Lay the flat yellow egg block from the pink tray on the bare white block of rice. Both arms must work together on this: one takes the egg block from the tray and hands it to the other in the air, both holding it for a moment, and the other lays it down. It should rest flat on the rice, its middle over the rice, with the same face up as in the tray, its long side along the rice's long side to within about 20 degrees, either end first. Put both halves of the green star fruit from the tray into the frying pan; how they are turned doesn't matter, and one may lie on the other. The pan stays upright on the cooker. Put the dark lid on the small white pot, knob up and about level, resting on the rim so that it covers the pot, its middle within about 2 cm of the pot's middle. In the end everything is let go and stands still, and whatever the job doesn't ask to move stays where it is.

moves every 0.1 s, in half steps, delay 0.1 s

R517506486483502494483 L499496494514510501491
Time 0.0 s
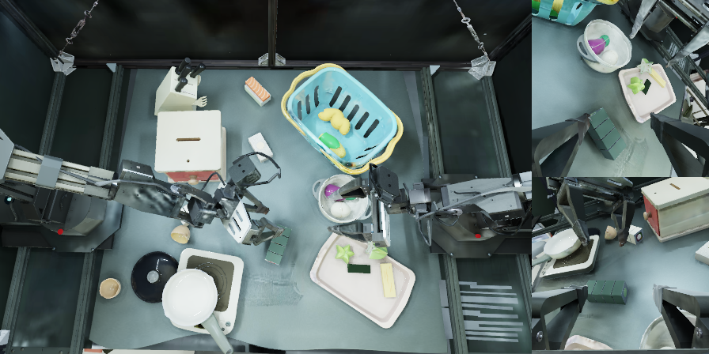C574 R531677283410544499488474404065 L502681278578562496459556572064

R533512471467504487483 L497490488530520501491
R554518453445510475490 L498482476553534505494
R565518442431514466500 L499470466565546506500
R571522437426522455500 L500464462571552507500
R570522435425526449500 L500462462571554507500
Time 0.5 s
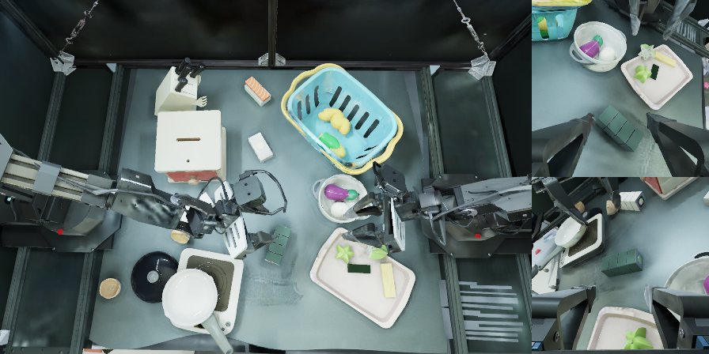C574 R541681275418557488473445421048 L500681275574567501475526593056

R567520442438528441500 L501466464571554511500
R563514442446528439500 L501470464570554514500
R563512442456532434500 L503474466568554518500
R563510442463534427500 L501478466568554520500
R561516442479534422500 L501480466566556522500
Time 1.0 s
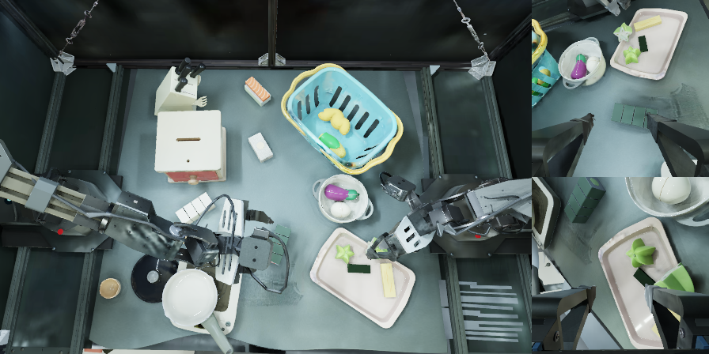C574 R558687262448581475427442464048 L499676269567574511518470594056

R561522446488534419500 L501480464565556524500
R554536453505532419500 L501480464561556527500
R545544462517532420500 L499482466561556529500
R530558473515518448500 L499484464557558533500
R516568482508504477500 L499484464557558535500
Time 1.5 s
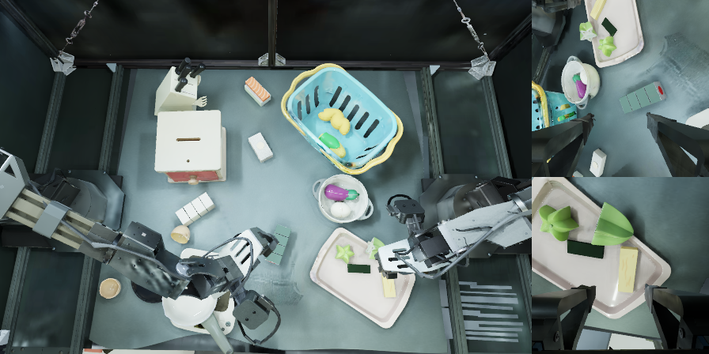C574 R571695252497598482401496491048 L498675262556580523564441550056

R503544490 L499484464554556537500
R504520496 L496484462552556537500
R504506500 L496484460550558542500
R504502500 L496486458548558544500
L496484458544558546500
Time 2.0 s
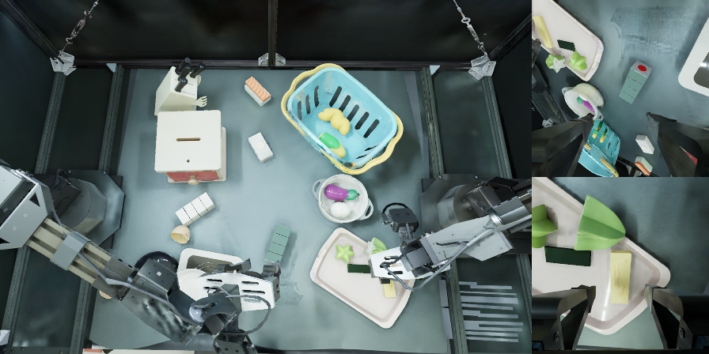C574 R571702251502599484400501492048 L498674255542583536591460488056

L496486456540558546500
R504500500 L496484460532548539500
L495484466523538532500
L498484478511520515500
L501486488502508504500
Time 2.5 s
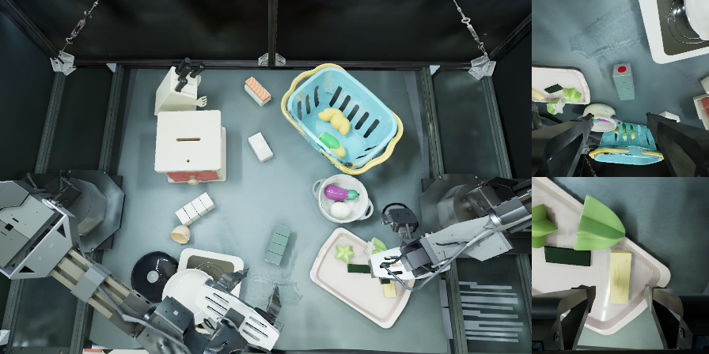C574 R572702251502599484400501492048 L497675247529584546585499448056

L503484494
L504486496
L504484496
L504484496
L504486496
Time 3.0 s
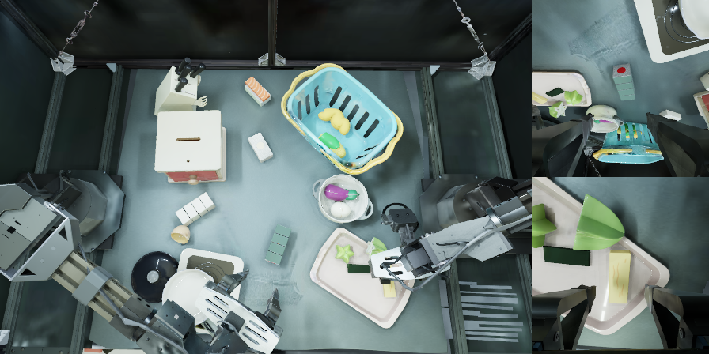C574 R572702251503599484400501492048 L497674246529584546584500446056

L502488496
L502488496
L502490498
L502490496
L502488498
L500490498
L502492498
L502492498
L500492498
L502492498
L500492498
L502492498
L502490498
L500492498
L500492498
L502490498
L500492498
L500492500
R500506502 L500492498
R502512502 L500492498
R502514502 L500492498
R502514502 L502492500
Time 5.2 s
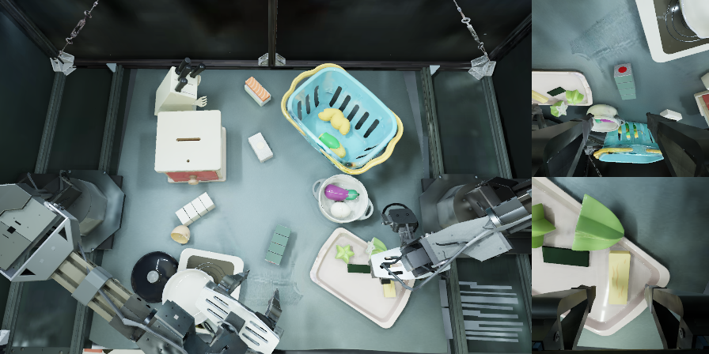C574 R572703251503599484400501492048 L497674246529584546584500446056

R502518504 L500492498
R502516504500502500500 L502490498
R502516502 L500492498
R502518502 L500492498
R502516504 L500492498
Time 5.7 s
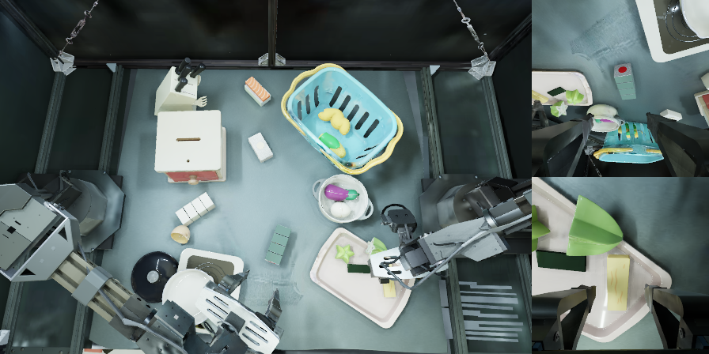C574 R572706251502599483400501492048 L497674246530584546584500446056

R502516504 L500490498
R502518502 L500492500
R502516502 L500492498
R502516502 L500492498
R500518502 L500492498
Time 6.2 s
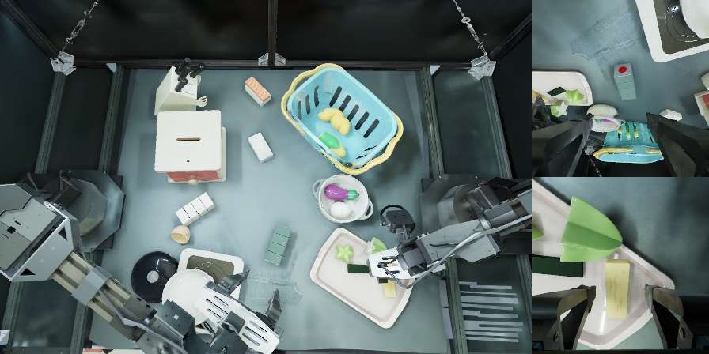C574 R572709251502599483400501492048 L497674246530584546584500446056

R502516504 L502492498
R502518504 L500492498
R502518504 L500492498
R502516502 L500492498
R502516504 L500492498
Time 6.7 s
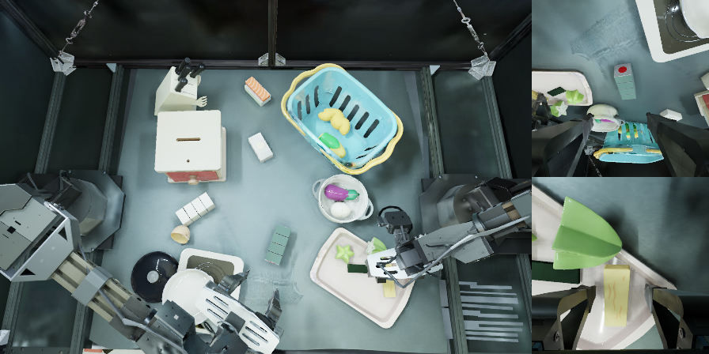C574 R573712251502599483400501492048 L497674246530584546584500446056

R500500500 L502490498
R500500500 L500492498
R500498500 L502490500
R498498500 L500492498
L500492498
L500492498
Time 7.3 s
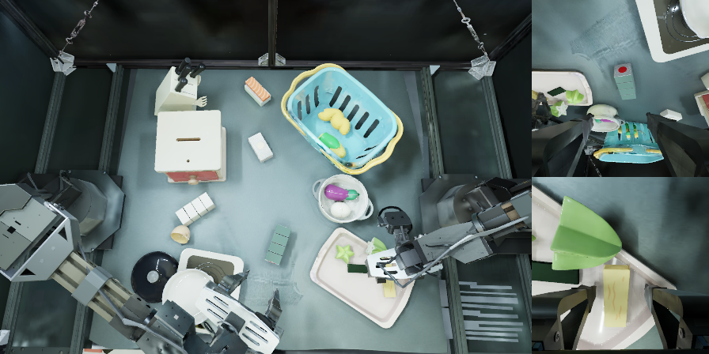C574 R573712251503599483400501492048 L497674246530584546584500446056

L500492498
L500492498
R496498500500500502460 L500492498
R498498498500500502460 L500492498
R498498500500500500466 L500492498
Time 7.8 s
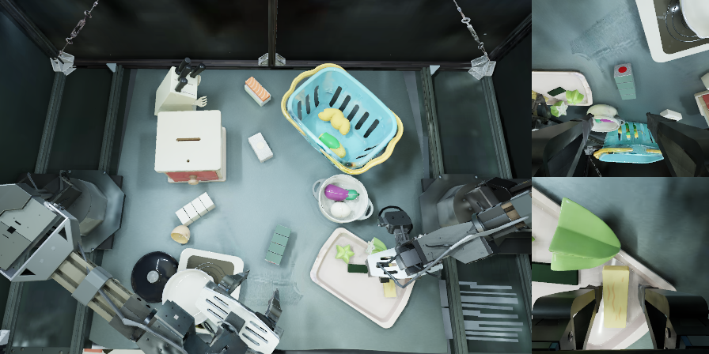C574 R573712251503599484400502492029 L497674246530584546584500446056

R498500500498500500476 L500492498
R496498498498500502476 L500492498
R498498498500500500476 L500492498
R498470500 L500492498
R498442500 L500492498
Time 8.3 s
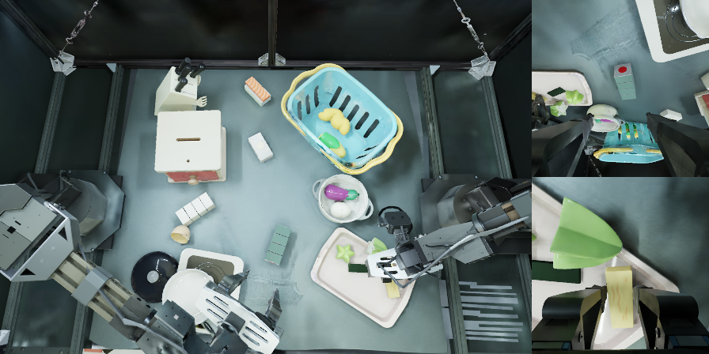C574 R573711251503599484400502492024 L497674246530584546584500446056

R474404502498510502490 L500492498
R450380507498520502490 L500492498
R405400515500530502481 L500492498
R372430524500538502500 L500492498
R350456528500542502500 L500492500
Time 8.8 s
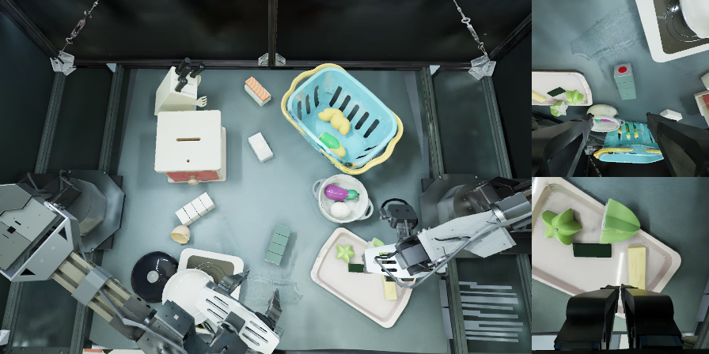C574 R563693251501599483400501504000 L497674246530584546584500446056

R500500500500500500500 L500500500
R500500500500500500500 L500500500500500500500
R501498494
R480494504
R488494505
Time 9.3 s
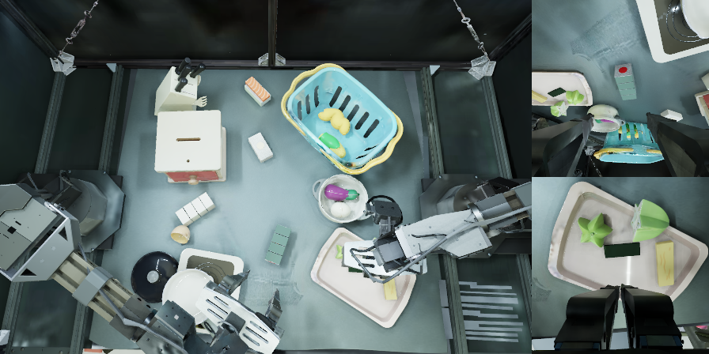C574 R554691252500599484401502512000 L497674246530584546584500446056

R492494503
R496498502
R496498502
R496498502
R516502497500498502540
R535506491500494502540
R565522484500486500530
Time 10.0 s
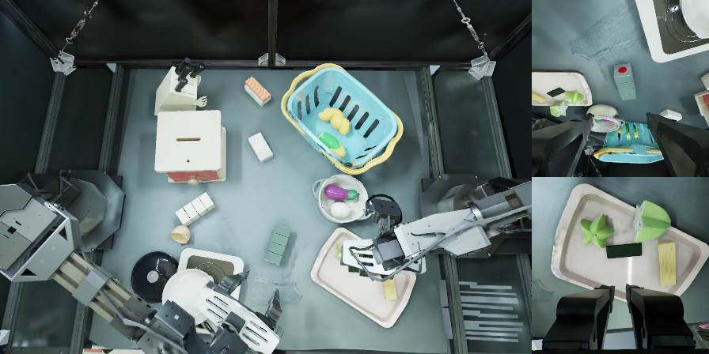C574 R555690253499599484401501513020 L497674246529584546584500446056

R582536478500478500510
R575546483500478500500
R559552488500482500500
R540550494500486500500
R530546497500488500500
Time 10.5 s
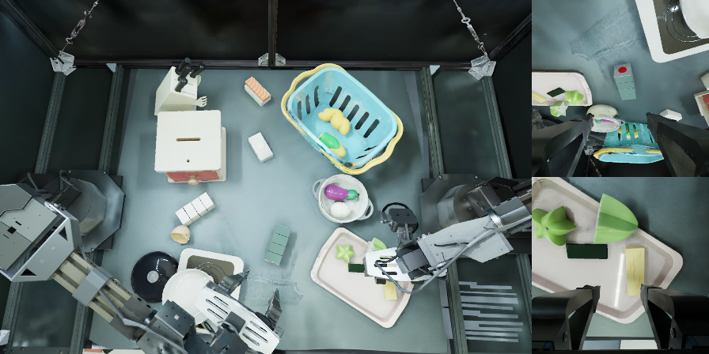C574 R567698250501599484400501501039 L497674246529584546584500446056

R520532500500492500500
R512518501
R508508501
R508506499
R510506501
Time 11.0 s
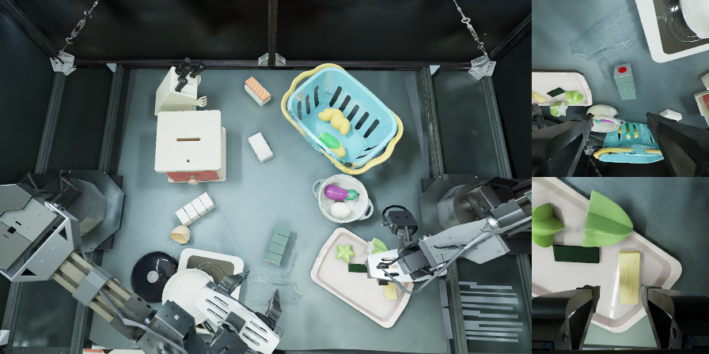C574 R569702249500599483400500498039 L497674246529584546584500446056

R510506499
R510506501
R508506501
R508504501
R508504501
R508506499
R508506501
R508506501
R508506501
R508504501
R508504501
R508504501
R508506501
R508506501
R508504499
R506504499
R506504499
R506504499
R506504499
R506504499
R508510501
R508516501
R508516499
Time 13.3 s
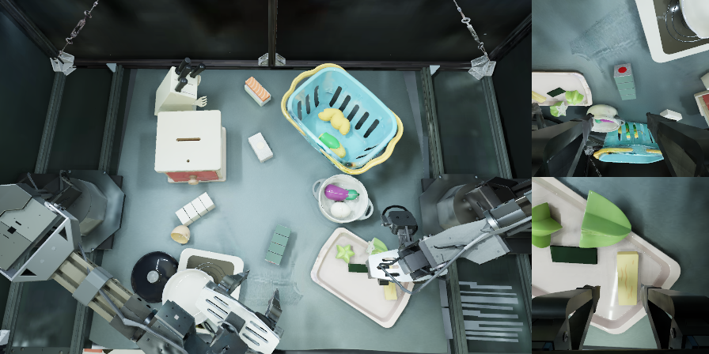C574 R570703249500599483400500497039 L497674246529584546584500446056

R510518499
R510520499
R508518499
R508516499
R508518499
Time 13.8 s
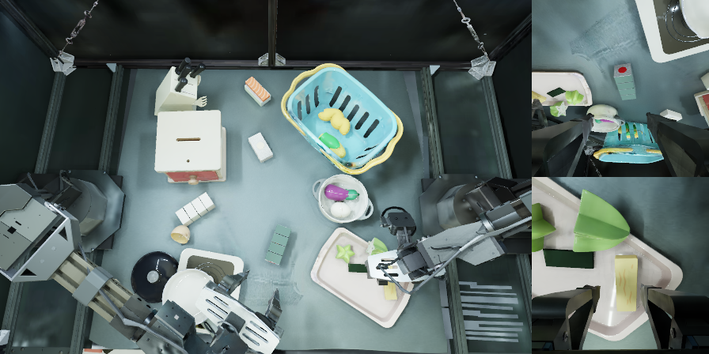C574 R570706249500599483400500497039 L497674246529584546584500446056

R508518501
R510518501
R508520499
R508518499
R506518499
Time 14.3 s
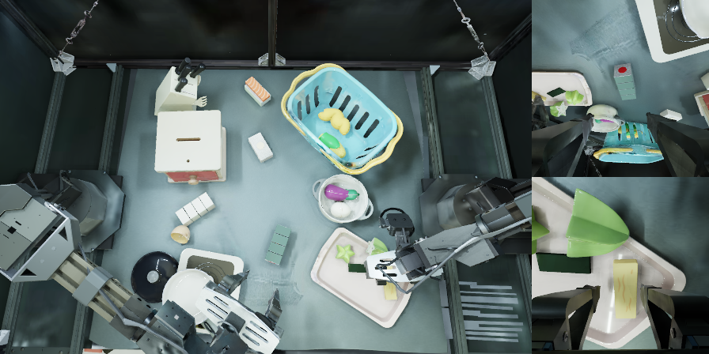C574 R571709249500599483400500497039 L497674246529584546584500446056

R508520501
R508518501
R506516501
R506518501
R500500500500500500500
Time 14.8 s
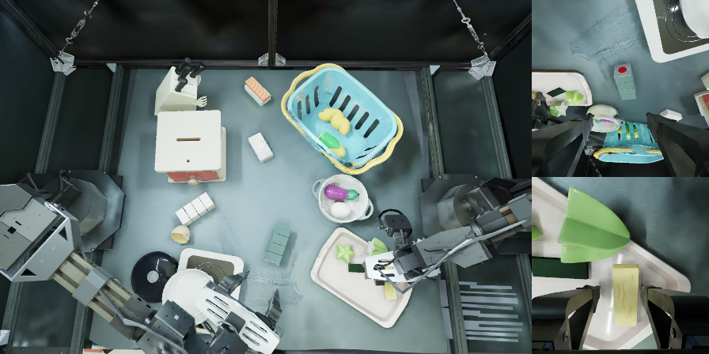C574 R571712249500599483400500497040 L497674246529584546584500446056

R500500500
R500500500
R500498500
hold
R500498500500500500460
R500500500500500500460
R500500500500500500474
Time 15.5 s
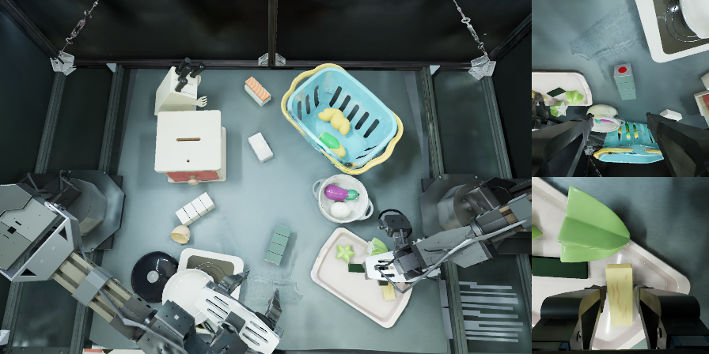C574 R571712249501599483400500496025 L497674246529584546584500446056

R500500500500500500476
R500500500500500500477
R500500500500500500477
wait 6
R498470500
R498442498
R476406502500510500490
R454382506498518502490
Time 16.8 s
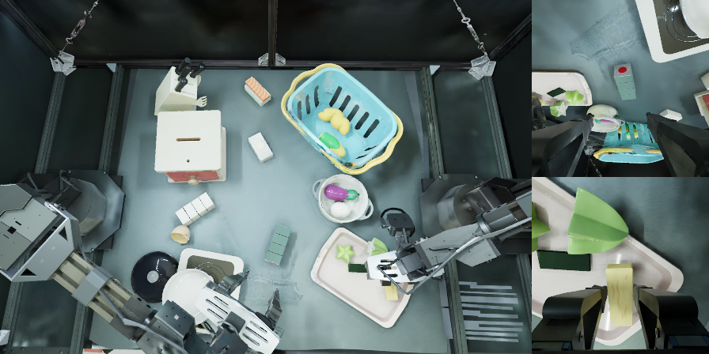C574 R570706249501599484400501497024 L497674246529584546584500446056

R411402516500528500490
R378430525500534500490
R354456528500540500490
R350468530500542500490
R348474528500542500490
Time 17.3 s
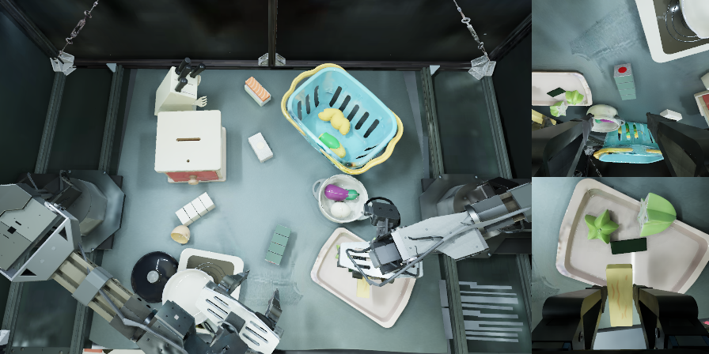C574 R549690252498599484402501519024 L497674246529584546584500446056

R346474530500542500490
R346472530500538502490
R348472530500536502490
R372474526500528502490 L509512515
R398476522500520502490 L519524528
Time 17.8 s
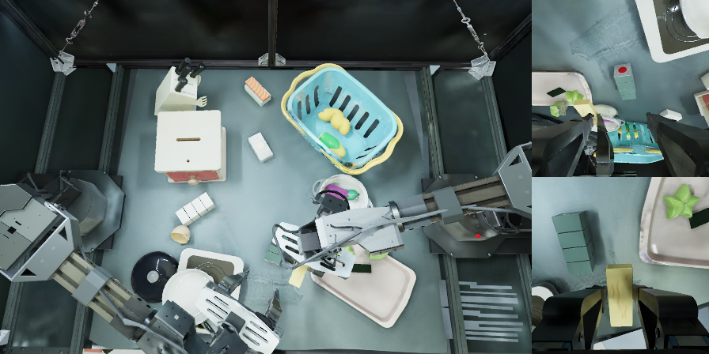C574 R516686257495599486411502546024 L497674246530584546584500446056

R441482515498512502490 L523534536
R471484511498506504490 L522542544
R488486505 L517542537
R492486505 L513544529
R492486505 L506536520
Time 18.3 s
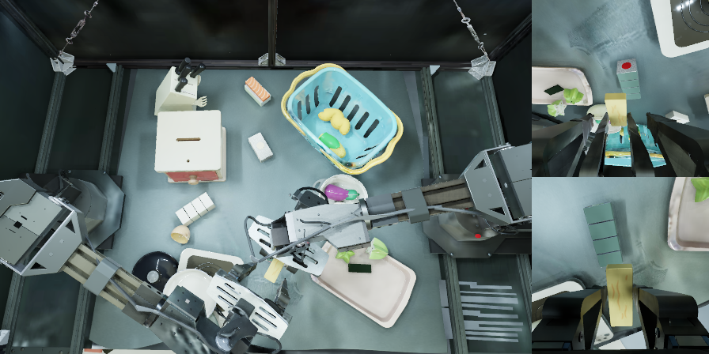C574 R507685258494599486414502551024 L501678251531584544584498446056

R495488507 L501526514
R496488504 L499520512
R496490504 L499518510
R496490502 L499512508
R496490502 L499510508
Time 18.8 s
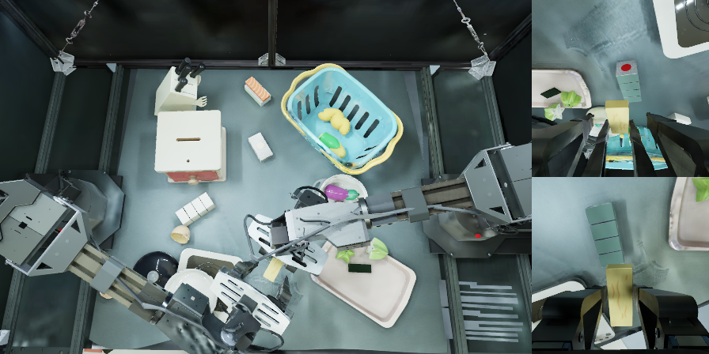C574 R507685259494599486414502552024 L502681252531584545584498446056

R498490500 L499512508
R498490502 L499510508
R498490502 L499510506
R498490500 L499510506
R498492502 L499510506
R498490502 L499510508
R498490502 L499510506
R496490502 L501510508
R498490502 L499510508
R498490500 L499510506
R498492502 L501508508
R498490502 L499508506
R498492500 L499510506
R498492502 L501508508
R498490500 L499508506
R498492502 L499510508
R498490500 L501508508
R498490502 L501508508
R498492502 L499508506
R500494502 L500508502500500500460
R500496500500500500490 L500508500500500500460
R502496500 L500508500500500500460
R504496500 L498508504500500502476
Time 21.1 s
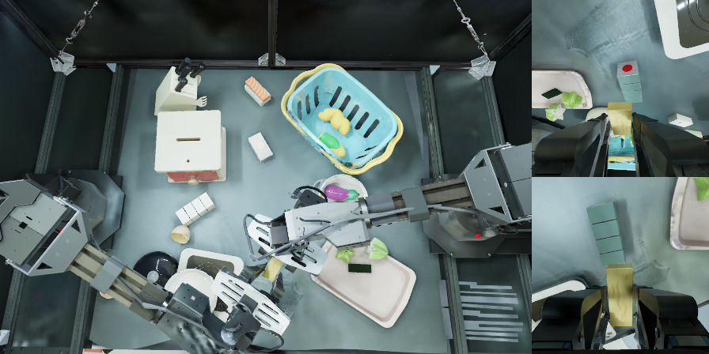C574 R506685259493599486414502552024 L502681252531584544584498445024

L498508502500500502476
R502496500 L496506502500498502476
R500496498 L496508504
R500494498 L496508502
R500496500 L498508502
R500496500 L496506502
R500496500 L496508502
R500496500 L496508502
R500496498 L498506504
R500496498 L496508500
R502496500 L496508502
R500496498 L496508500
R500496500 L498508502
R500494498 L498508502
R500496500 L496506502
R500496500 L496508502
R500496498 L496508502
L496508502
R500496500 L496508502
R500496500 L496508502
R500496500 L496508502
R500496500 L498506502
R502494500 L498506500
R502496500500500500537 L498506502
R500496498500500500537 L498504502
R500496498500500500530 L498504500
R500496498500500502510
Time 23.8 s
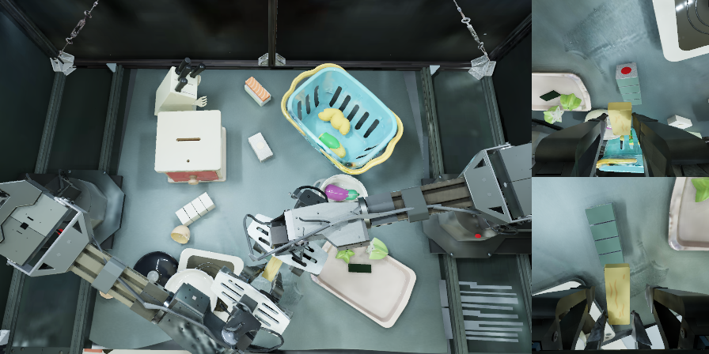C574 R507684259494599486414502552054 L502682252530584544584499445024

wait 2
L502498502
R513478513 L502496502
R528458525 L502496502
R573458529
R611470530
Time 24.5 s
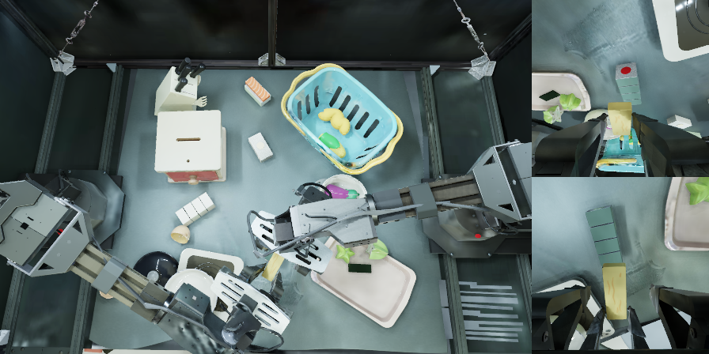C574 R510680260494599486415502552059 L502682252530584545584499446024

R638498515
R645518505
R628530498504478500500 L492496525
R608530492508456501500 L485494550
R580528493514432505500 L476484589500492498490
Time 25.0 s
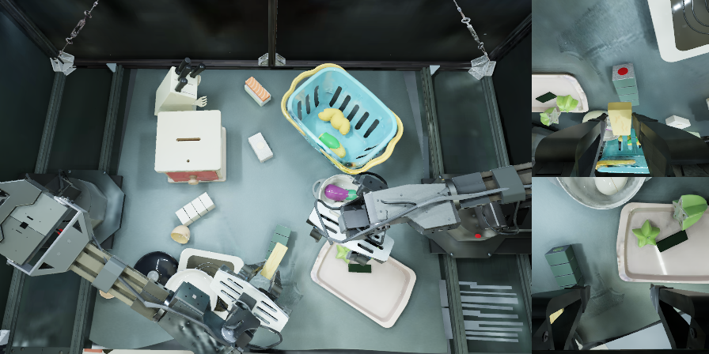C574 R536679264493599486412500547059 L501684254529584545584500446024

R558526495517418506500 L471478615500486496490
R544528496519412506500 L468482628500464496490
R538532498521410506500 L466486632497446494490
R532534499521410506500 L470496631500434496490
R528538497521410506500 L474504633500428496490
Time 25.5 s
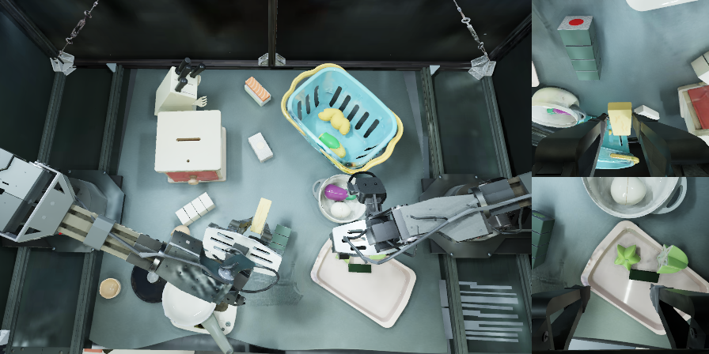C574 R547684264493600494401492486059 L495682279519584551595498468024

R520540498521410506500 L486516632500428498490
R518542498521410506500 L498526631498428498490
R512544499521410508500 L512538625498436498490
R508546499521410508500 L519544621500444498490
R502548500521410506500 L526544602500468498490
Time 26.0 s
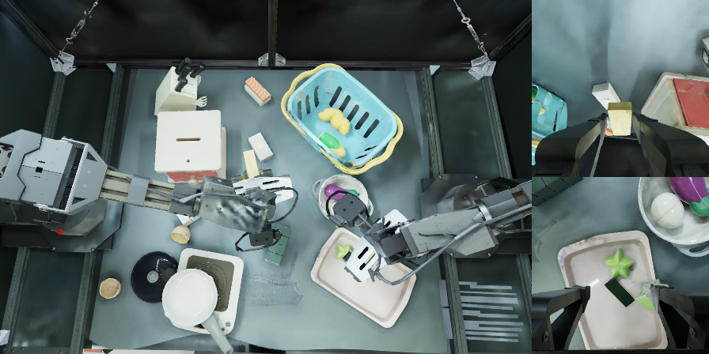C574 R550691265487599502434493425059 L493687309492584554598496520024

R500550500521412506500 L528540588500486498490
R502550498516430504500 L528530562
R502546498512446503500 L527522548
R504534498508468499500 L519512526
R506522499504484498500 L513504511
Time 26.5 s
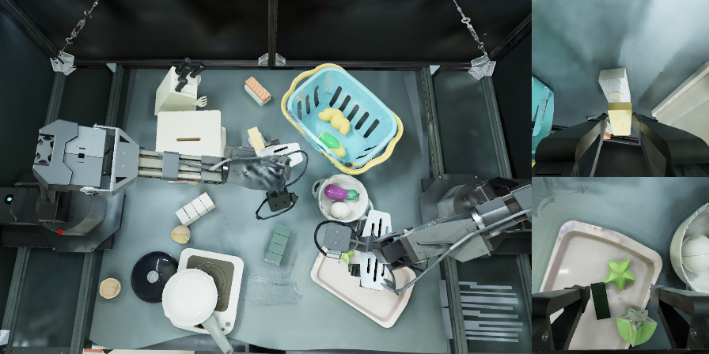C574 R548698265480598504482500402059 L496695326486584553595496532024

R506516499502494498500 L510500503
R508514499 L508498499
R506512499 L508498499
R508512499502496496500 L508496499
R506512499 L508498499
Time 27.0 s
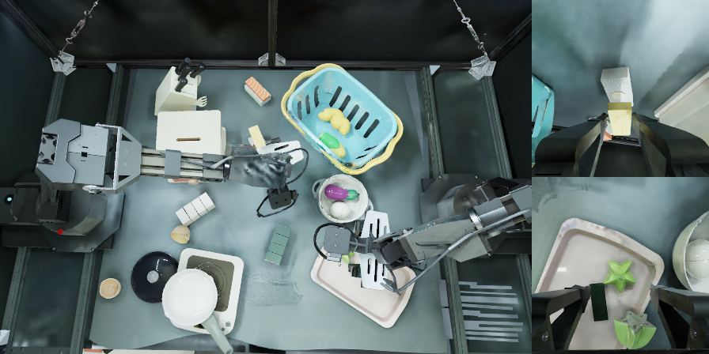C574 R548699265479598503485500401059 L496695327486584553595496532024

R506512499 L510496499
R506510499 L506498499
R506510499 L506500499
R506510499 L506500497
R506510499 L504500500
R506510499 L506498499
R506510499 L506500499
R506512499
R506510499 L504498500
R504508500 L504498500
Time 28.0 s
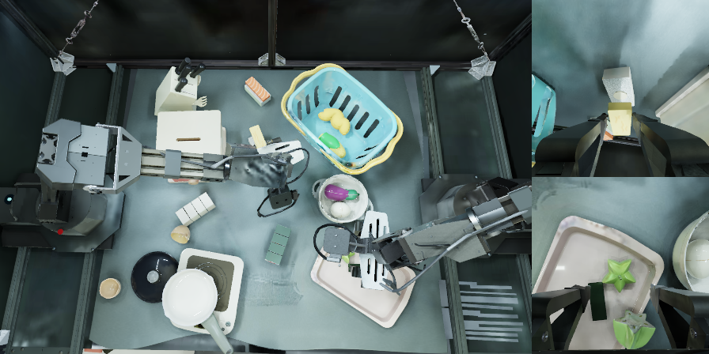C574 R549700265480598504486501401059 L497695327487584553595495531024

R504506498
R504506500
R504504500 L504498500
R502504498
R504504498
R504506500
R502504498
R502504500
R502504500
R502504498 L500506498
R502504498 L499512494
R502504498 L498512496
R502504498 L495516494498500502490
R502504498 L493520493
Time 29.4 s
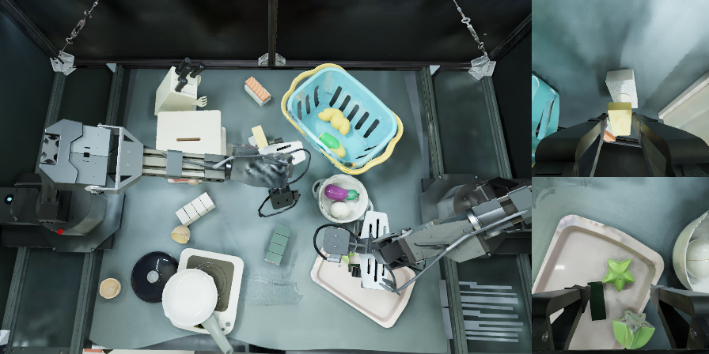C574 R549700265480598504487501401059 L498696327488584553595495530024

L491518493
R502502498 L491520493
R504504500 L493520493
L491520491
L491520493
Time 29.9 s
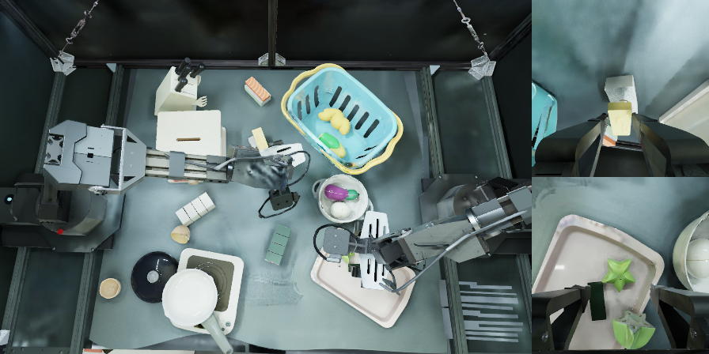C574 R549700265480598504487501401059 L498698327488584552595495530024

R502502498 L491520493
R502502498 L493518493
R502502500 L493518493
L491520495
L493520495
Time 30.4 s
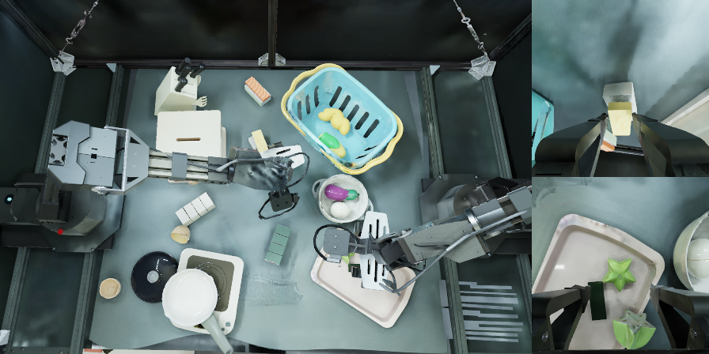C574 R549700265480598504487501401059 L498701326488584552595495530024

L493520493
L493520495
L493518493
L491518495
L500500500
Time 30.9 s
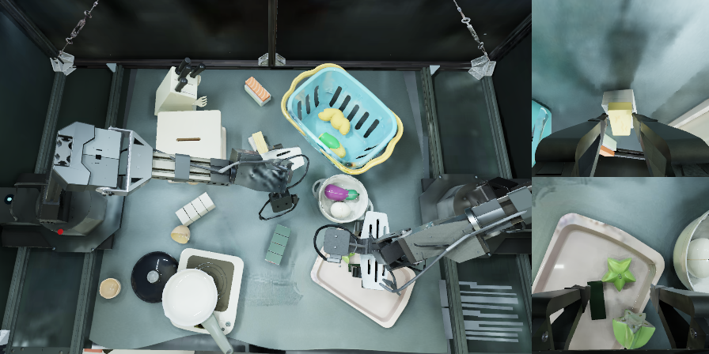C574 R549700265481598504487501401059 L498704326488584552595495530024

L500500500500500500490
hold
hold
L500502496
R496506498502500500490
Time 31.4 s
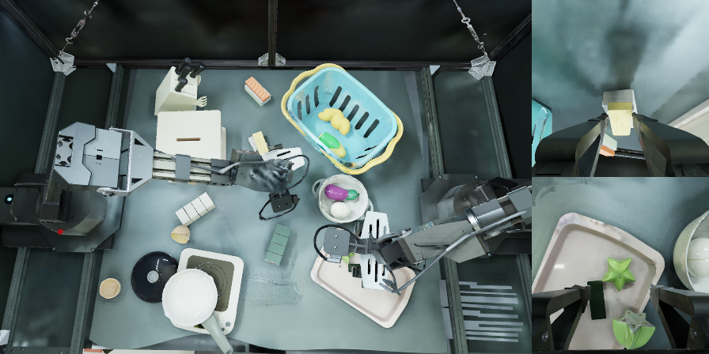C574 R549700265481598504487501401059 L498704327488584553595495530024

R492510501502500500490
R492510501500500500494 L498500496
R488510501
R486510503
R488510503
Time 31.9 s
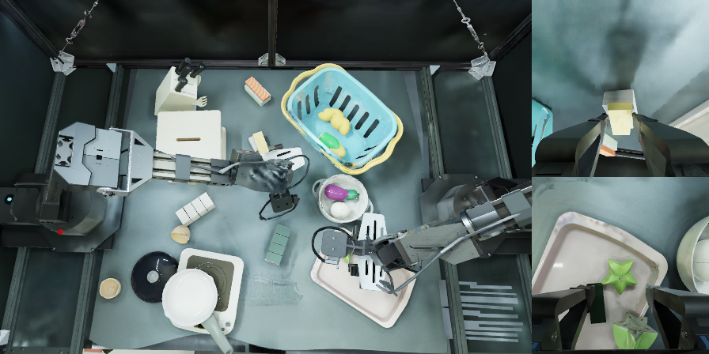C574 R548703265481598504488502401050 L498704327488584553595495530024

R486508505
R484508505
R482506506 L496500498
R482506506
R480508506
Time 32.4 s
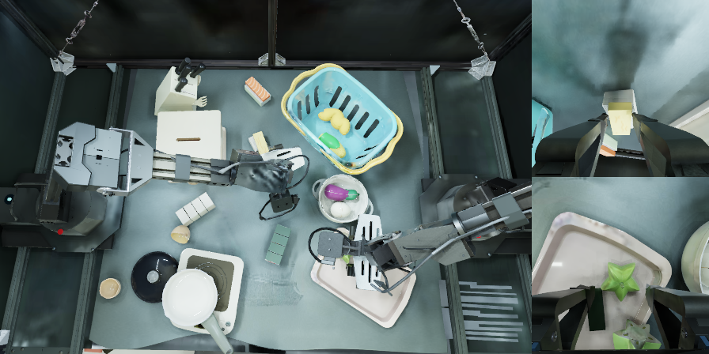C574 R547706265482598504489502401050 L498704327488584553595495530024

R482506504
R484506503
R486508503
R486508503500504504500
R488510505
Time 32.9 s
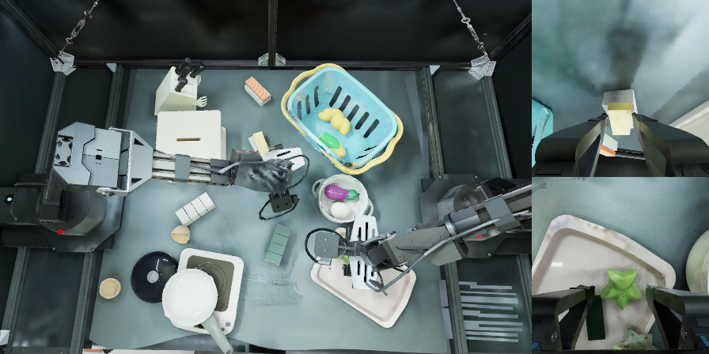C574 R546708265482598504489502401050 L498704327488584553595495530024

R492512505
R496512504
R496512504
R499516506
R499514506
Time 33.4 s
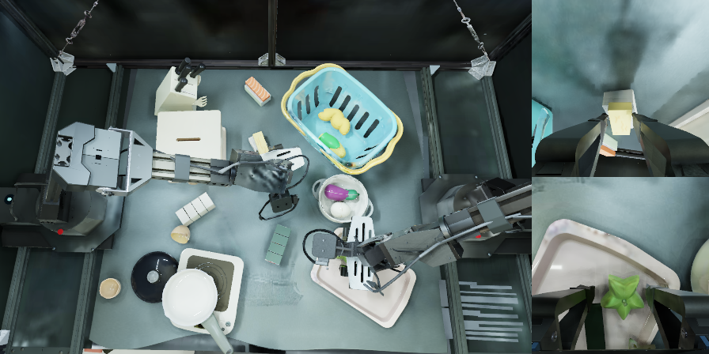C574 R545711265480598504489502401050 L498704326488584553595495530024

R501514506
R501516506
R500500500500500500500
R500500500
R500500502
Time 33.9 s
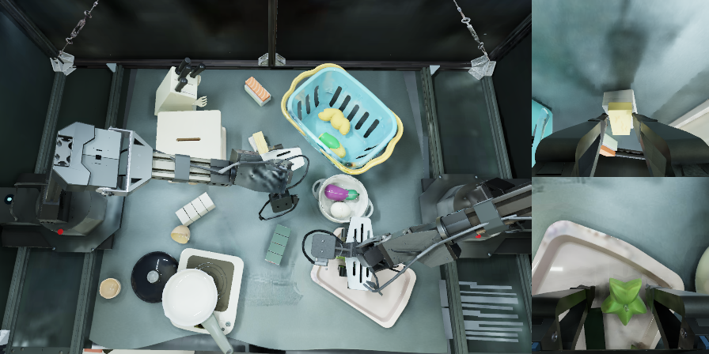C574 R544712264479598504489501401050 L498704326488584553595495530024

R498498502
hold
R498498502500502500460 L500500500500500500514
R498498502500502500460 L500500500500500500511
R498498500500502500463 L502500500500500500509
R498498502500502500469 L505498506
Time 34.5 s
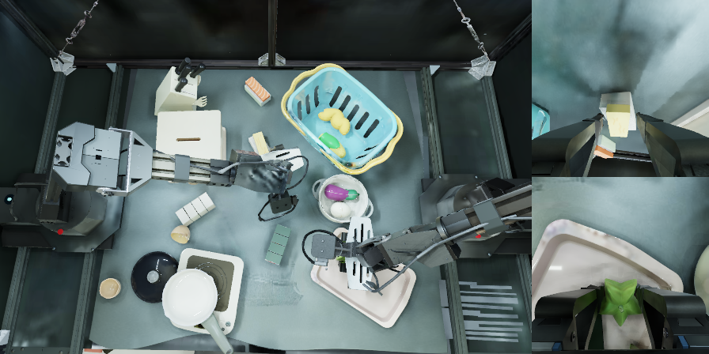C574 R544712264480598504489502401032 L498704326487585552595496530033

R498498500500500500469 L504498504
R498498502500502500469 L504498504
R498470500 L504470504
R498442500 L504442502
R470406477 L502396498
R445388453 L499362492501502494500
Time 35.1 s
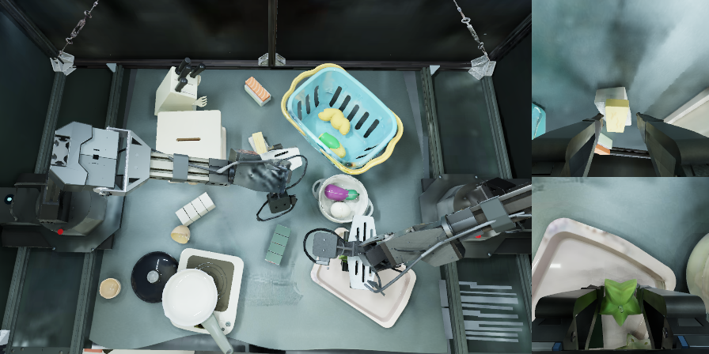C574 R545707265481598505488503401032 L496701325485584551595498531034

R419398425499498510490 L482350484501502492500
R401416409497496514490 L468354477501502494500
R381436413498494520490 L453390466494480474500
R367442426500492526490 L438426460484460457500
R351452450501492530490 L436458460477448444500
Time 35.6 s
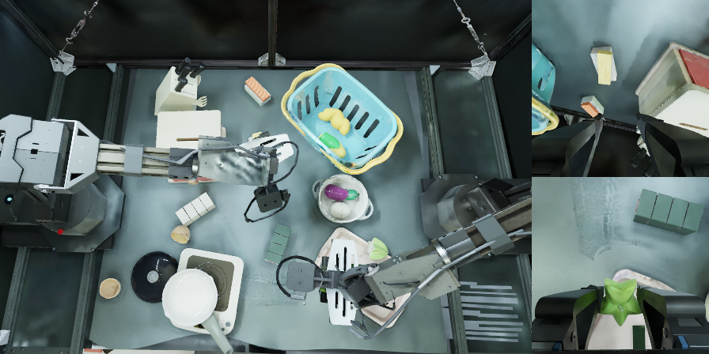C574 R526691249474596504492502400032 L488675320489587548592491539034

R342458466499492532490 L438476460475444442500
R338464483499492534490 L440492463475444442500
R331466500499492536490 L441496467475442442500
R328466510499492536490 L443498469475442442500
R330464510499492536490 L445500471475442442500
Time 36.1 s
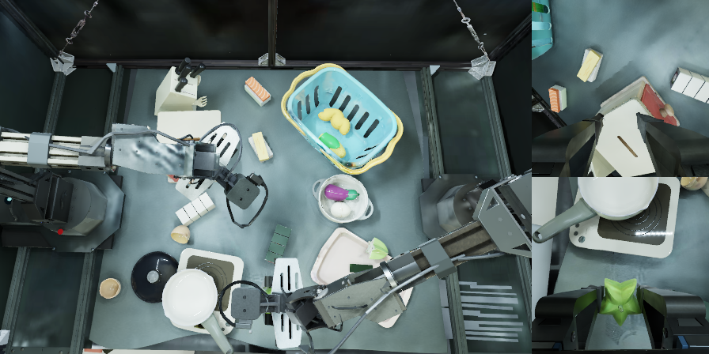C574 R494687241454589501501502400032 L472671309512595529556469577034

R332466508499494534490 L447502471475444442500
R332466506499494532490 L449500469477444442500
R354478504496496524490 L449502465477446444500
R376488503496500518490 L450502460477448444500
R410496500497502512490 L444502459479450444500
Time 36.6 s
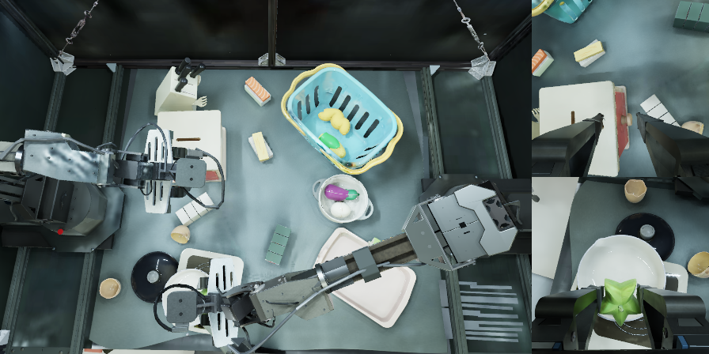C574 R462688241439579498508503400032 L457671302542588523499476597034

R432496502497502508490 L442502459479450446500
R458484502497502508490 L450502462486460455500
R475470508497504508490 L457502470491470465500
R483460512497504508490 L479500486500486480500
R485458511497504508490 L496500498507498493500
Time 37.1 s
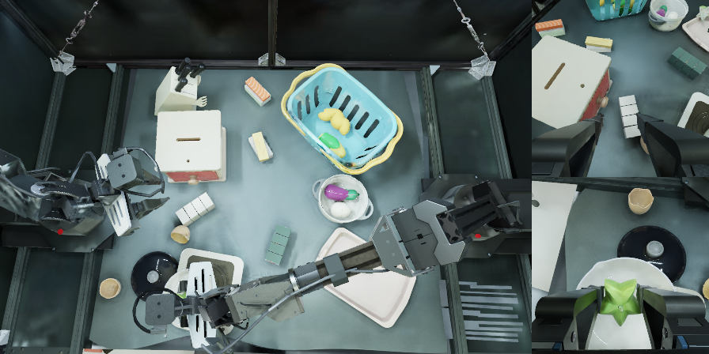C574 R453694239438578498508503400031 L444672292563573526459503591034

R487460511497504506490 L507500507510500499500
R487460511497504508490 L509500507508500501500
R487462511497502506490 L511500505506500501500
R487460511497502508490 L510500503506502501500
R487458513497504508490 L508500501506502501500
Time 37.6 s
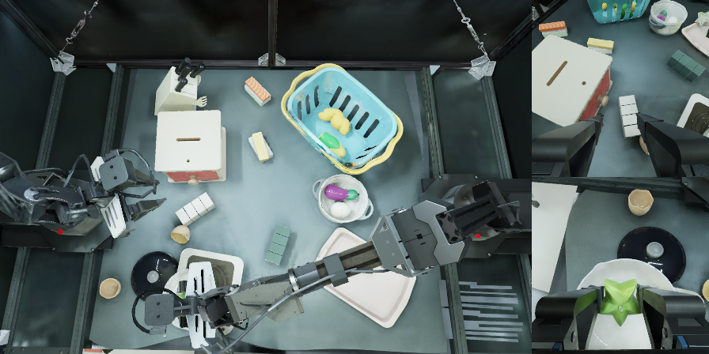C574 R452694239438578497508503400031 L443672292565571528458503591034

R487460513497504508490 L508500501506502501500
R489464513497504506490 L510500503506500501500
R489464511497504506490 L508502503506500503500
R489460513497504506490 L508502503506502501500
R489460513497504506490 L510502501506502501500
R487462513497504508490 L510500501506502501500
R487460513497504508490 L510500503508502501500
R489462511497504506490 L508502501508502503500
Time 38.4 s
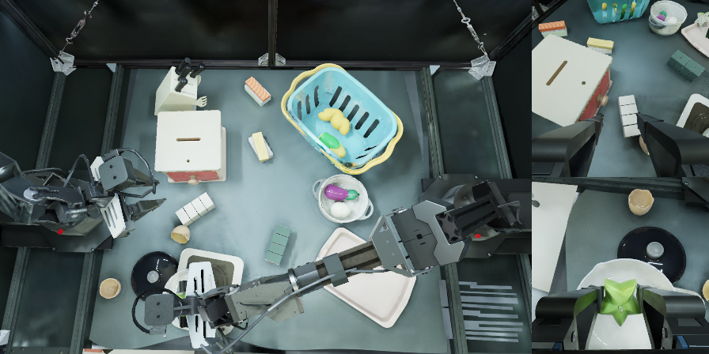C574 R452694239438578497508503400031 L443672292565571527458503591034

R489464513497504506490 L510502503506502503500
R487462513497504506490 L510502501506502501500
R487460513497504508490 L510500501506502501500
R487462511497504508490 L510500503506502501500
R487462513497504508490 L510500503506502501500
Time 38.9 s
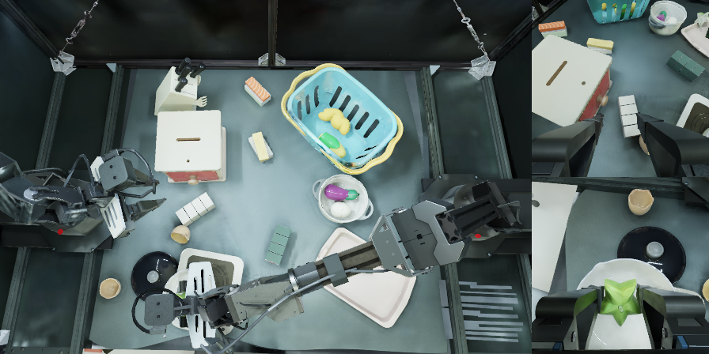C574 R452694239438578497508503400031 L443672292565571527458503591034

R489460511497504506490 L510500503508502501500
R489462513497504506490 L508502503506500503500
R489462513497504506490 L508502503506500503500
R487462511497504508490 L510500503506502501500
R489462509497504508490 L508502503506502501500
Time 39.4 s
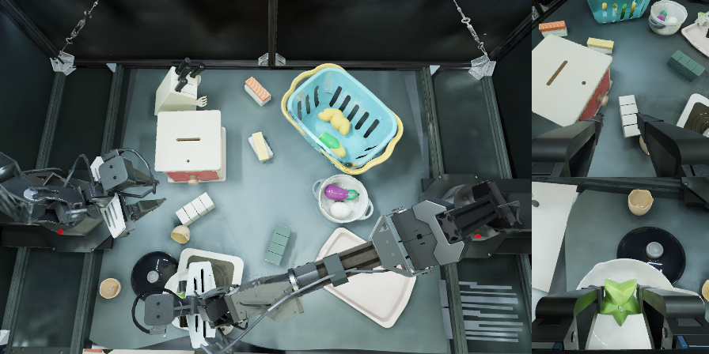C574 R452694239438578498508503400031 L443672292565571527458503591034

R487458511497504508490 L510502503506502501500
R489462511497504506490 L508502503508500503500
R489462511497504506490 L508500503506500503500
R489462511497504506490 L510500503506502501500
R487460511497504506490 L510500501506502501500
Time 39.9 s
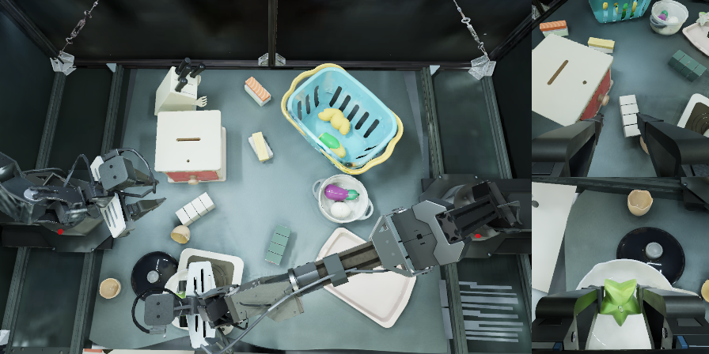C574 R452693239438578498508504400031 L443672292564571528457503590034

R489462511497504506490 L510500503508502501500
R487460511497502508490 L510500503508502503500
R487462511497502508490 L510502503508502503500
R489462511497504506490 L510500501506502501500
R489462513497504506490 L510498501506502501500
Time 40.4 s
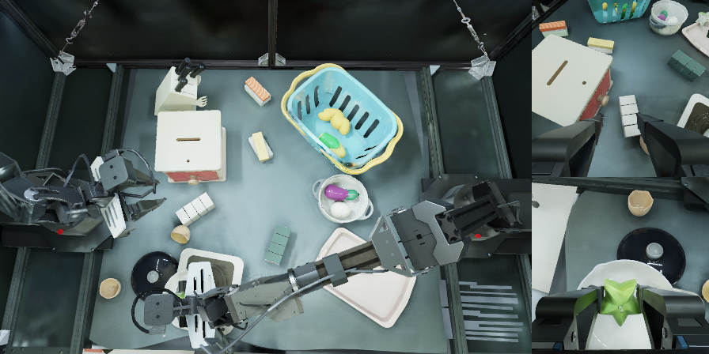C574 R452693239438578498508503400031 L443672292564571528458503590034

R489460513497504508490 L510498501506502501500
R487462511497502508490 L510500501506502501500
R489462511497502506490 L510500501506502501500
R489462513497504506490 L510500501506502501500
R489464513497504506490 L510500501506502501500
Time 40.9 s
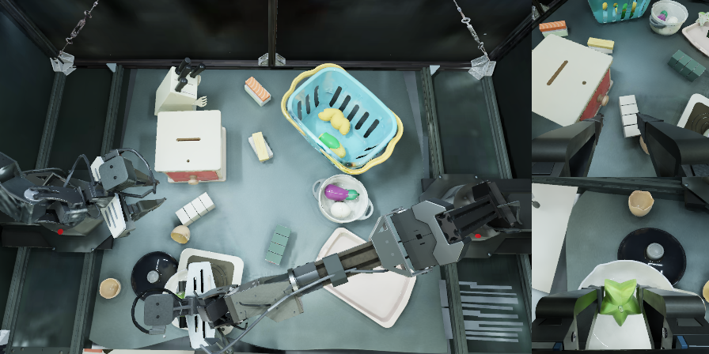C574 R452693239438578497508503400031 L443672292564571528458503590034

R489462513497504506490 L510500501506502501500
R489462513497504506490 L510500501506502501500
R485468513497504508490 L510500501506502501500
R481472516497504510490 L510500501506502501500
R483474514497504510490 L510500501506502501500
R483476516495506509490 L510498501506502501500
R481480516495506509490 L510500501506502501500
R485482515495504509490 L510500501506502501500
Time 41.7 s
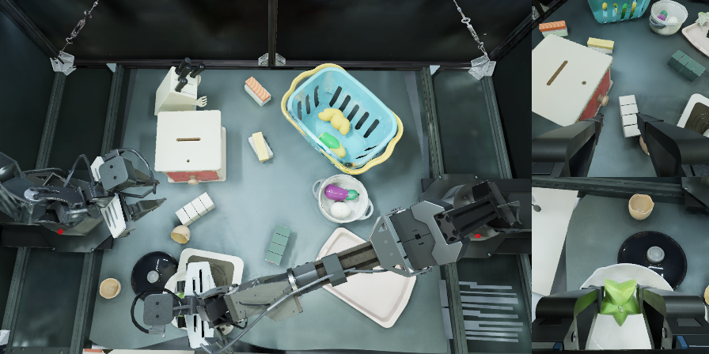C574 R451694239436577497508502400031 L443672292564571528458503590034

R486482517497504508490 L510500501506502501500
R487486515497504506490 L510500501506502501500
R487480515497506506490 L510500501506502501500
R488484517497506506490 L510500501506502501500
R489484515497504506490 L510500503506502501500
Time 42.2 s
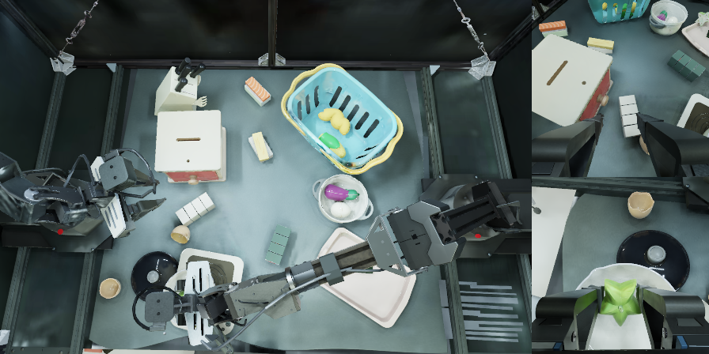C574 R450697239435576497508502400031 L443672292564571528458503590034

R491484515496504504490 L510500503506502501500
R491484515496504504490 L510500501506502501500
R491488515498504504490 L508500503508502503500
R489482515499504506490 L508500503506502503500
R491478513496504504490 L510500503506502501500
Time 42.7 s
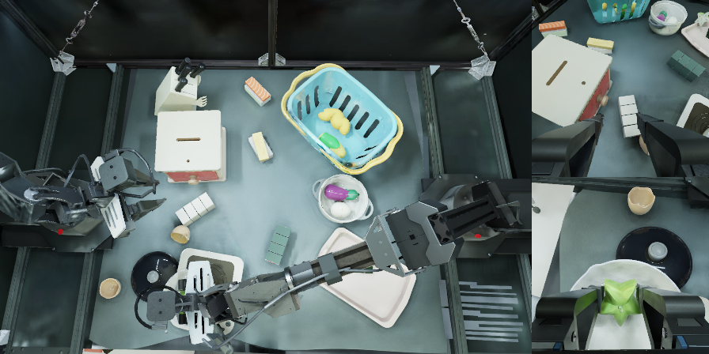C574 R450699239435576496508502400031 L443672292565571527458503591034

R500500500500500500490 L510500503506502501500
R500500500 L510500503506500501500
R500498500 L510500503508500501500
R498494504 L510498503508502501500
R500492504 L510498503506502501500
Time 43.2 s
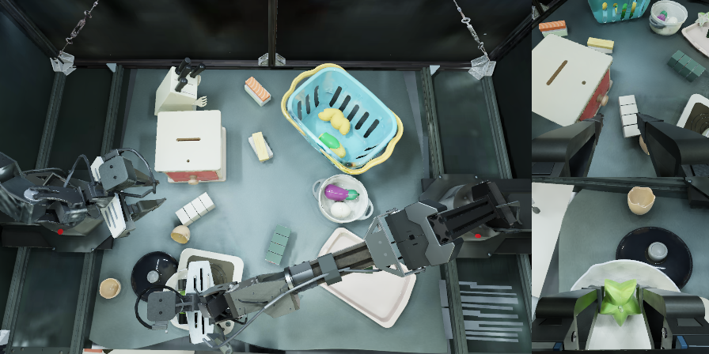C574 R450699239435575497508502400031 L443672292565571528457504590034

R500490504 L510500501506502501500
R498488504 L510500501506502501500
R498486502 L510500503506502501500
R498484502 L508502503506502503500
R496484504 L510500501506502501500
R498480502 L510500503508502501500
R496476500 L510498503508502501500
R496478500 L510500503508502501500
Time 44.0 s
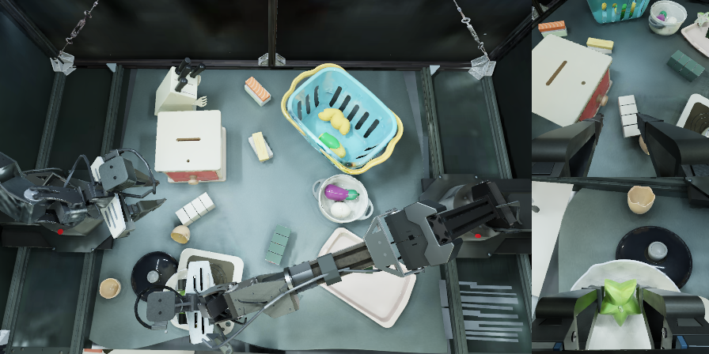C574 R450700240435576497508503400031 L443672292565571527458503591034

R496478500 L508500503506502501500
R494478501 L508500503506502503500
R494476501 L510500503506500503500
R494478503 L510500501506502501500
R494476501 L510500501506502501500
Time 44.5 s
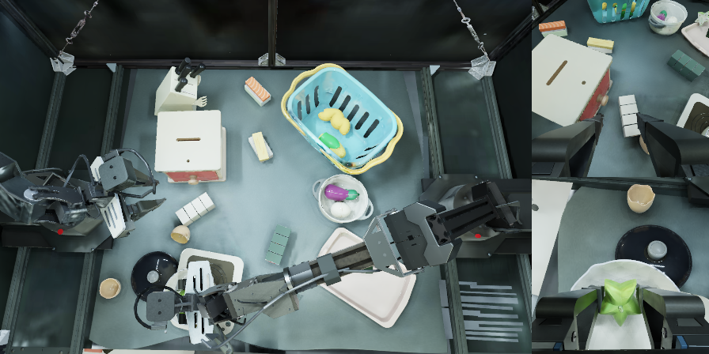C574 R450700240436577497508503400031 L443672292565571527458503591034

R494476501 L510500503506502501500
R494478501498500504514 L510500503506502501500
R496478500498500504512 L510500501506502501500
R496478500498502504510 L510500503506500501500
R494474501 L508500503506500501500
R494472499 L510500503508502501500
R494472499 L510500503508502501500
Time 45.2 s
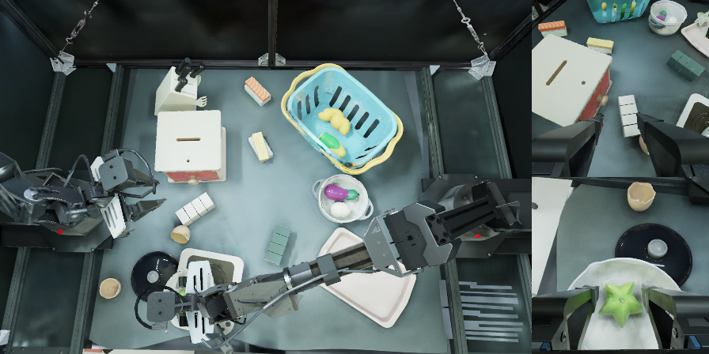C574 R450700240436577497508503400041 L443672292565571527458503591034

R504446502496502504500 L510500503508500503500
R516422501496502504500 L508502503506500503500
R551392507497502506500 L510500501506502501500
R577366511495502509500 L510498499
R608388514492508505500 L510498501506502501500
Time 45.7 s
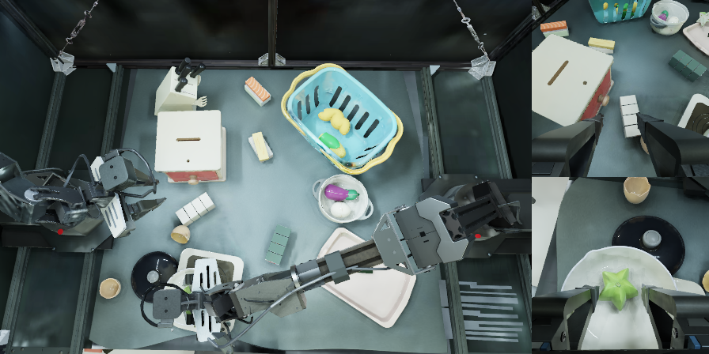C574 R456696241438579498507504400041 L443672292564571528457503590034

R627426522494514497500 L510500501506502501500
R637454527493518491500 L510500501506502501500
R641466527495520488500 L510500501506502501500
R641472529493522487500 L510500501506502501500
R641476529495522484500 L510500501506502501500
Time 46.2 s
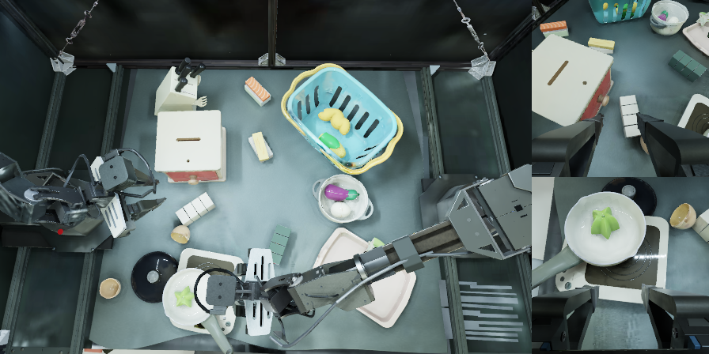C574 R485688247445584503496500400041 L443672292564571528457503590034

R642480533492524483500 L510500501506502501500
R643484531492526483500 L510498499
R641486531492526481500 L508496501
R643490529494526480500 L508496501
R643492531494526480500 L508498499
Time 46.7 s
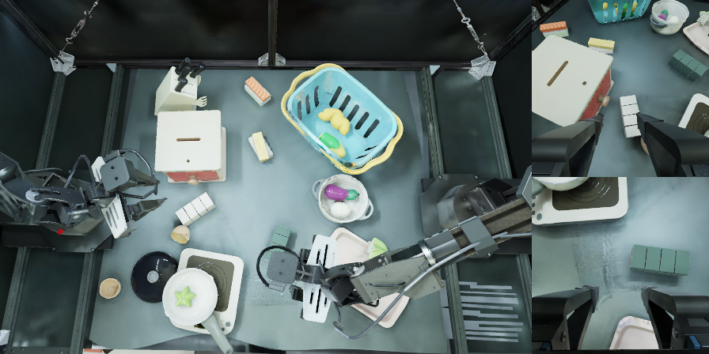C574 R517688254460591508477499403041 L443672292564571528458502591034

R645498531494524480500 L508496501
R643502531494522482500 L508496499
R641506531494522482500 L508498501
R639520529495520484500 L508498501
R635532530497518486500 L508498501
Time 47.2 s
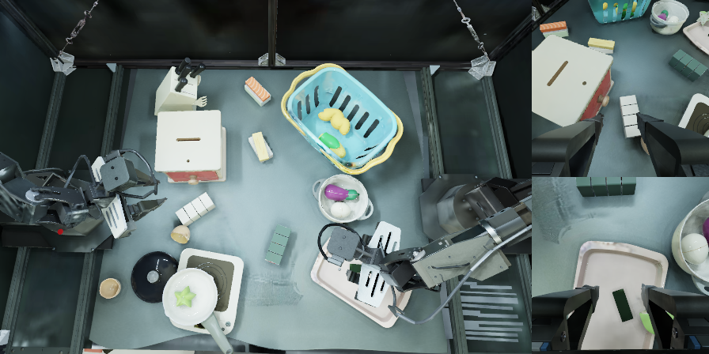C574 R548689260476597510461500408041 L443672292564571528458502591034

R608540522499510490500 L508496501
R584540518 L508498499
R545524512 L508498501
R519510506 L508498501
R504502504 L508496501
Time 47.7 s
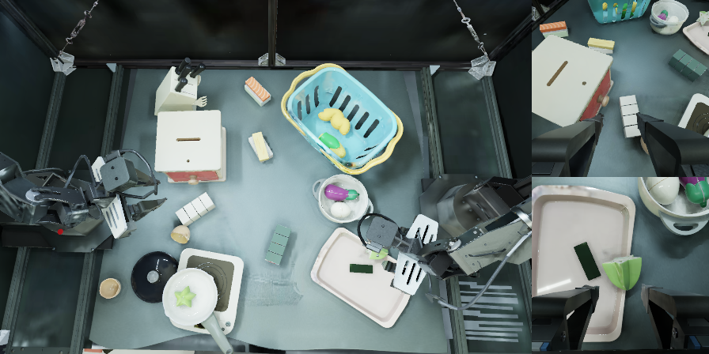C574 R567695264482598510456501410041 L443672292564571528458502591034

L508496501
L508496501
L506498501
L508498501
L508496501
L508496501
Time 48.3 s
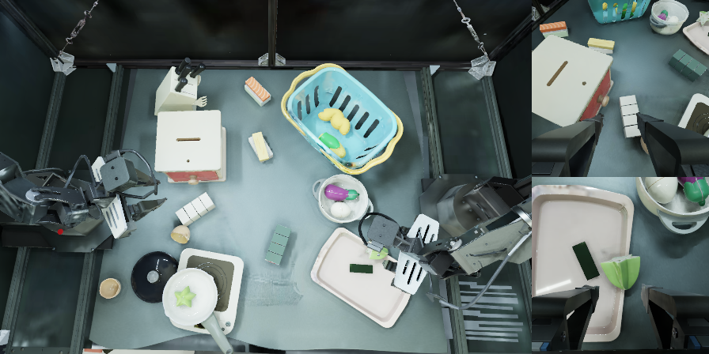C574 R568695264481598510456501410041 L443672292564571528458502591034

L508496501
L508498501
L508496501
L508498501
L508498501
L508498501
L506498501
L506498501
L508496501
L506498501
L506498501
L508498501
L508496501
L508498501
L508498499
L508498499
R489512507498502500523 L508496501
R477522516500500500523 L508496501
R476536520500502500513 L508498501
R482546520 L508498499
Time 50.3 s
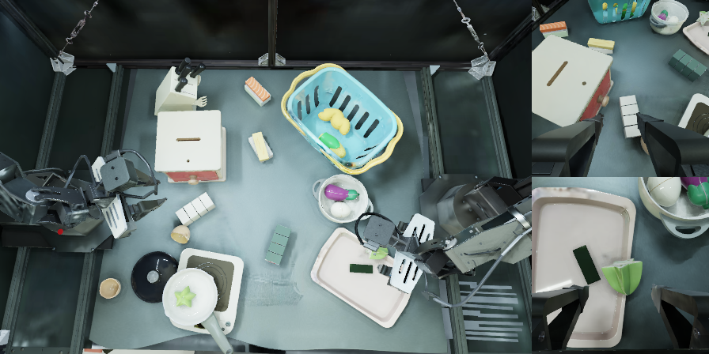C574 R566698265481598510456501410063 L443672292564571528458502591034

R491546513 L508496501
R497544508 L508496501
R499536506 L508496501
R499534506 L508498501
R499522506 L508498501
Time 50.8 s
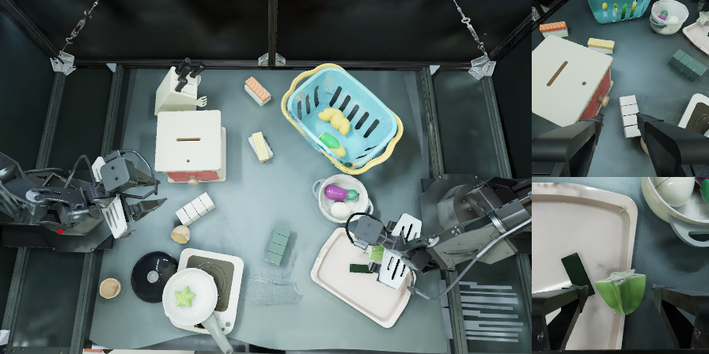C574 R564706266481598510456501410064 L443672292564571528458502591034

R501510506 L508496501
R501504508 L508498499
R503504508 L506498501
R501502506 L506498501
R501502508 L508496501
R501502506 L506498501
R501502506 L506498501
R501502506 L508498501
R499500506 L508496501
R501502506 L508496501
R499502506 L508498499
R501502506 L508498499
R501500506 L508498501
R499500506 L506498501
R501502506 L508496501
R499500506 L508496501
R501502506 L508498501
R499500506 L508498501
R501502506 L508498501
R501502506 L506496501
R501502506 L508496501
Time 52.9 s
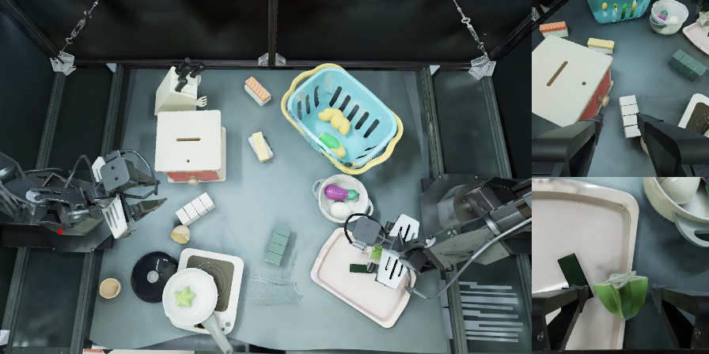C574 R564708266481598510456501410064 L443672292564571528458502591034

R501502506 L508496499
R499500506 L506496501
R500500504 L506494501
R500502504 L506496499
L506496499
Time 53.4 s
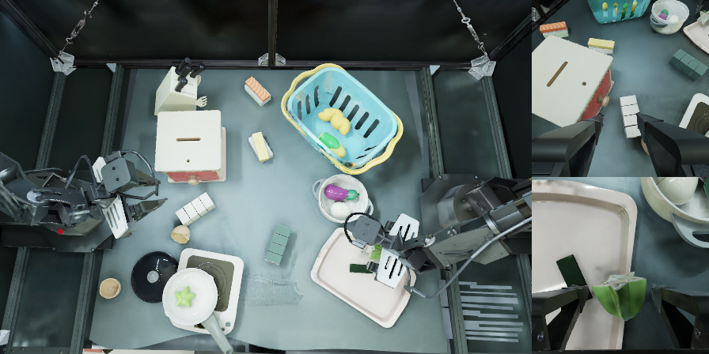C574 R564708266481598510456501410064 L443673292564571529458501591034

L506496499
R502500504500500500460 L506496501
R500500502500500500460 L506494499
R500498502500500500460 L506496499
R500498502500500500460 L506496501
R500498502500500500460 L506496501
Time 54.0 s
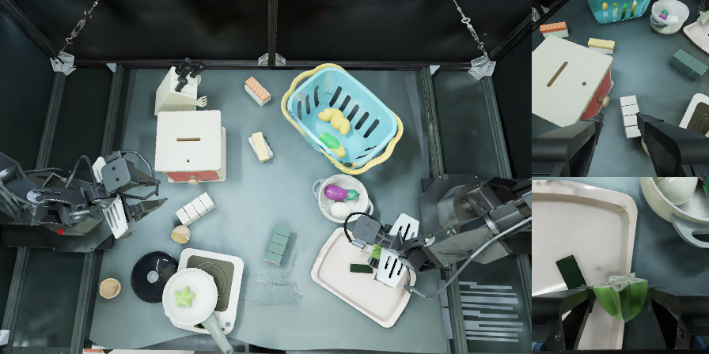C574 R564708267481598510456501410046 L443673292564571529458501591034

R500500502500500500460 L506496499
R492472499 L506496499
R482442498 L506496499
R451404488500496504490 L506496499
R424382481499492506490 L506496499
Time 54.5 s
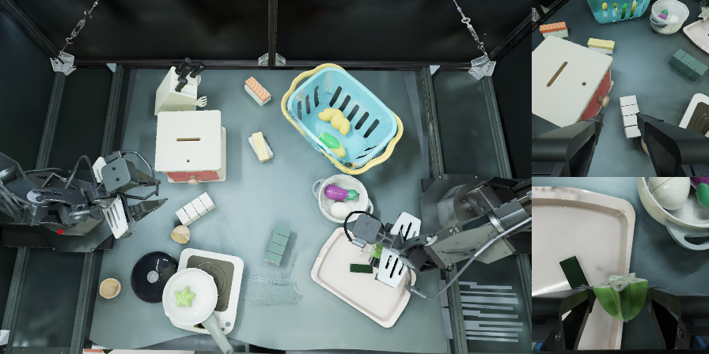C574 R562703267482598511456502410046 L443673292564571529458501591034

R389394472499478510490 L506496499
R366412468497466514490 L506494501
R348442466497458516490 L504496502
R340460465498456518490 L506496501
R338470459498454520490 L506494499
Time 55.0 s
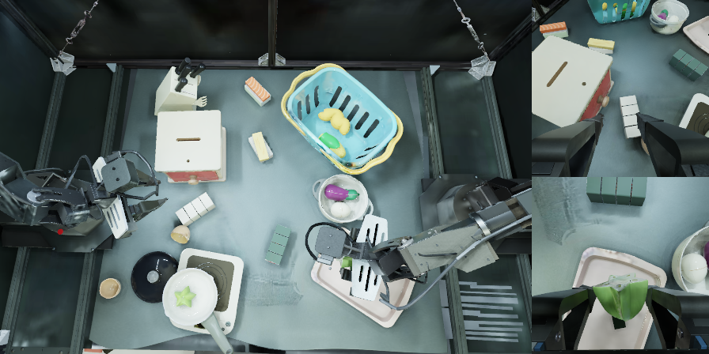C574 R538687261475597506478500402046 L443673292564571529458501591034

R336470459498452522490 L506496499
R336470461498452522490 L506496501
R334468459496452522490 L506496499
R334464459496452522490 L506496499
R334462461496454522490 L506496499
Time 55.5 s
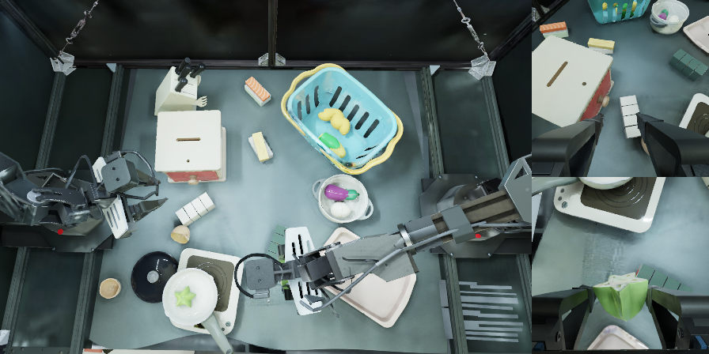C574 R503685253464593493517500402046 L443673292564571529458501591034

R336462461496458520490 L506496499
R338466461496460518490 L506496501
R358482465496472516490 L506496499
R379494471495484513490 L506496499
R413500476495492511490 L504496500
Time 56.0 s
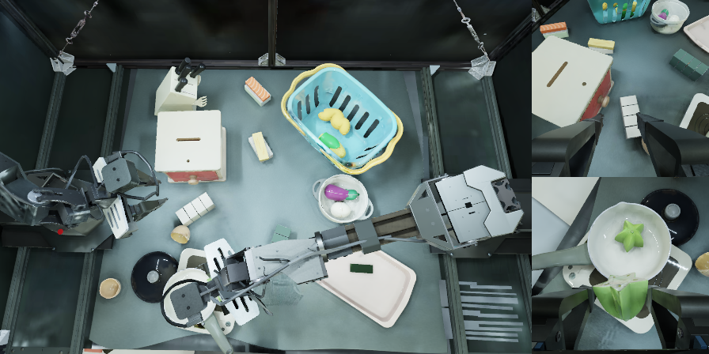C574 R471687245460590481545501411046 L443673292564571529458501591034

R438498482495496509490 L504496502
R463480489495498509490 L504494500
R477470494497500508490 L504494500
R486460497497500508490 L504494500
R490458497497498508490 L506494499
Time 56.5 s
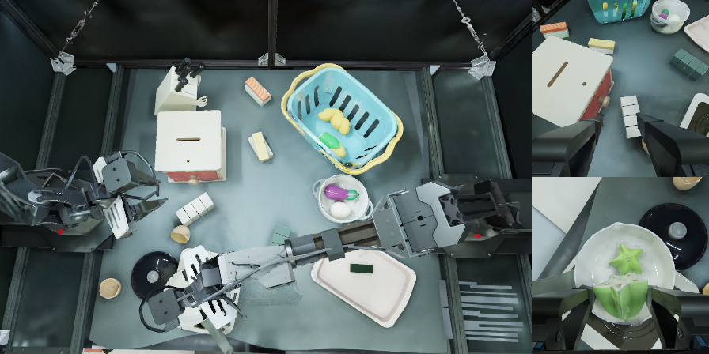C574 R462693242460590480547501412046 L443673292564571529458501591034

R490458499497500508490 L506494499
R490458497497500508490 L506494497
R490458497497500508490 L504496500
R490456497497500510490 L504496500
R490458497497500508490 L504496500
R490458497497500508490 L504496500
R492460497497500508490 L504496500
R490458497497500508490 L504496500
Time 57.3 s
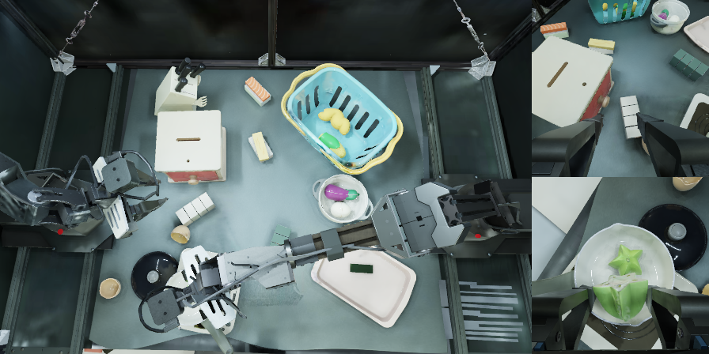C574 R462693242460590480547501412046 L443673292564571529458501591034

R490458497497500508490 L504496500
R492458497497500508490 L504496500
R490460499497500508490 L504496500
R490458497497500508490 L504496500
R492460497497500508490 L504496500
R492460497497500508490 L504496500
R490458499497500508490 L504496500
R490458497497498508490 L504496500
R492460497497500508490 L504496500
R490458497497500508490 L504496500
R492458497497500508490 L504496500
R492458497497500508490 L504496500
R492458497497500508490 L504496500
R489464495497500510490 L504496500
R486468495497500510490 L504496500
R489472493497498510490 L504496500
R489476493497498508490 L504496500
R489480495497498508490 L504496500
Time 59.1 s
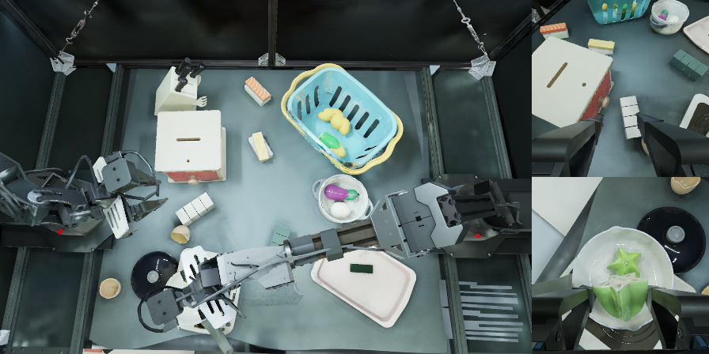C574 R461693242459589479547501412046 L444672292564571529458501591034

R491478493497498508490
R491480495497500508490
R491482493497500508490 L502498502
R491482491497498508490 L502498502
R493482491497498506490
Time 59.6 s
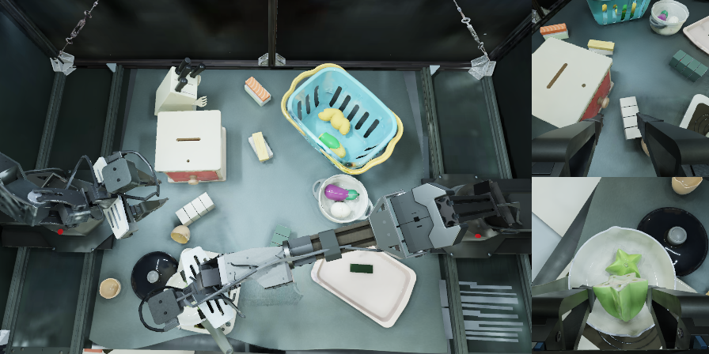C574 R460696242457588479547502412046 L444672292564571529458501591034

R493482493497498506490
R495482492497498506490
R495484492497498506490
R500500500500500500490
R500500500
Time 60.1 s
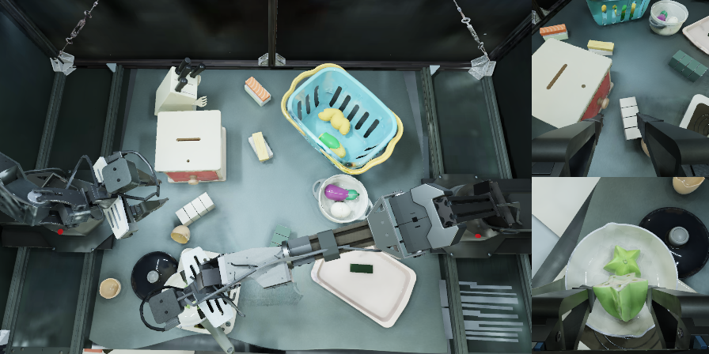C574 R459698242457588479547502412046 L444672292564571529458500591034

R498490498
R496476496
R496476498
R495476494
R495474494497500506514 L498500500500500500512
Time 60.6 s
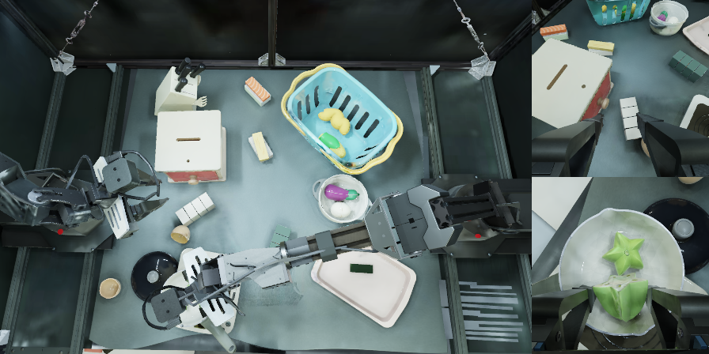C574 R460701242458589480547502412046 L444672292564571529458500591034

R495476494498500504509 L498500500500500500512
R498476496498500504507 L500502500500500500507
R495470494
R493466495497500506500
R493466493497500506500
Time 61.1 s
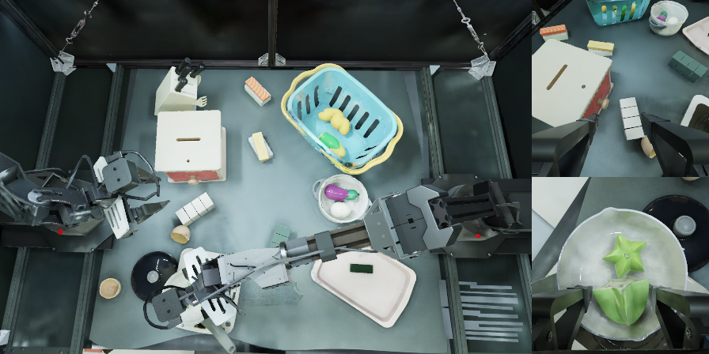C574 R460702242459589480547502412055 L444672292564571529458500591045

R500440496497500506500
R506416501497500506500
R534380501497500506500 L489506473
R554346501495500511500 L479510448
R592368495495500511500 L465516407
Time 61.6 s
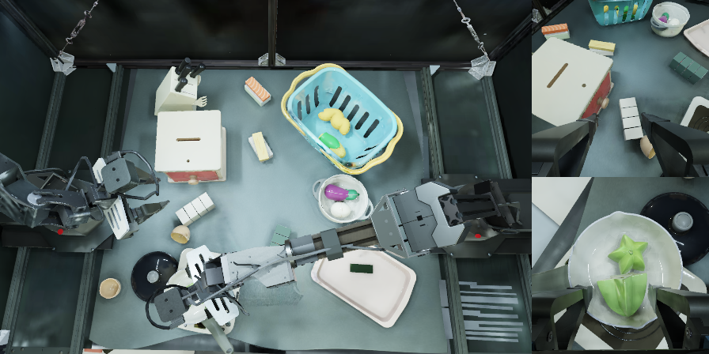C574 R464696243461590480547501412055 L443672291564571530456502590045

R621402487497500510500 L459516387502506502500
R638436475497500508500 L457518379
R645452462497498508500 L457520379
R647464464497496508500 L462542389
R644466471497496508500 L464564397
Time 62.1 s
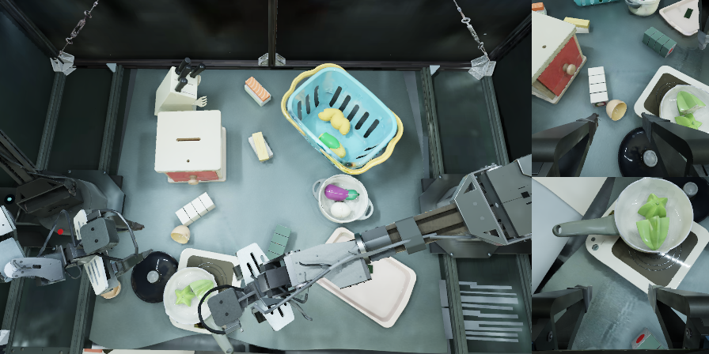C574 R491685242459589481546502411055 L435678266564572528459502591045

R644470475497498508500 L477578426
R644474475497498508500 L485584445
R646478472497498506500 L493572470
R646480472497496506500 L497560484
R644484475497496506500 L496536496
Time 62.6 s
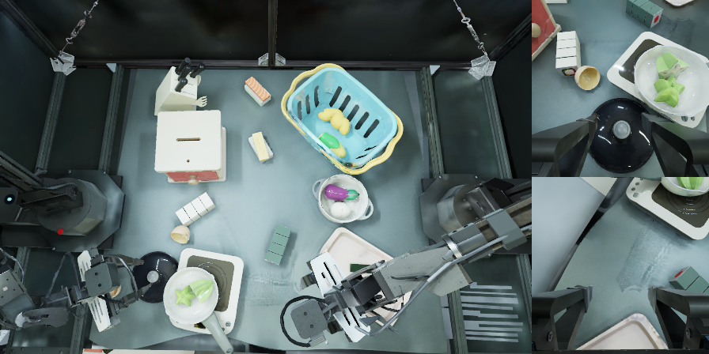C574 R523683238458589481546502411055 L432693251564572528458502591045

R644486475499496506500 L494518505
R644490477 L495504507
R643492479500494504500 L495502509
R619494483500494502500 L495502509
R595496485 L495502507
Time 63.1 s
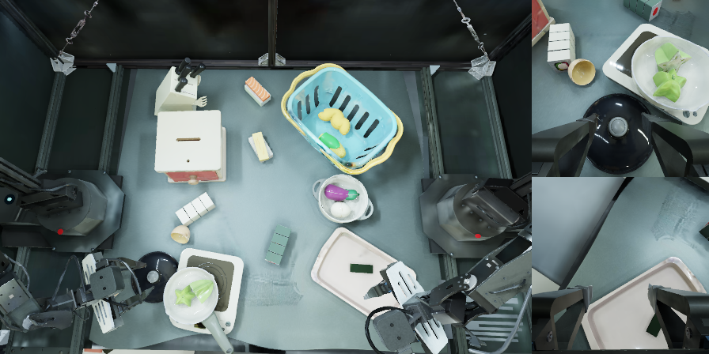C574 R554682234456588480545502411055 L432697250564572527459502591045

R552496493 L495502509
R524496496 L495500509
R504496498 L495500509
R502496498 L495500509
R502496498 L495500509
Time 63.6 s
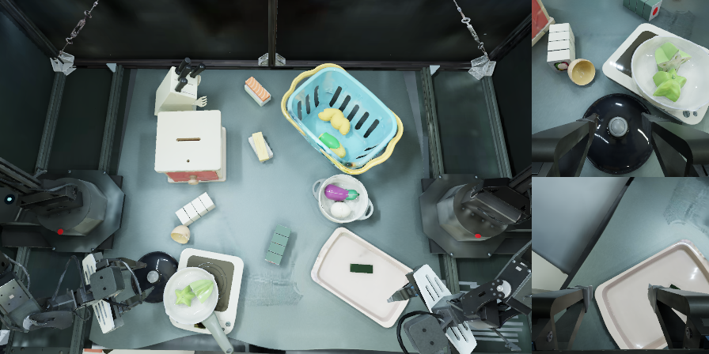C574 R563681233456587480546503411055 L432697250564572527459502591045

R500494496 L495500509
R500496496 L493500507
R502494496 L495500509
R502496496 L495500509
R502496496 L495500509
R502494496 L495500509
R502496496 L495500509
R502496496 L495500509
R500496496 L495500509
R502494496 L495500509
R502496496 L495500509
R502494496 L495500509
R502496496 L493502509
R502496496 L495500509
R502496496 L495500509
R502496496 L495500509
R501494494 L495500509
R502496496 L495500509
R502496496 L495500509
R502496496 L495500509
R502496496 L495506511
R502494496 L495512511
R502496496 L495512509504500500500
R502496496 L497514508
R502494496 L497516508
R502496496 L499514508
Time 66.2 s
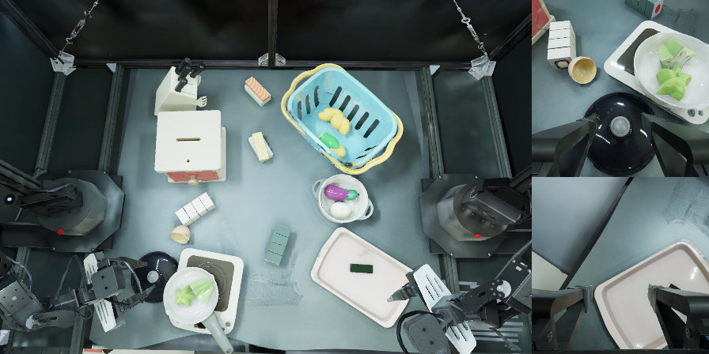C574 R563682233456587480546503411055 L432699251564572528459501591045

R502496496 L499514510
R502496496 L499516508
R502496496 L497514508
R502496496 L497514508
R501494494 L497514510
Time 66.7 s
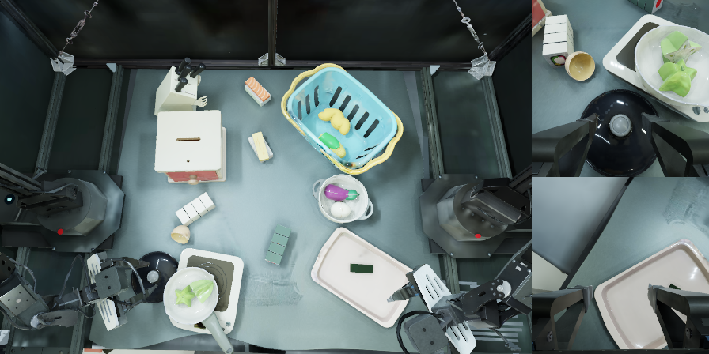C574 R563681233456587480546503411055 L432702251564571528459501591045

R502496496 L499514508
R502496496 L499514508
R502496496 L497516508
R502496496 L497514510
R502496496 L497514510
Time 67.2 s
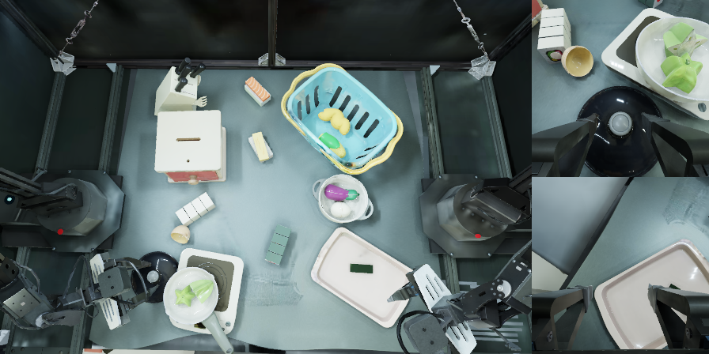C574 R563681233456587480546503411055 L432705251564571528459501591045

R502496496 L499514508
R502496496 L497512508
R502496496 L497514510
R502496496 L497516510
R502496496 L500500500500500500500
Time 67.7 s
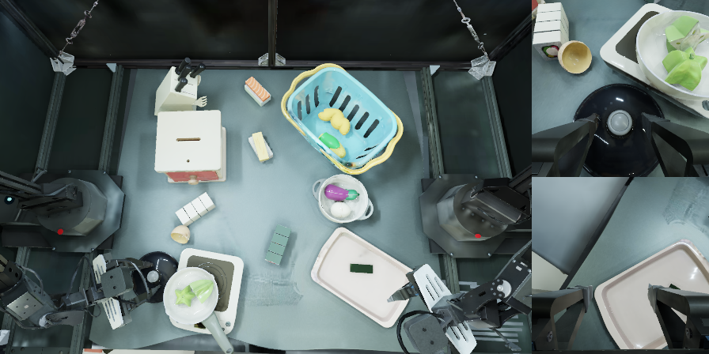C574 R563681233456587480546503411055 L433707250565571528459501591045

R502496496 L500500500
R502496496 L498500502
R502496496 L498498504
R502496496 L499496506
R502496496 L498494504
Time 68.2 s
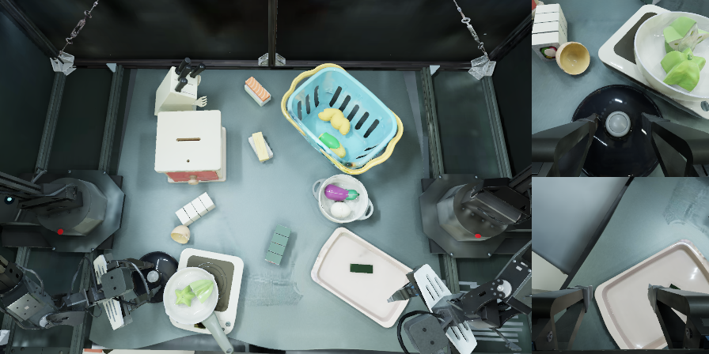C574 R563681233456587480546503411055 L433707250565571528460501592045

L498494502
R500498496 L498496502
L498496504
L498496504
L498496504500498498460
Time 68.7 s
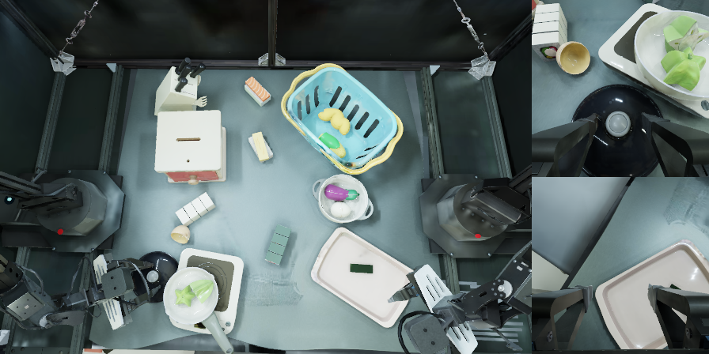C574 R563681233456587480547503412055 L433707250565571528460501592045

L498496504500498498460
L498498504500498500468
L496500502500500502476
L496500502500500500477
L496500500500500500477
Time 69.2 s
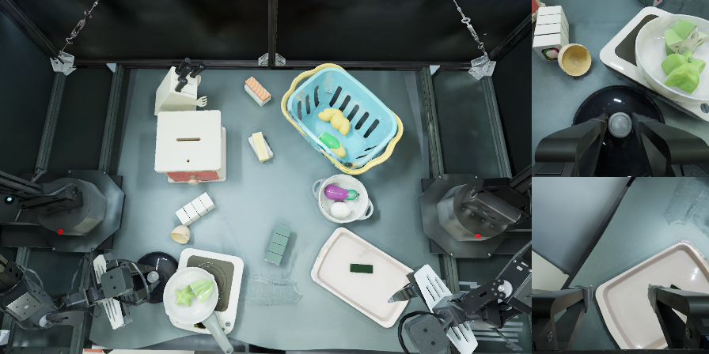C574 R563681233456587480547503412055 L433707250565570528459501591024

L489498509
L484498518
L476496524
L475494530
L477484536
L480478542
L484454542
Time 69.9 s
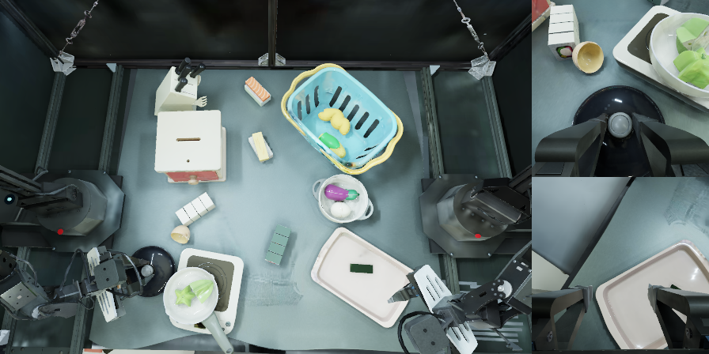C574 R563681233456587480547503412055 L429705255565571527460502591024

L488436539
L510410539
L526394542
L566394544498494500490
L595402545498490500490
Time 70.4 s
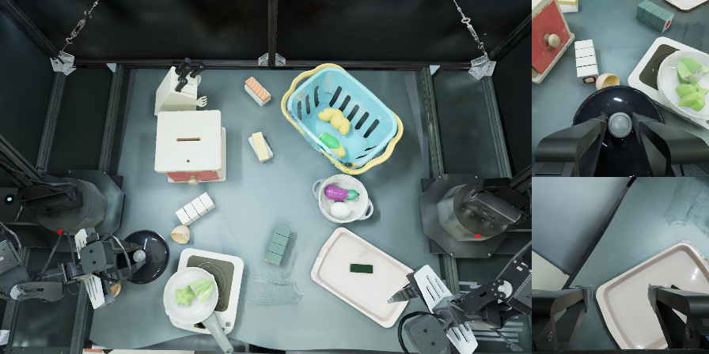C574 R563681233456587479547503412055 L431688262565571527462500592024

L622420543496486498490
L634432540496486498490
L642450535496488498490
L647462531498488496490
L651476526498488496490
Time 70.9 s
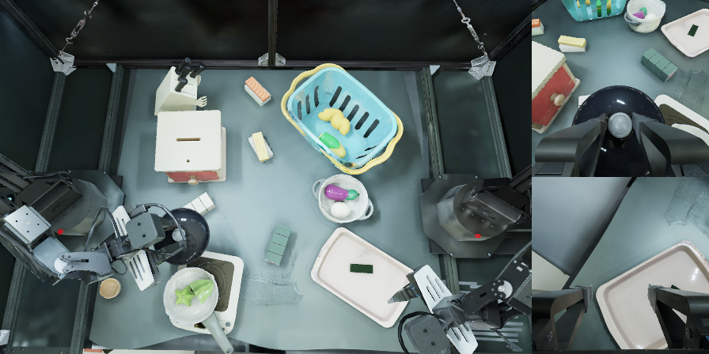C574 R563681233456587479547503412055 L458674272562571533453500588024

L653482524498488498490
L655488526498488498490
L655490526498488498490
L655490524498488496490
L653488524498488496490
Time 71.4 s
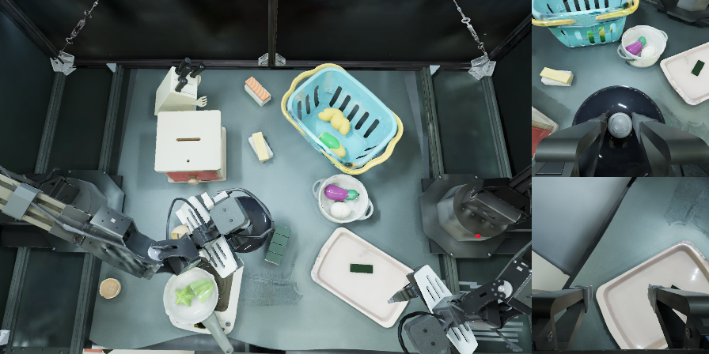C574 R563681233456587479547503412055 L491673277558572539445499584024

L653486524498488496490
L653486526498488496490
L651492530498490496490
L650498532497494494490
L627504530495496494490
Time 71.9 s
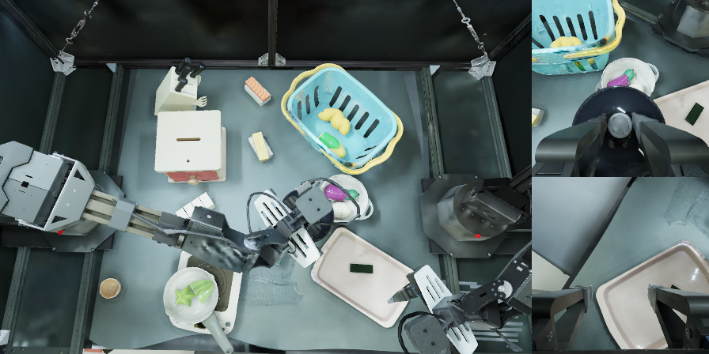C574 R563681233456587479547503412055 L524675283554572543440498580024

L605506528497498494490
L576502521497498494490
L560496515497500492490
L535482509497500492490
L519470506497500492490
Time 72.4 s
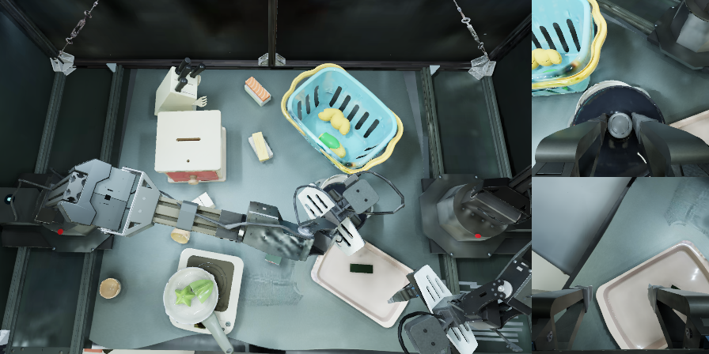C574 R563681233456587479547503412055 L542683288553573544439497579024

L510464501497500492490
L508464501497500492490
L506462501497500492490
L506462501499500492490
L506462503499500492490
L506462501499500492490
L506462499499500492490
L506462501497500492490
L506462501497500492490
L506464501497500492490
L506462499499500492490
L506462499499500492490
L506462499499500492490
L506464501497500492490
L504464502497500492490
L506466501497500492490
L504466500497500494490
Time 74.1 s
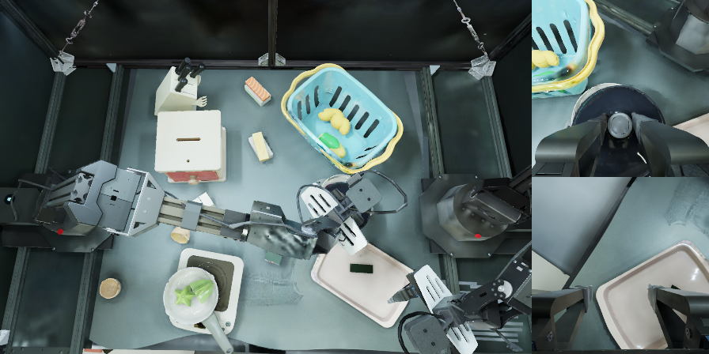C574 R563681233456587479547503412055 L543684288553572544439498579024

L504466502497500494490
L504466504499500494490
L504466502499500494490
L504466502499500494490
L504466502497500494490
L504468500497500494490
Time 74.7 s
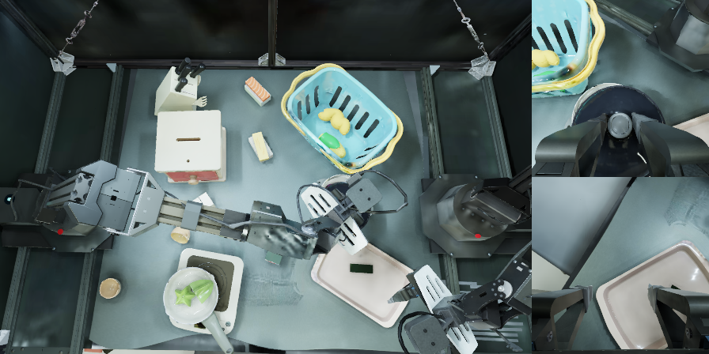C574 R563681233456587479547503412055 L543683288553573544438498579024

L504468502499500492490
L504468502499500494490
L504468500499500494490
L504470500497500494490
L504472502497500494490
L504470502497500494490
L507474505497500492490
L507476509499502492490
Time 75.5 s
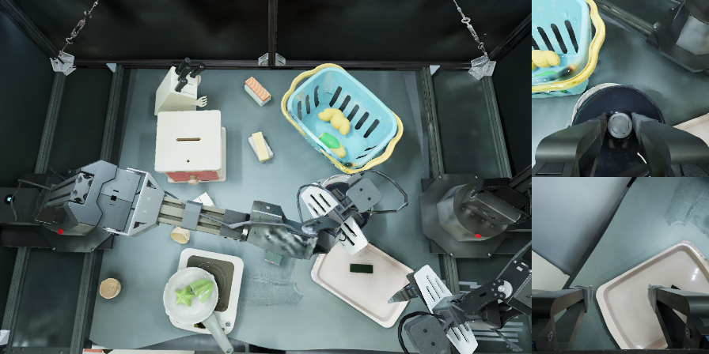C574 R563681233456587479547503412055 L543683288553573543438498579024

L505480514499502492490
L504482518499500492490
L504480518499500492490
L503476514497500492490
L503476516497500492490
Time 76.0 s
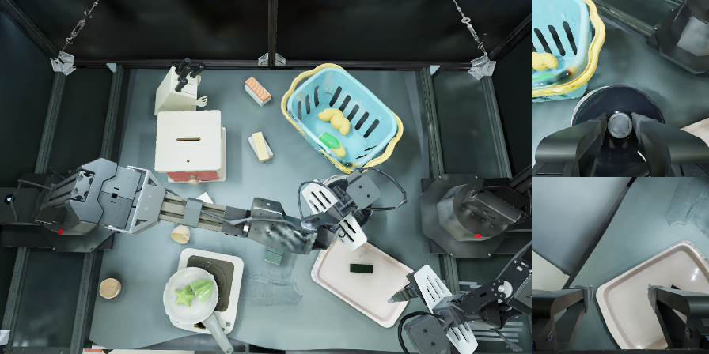C574 R563681233456587479547503412055 L544685290555572543439499580024

L501478516497500492490
L501472516497498492490
L502472518499498492490
L504468518499500492490
L503470516497500492490
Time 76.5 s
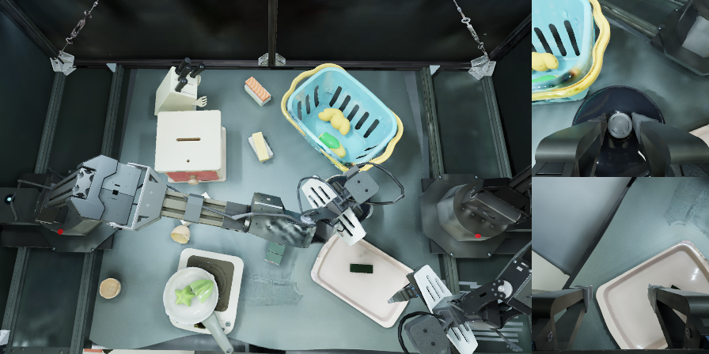C574 R563681233456587479547503412055 L544687293556571543439499580024

L506468518497500494490
L504466522497498494490
L504466518499500494490
L507470513499500492490
L507474511499500492490
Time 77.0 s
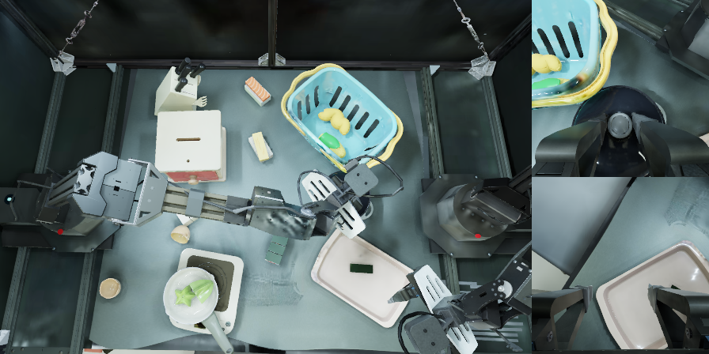C574 R563681233456587479547503412055 L545688296556571543439500579024

L505476512499500494490
L501486510
L501492508
L501494506
L500498502
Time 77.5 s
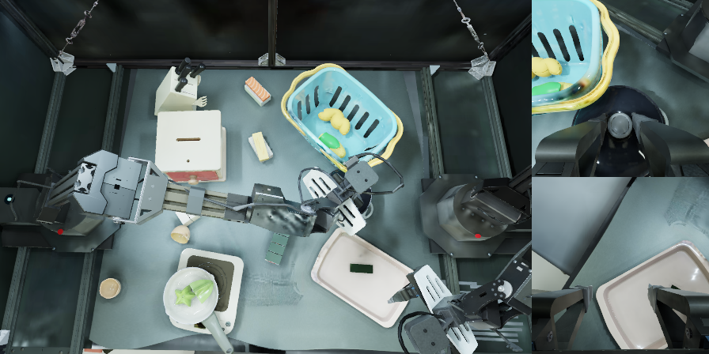C574 R563681233456587479547503412055 L545688297557570543439500579024

L500504504
L500504504
L500502504
L498504504
L498502504
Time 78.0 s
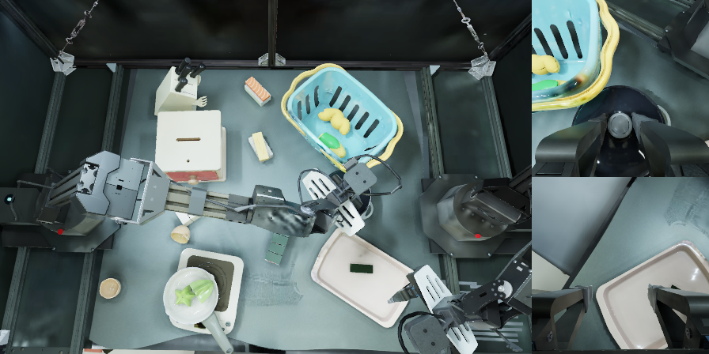C574 R563681233456587479547503412055 L546690297557570543439501579024

L500500504
L500502504
L500502504
L500502502
L498508502
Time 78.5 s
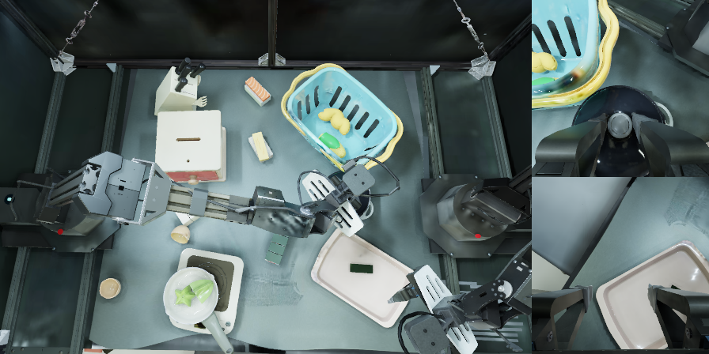C574 R563681233456587479547503412055 L546692297557570543439501579024

L500500500
L500500500500500500490
L500498500
L498498498
L498494498
L498492496
L498494496
L498492496498500500517
L498494496498500500517
L498494498498500500514
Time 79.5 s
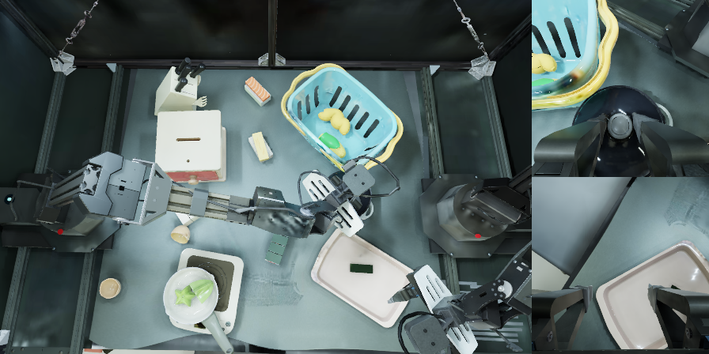C574 R563681233456587479547503412055 L546692297558569543439501579031

L499494494
L498494496
L500492496
L500492496
L500474496
L500458498
L489442485
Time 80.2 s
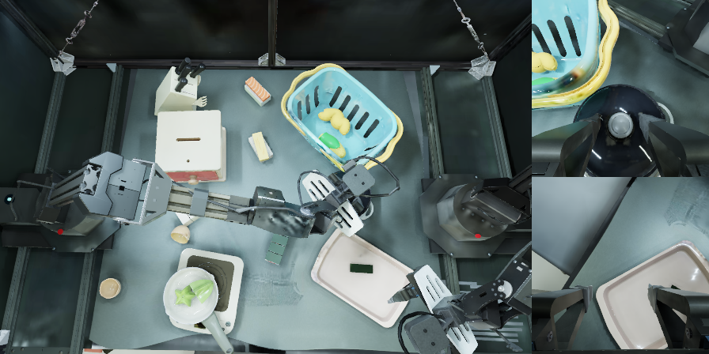C574 R563681233456587479547503412055 L546693297557570543439500579039

L479426474
L453410444499502492500
L430404416499502492500
L416408399499504492500
L412410398499504494500
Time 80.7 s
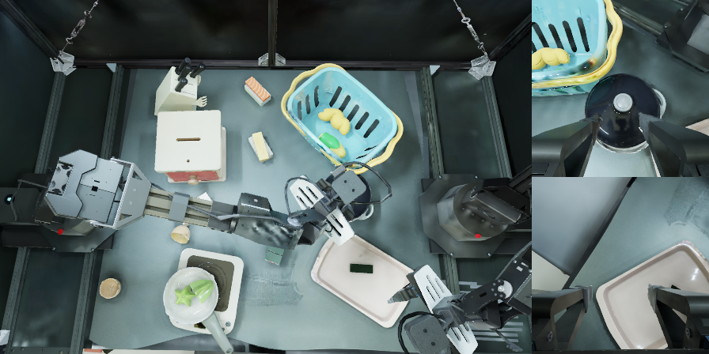C574 R563681233456587479547503412055 L536684290555571544438499579039

L411416406
L409416412
L423428425
L434438438
L461456465
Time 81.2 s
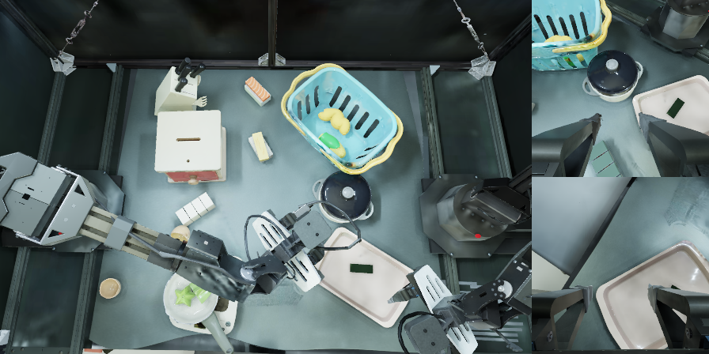C574 R563681233456587479547503412055 L519671271557570544439500579039

L481470486
L492476499
L494480499
L494480499
L494480499
L494478499
L496478498
L494478499
L496478498
L496478498
L496476498497500494500
L496476498
L496478498
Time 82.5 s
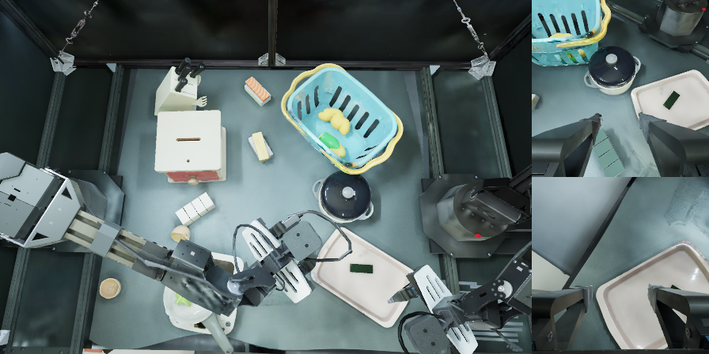C574 R563681233456587479547503412055 L516670268556570544439499579039

L496478496
L496478496
L496478498
L494478499
L494476497
L496478498
L496480498
L496476496
L496480496
L496478496
L496478498
L496478496
L496478498
L496478496
L496478496
L496478496
L496478498
L496478498
L496478496
L496478496
L496484496
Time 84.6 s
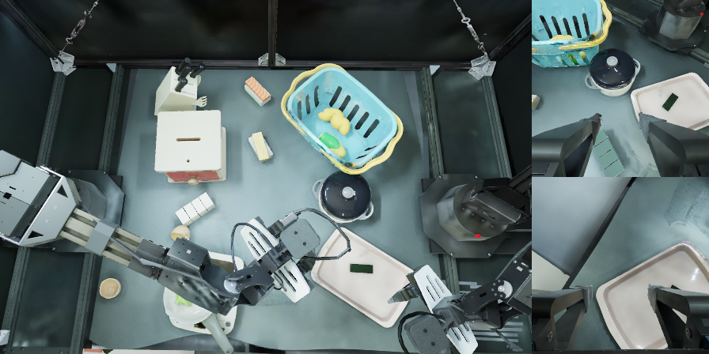C574 R563681233456587479547503412055 L516668268557569544439501579039

done
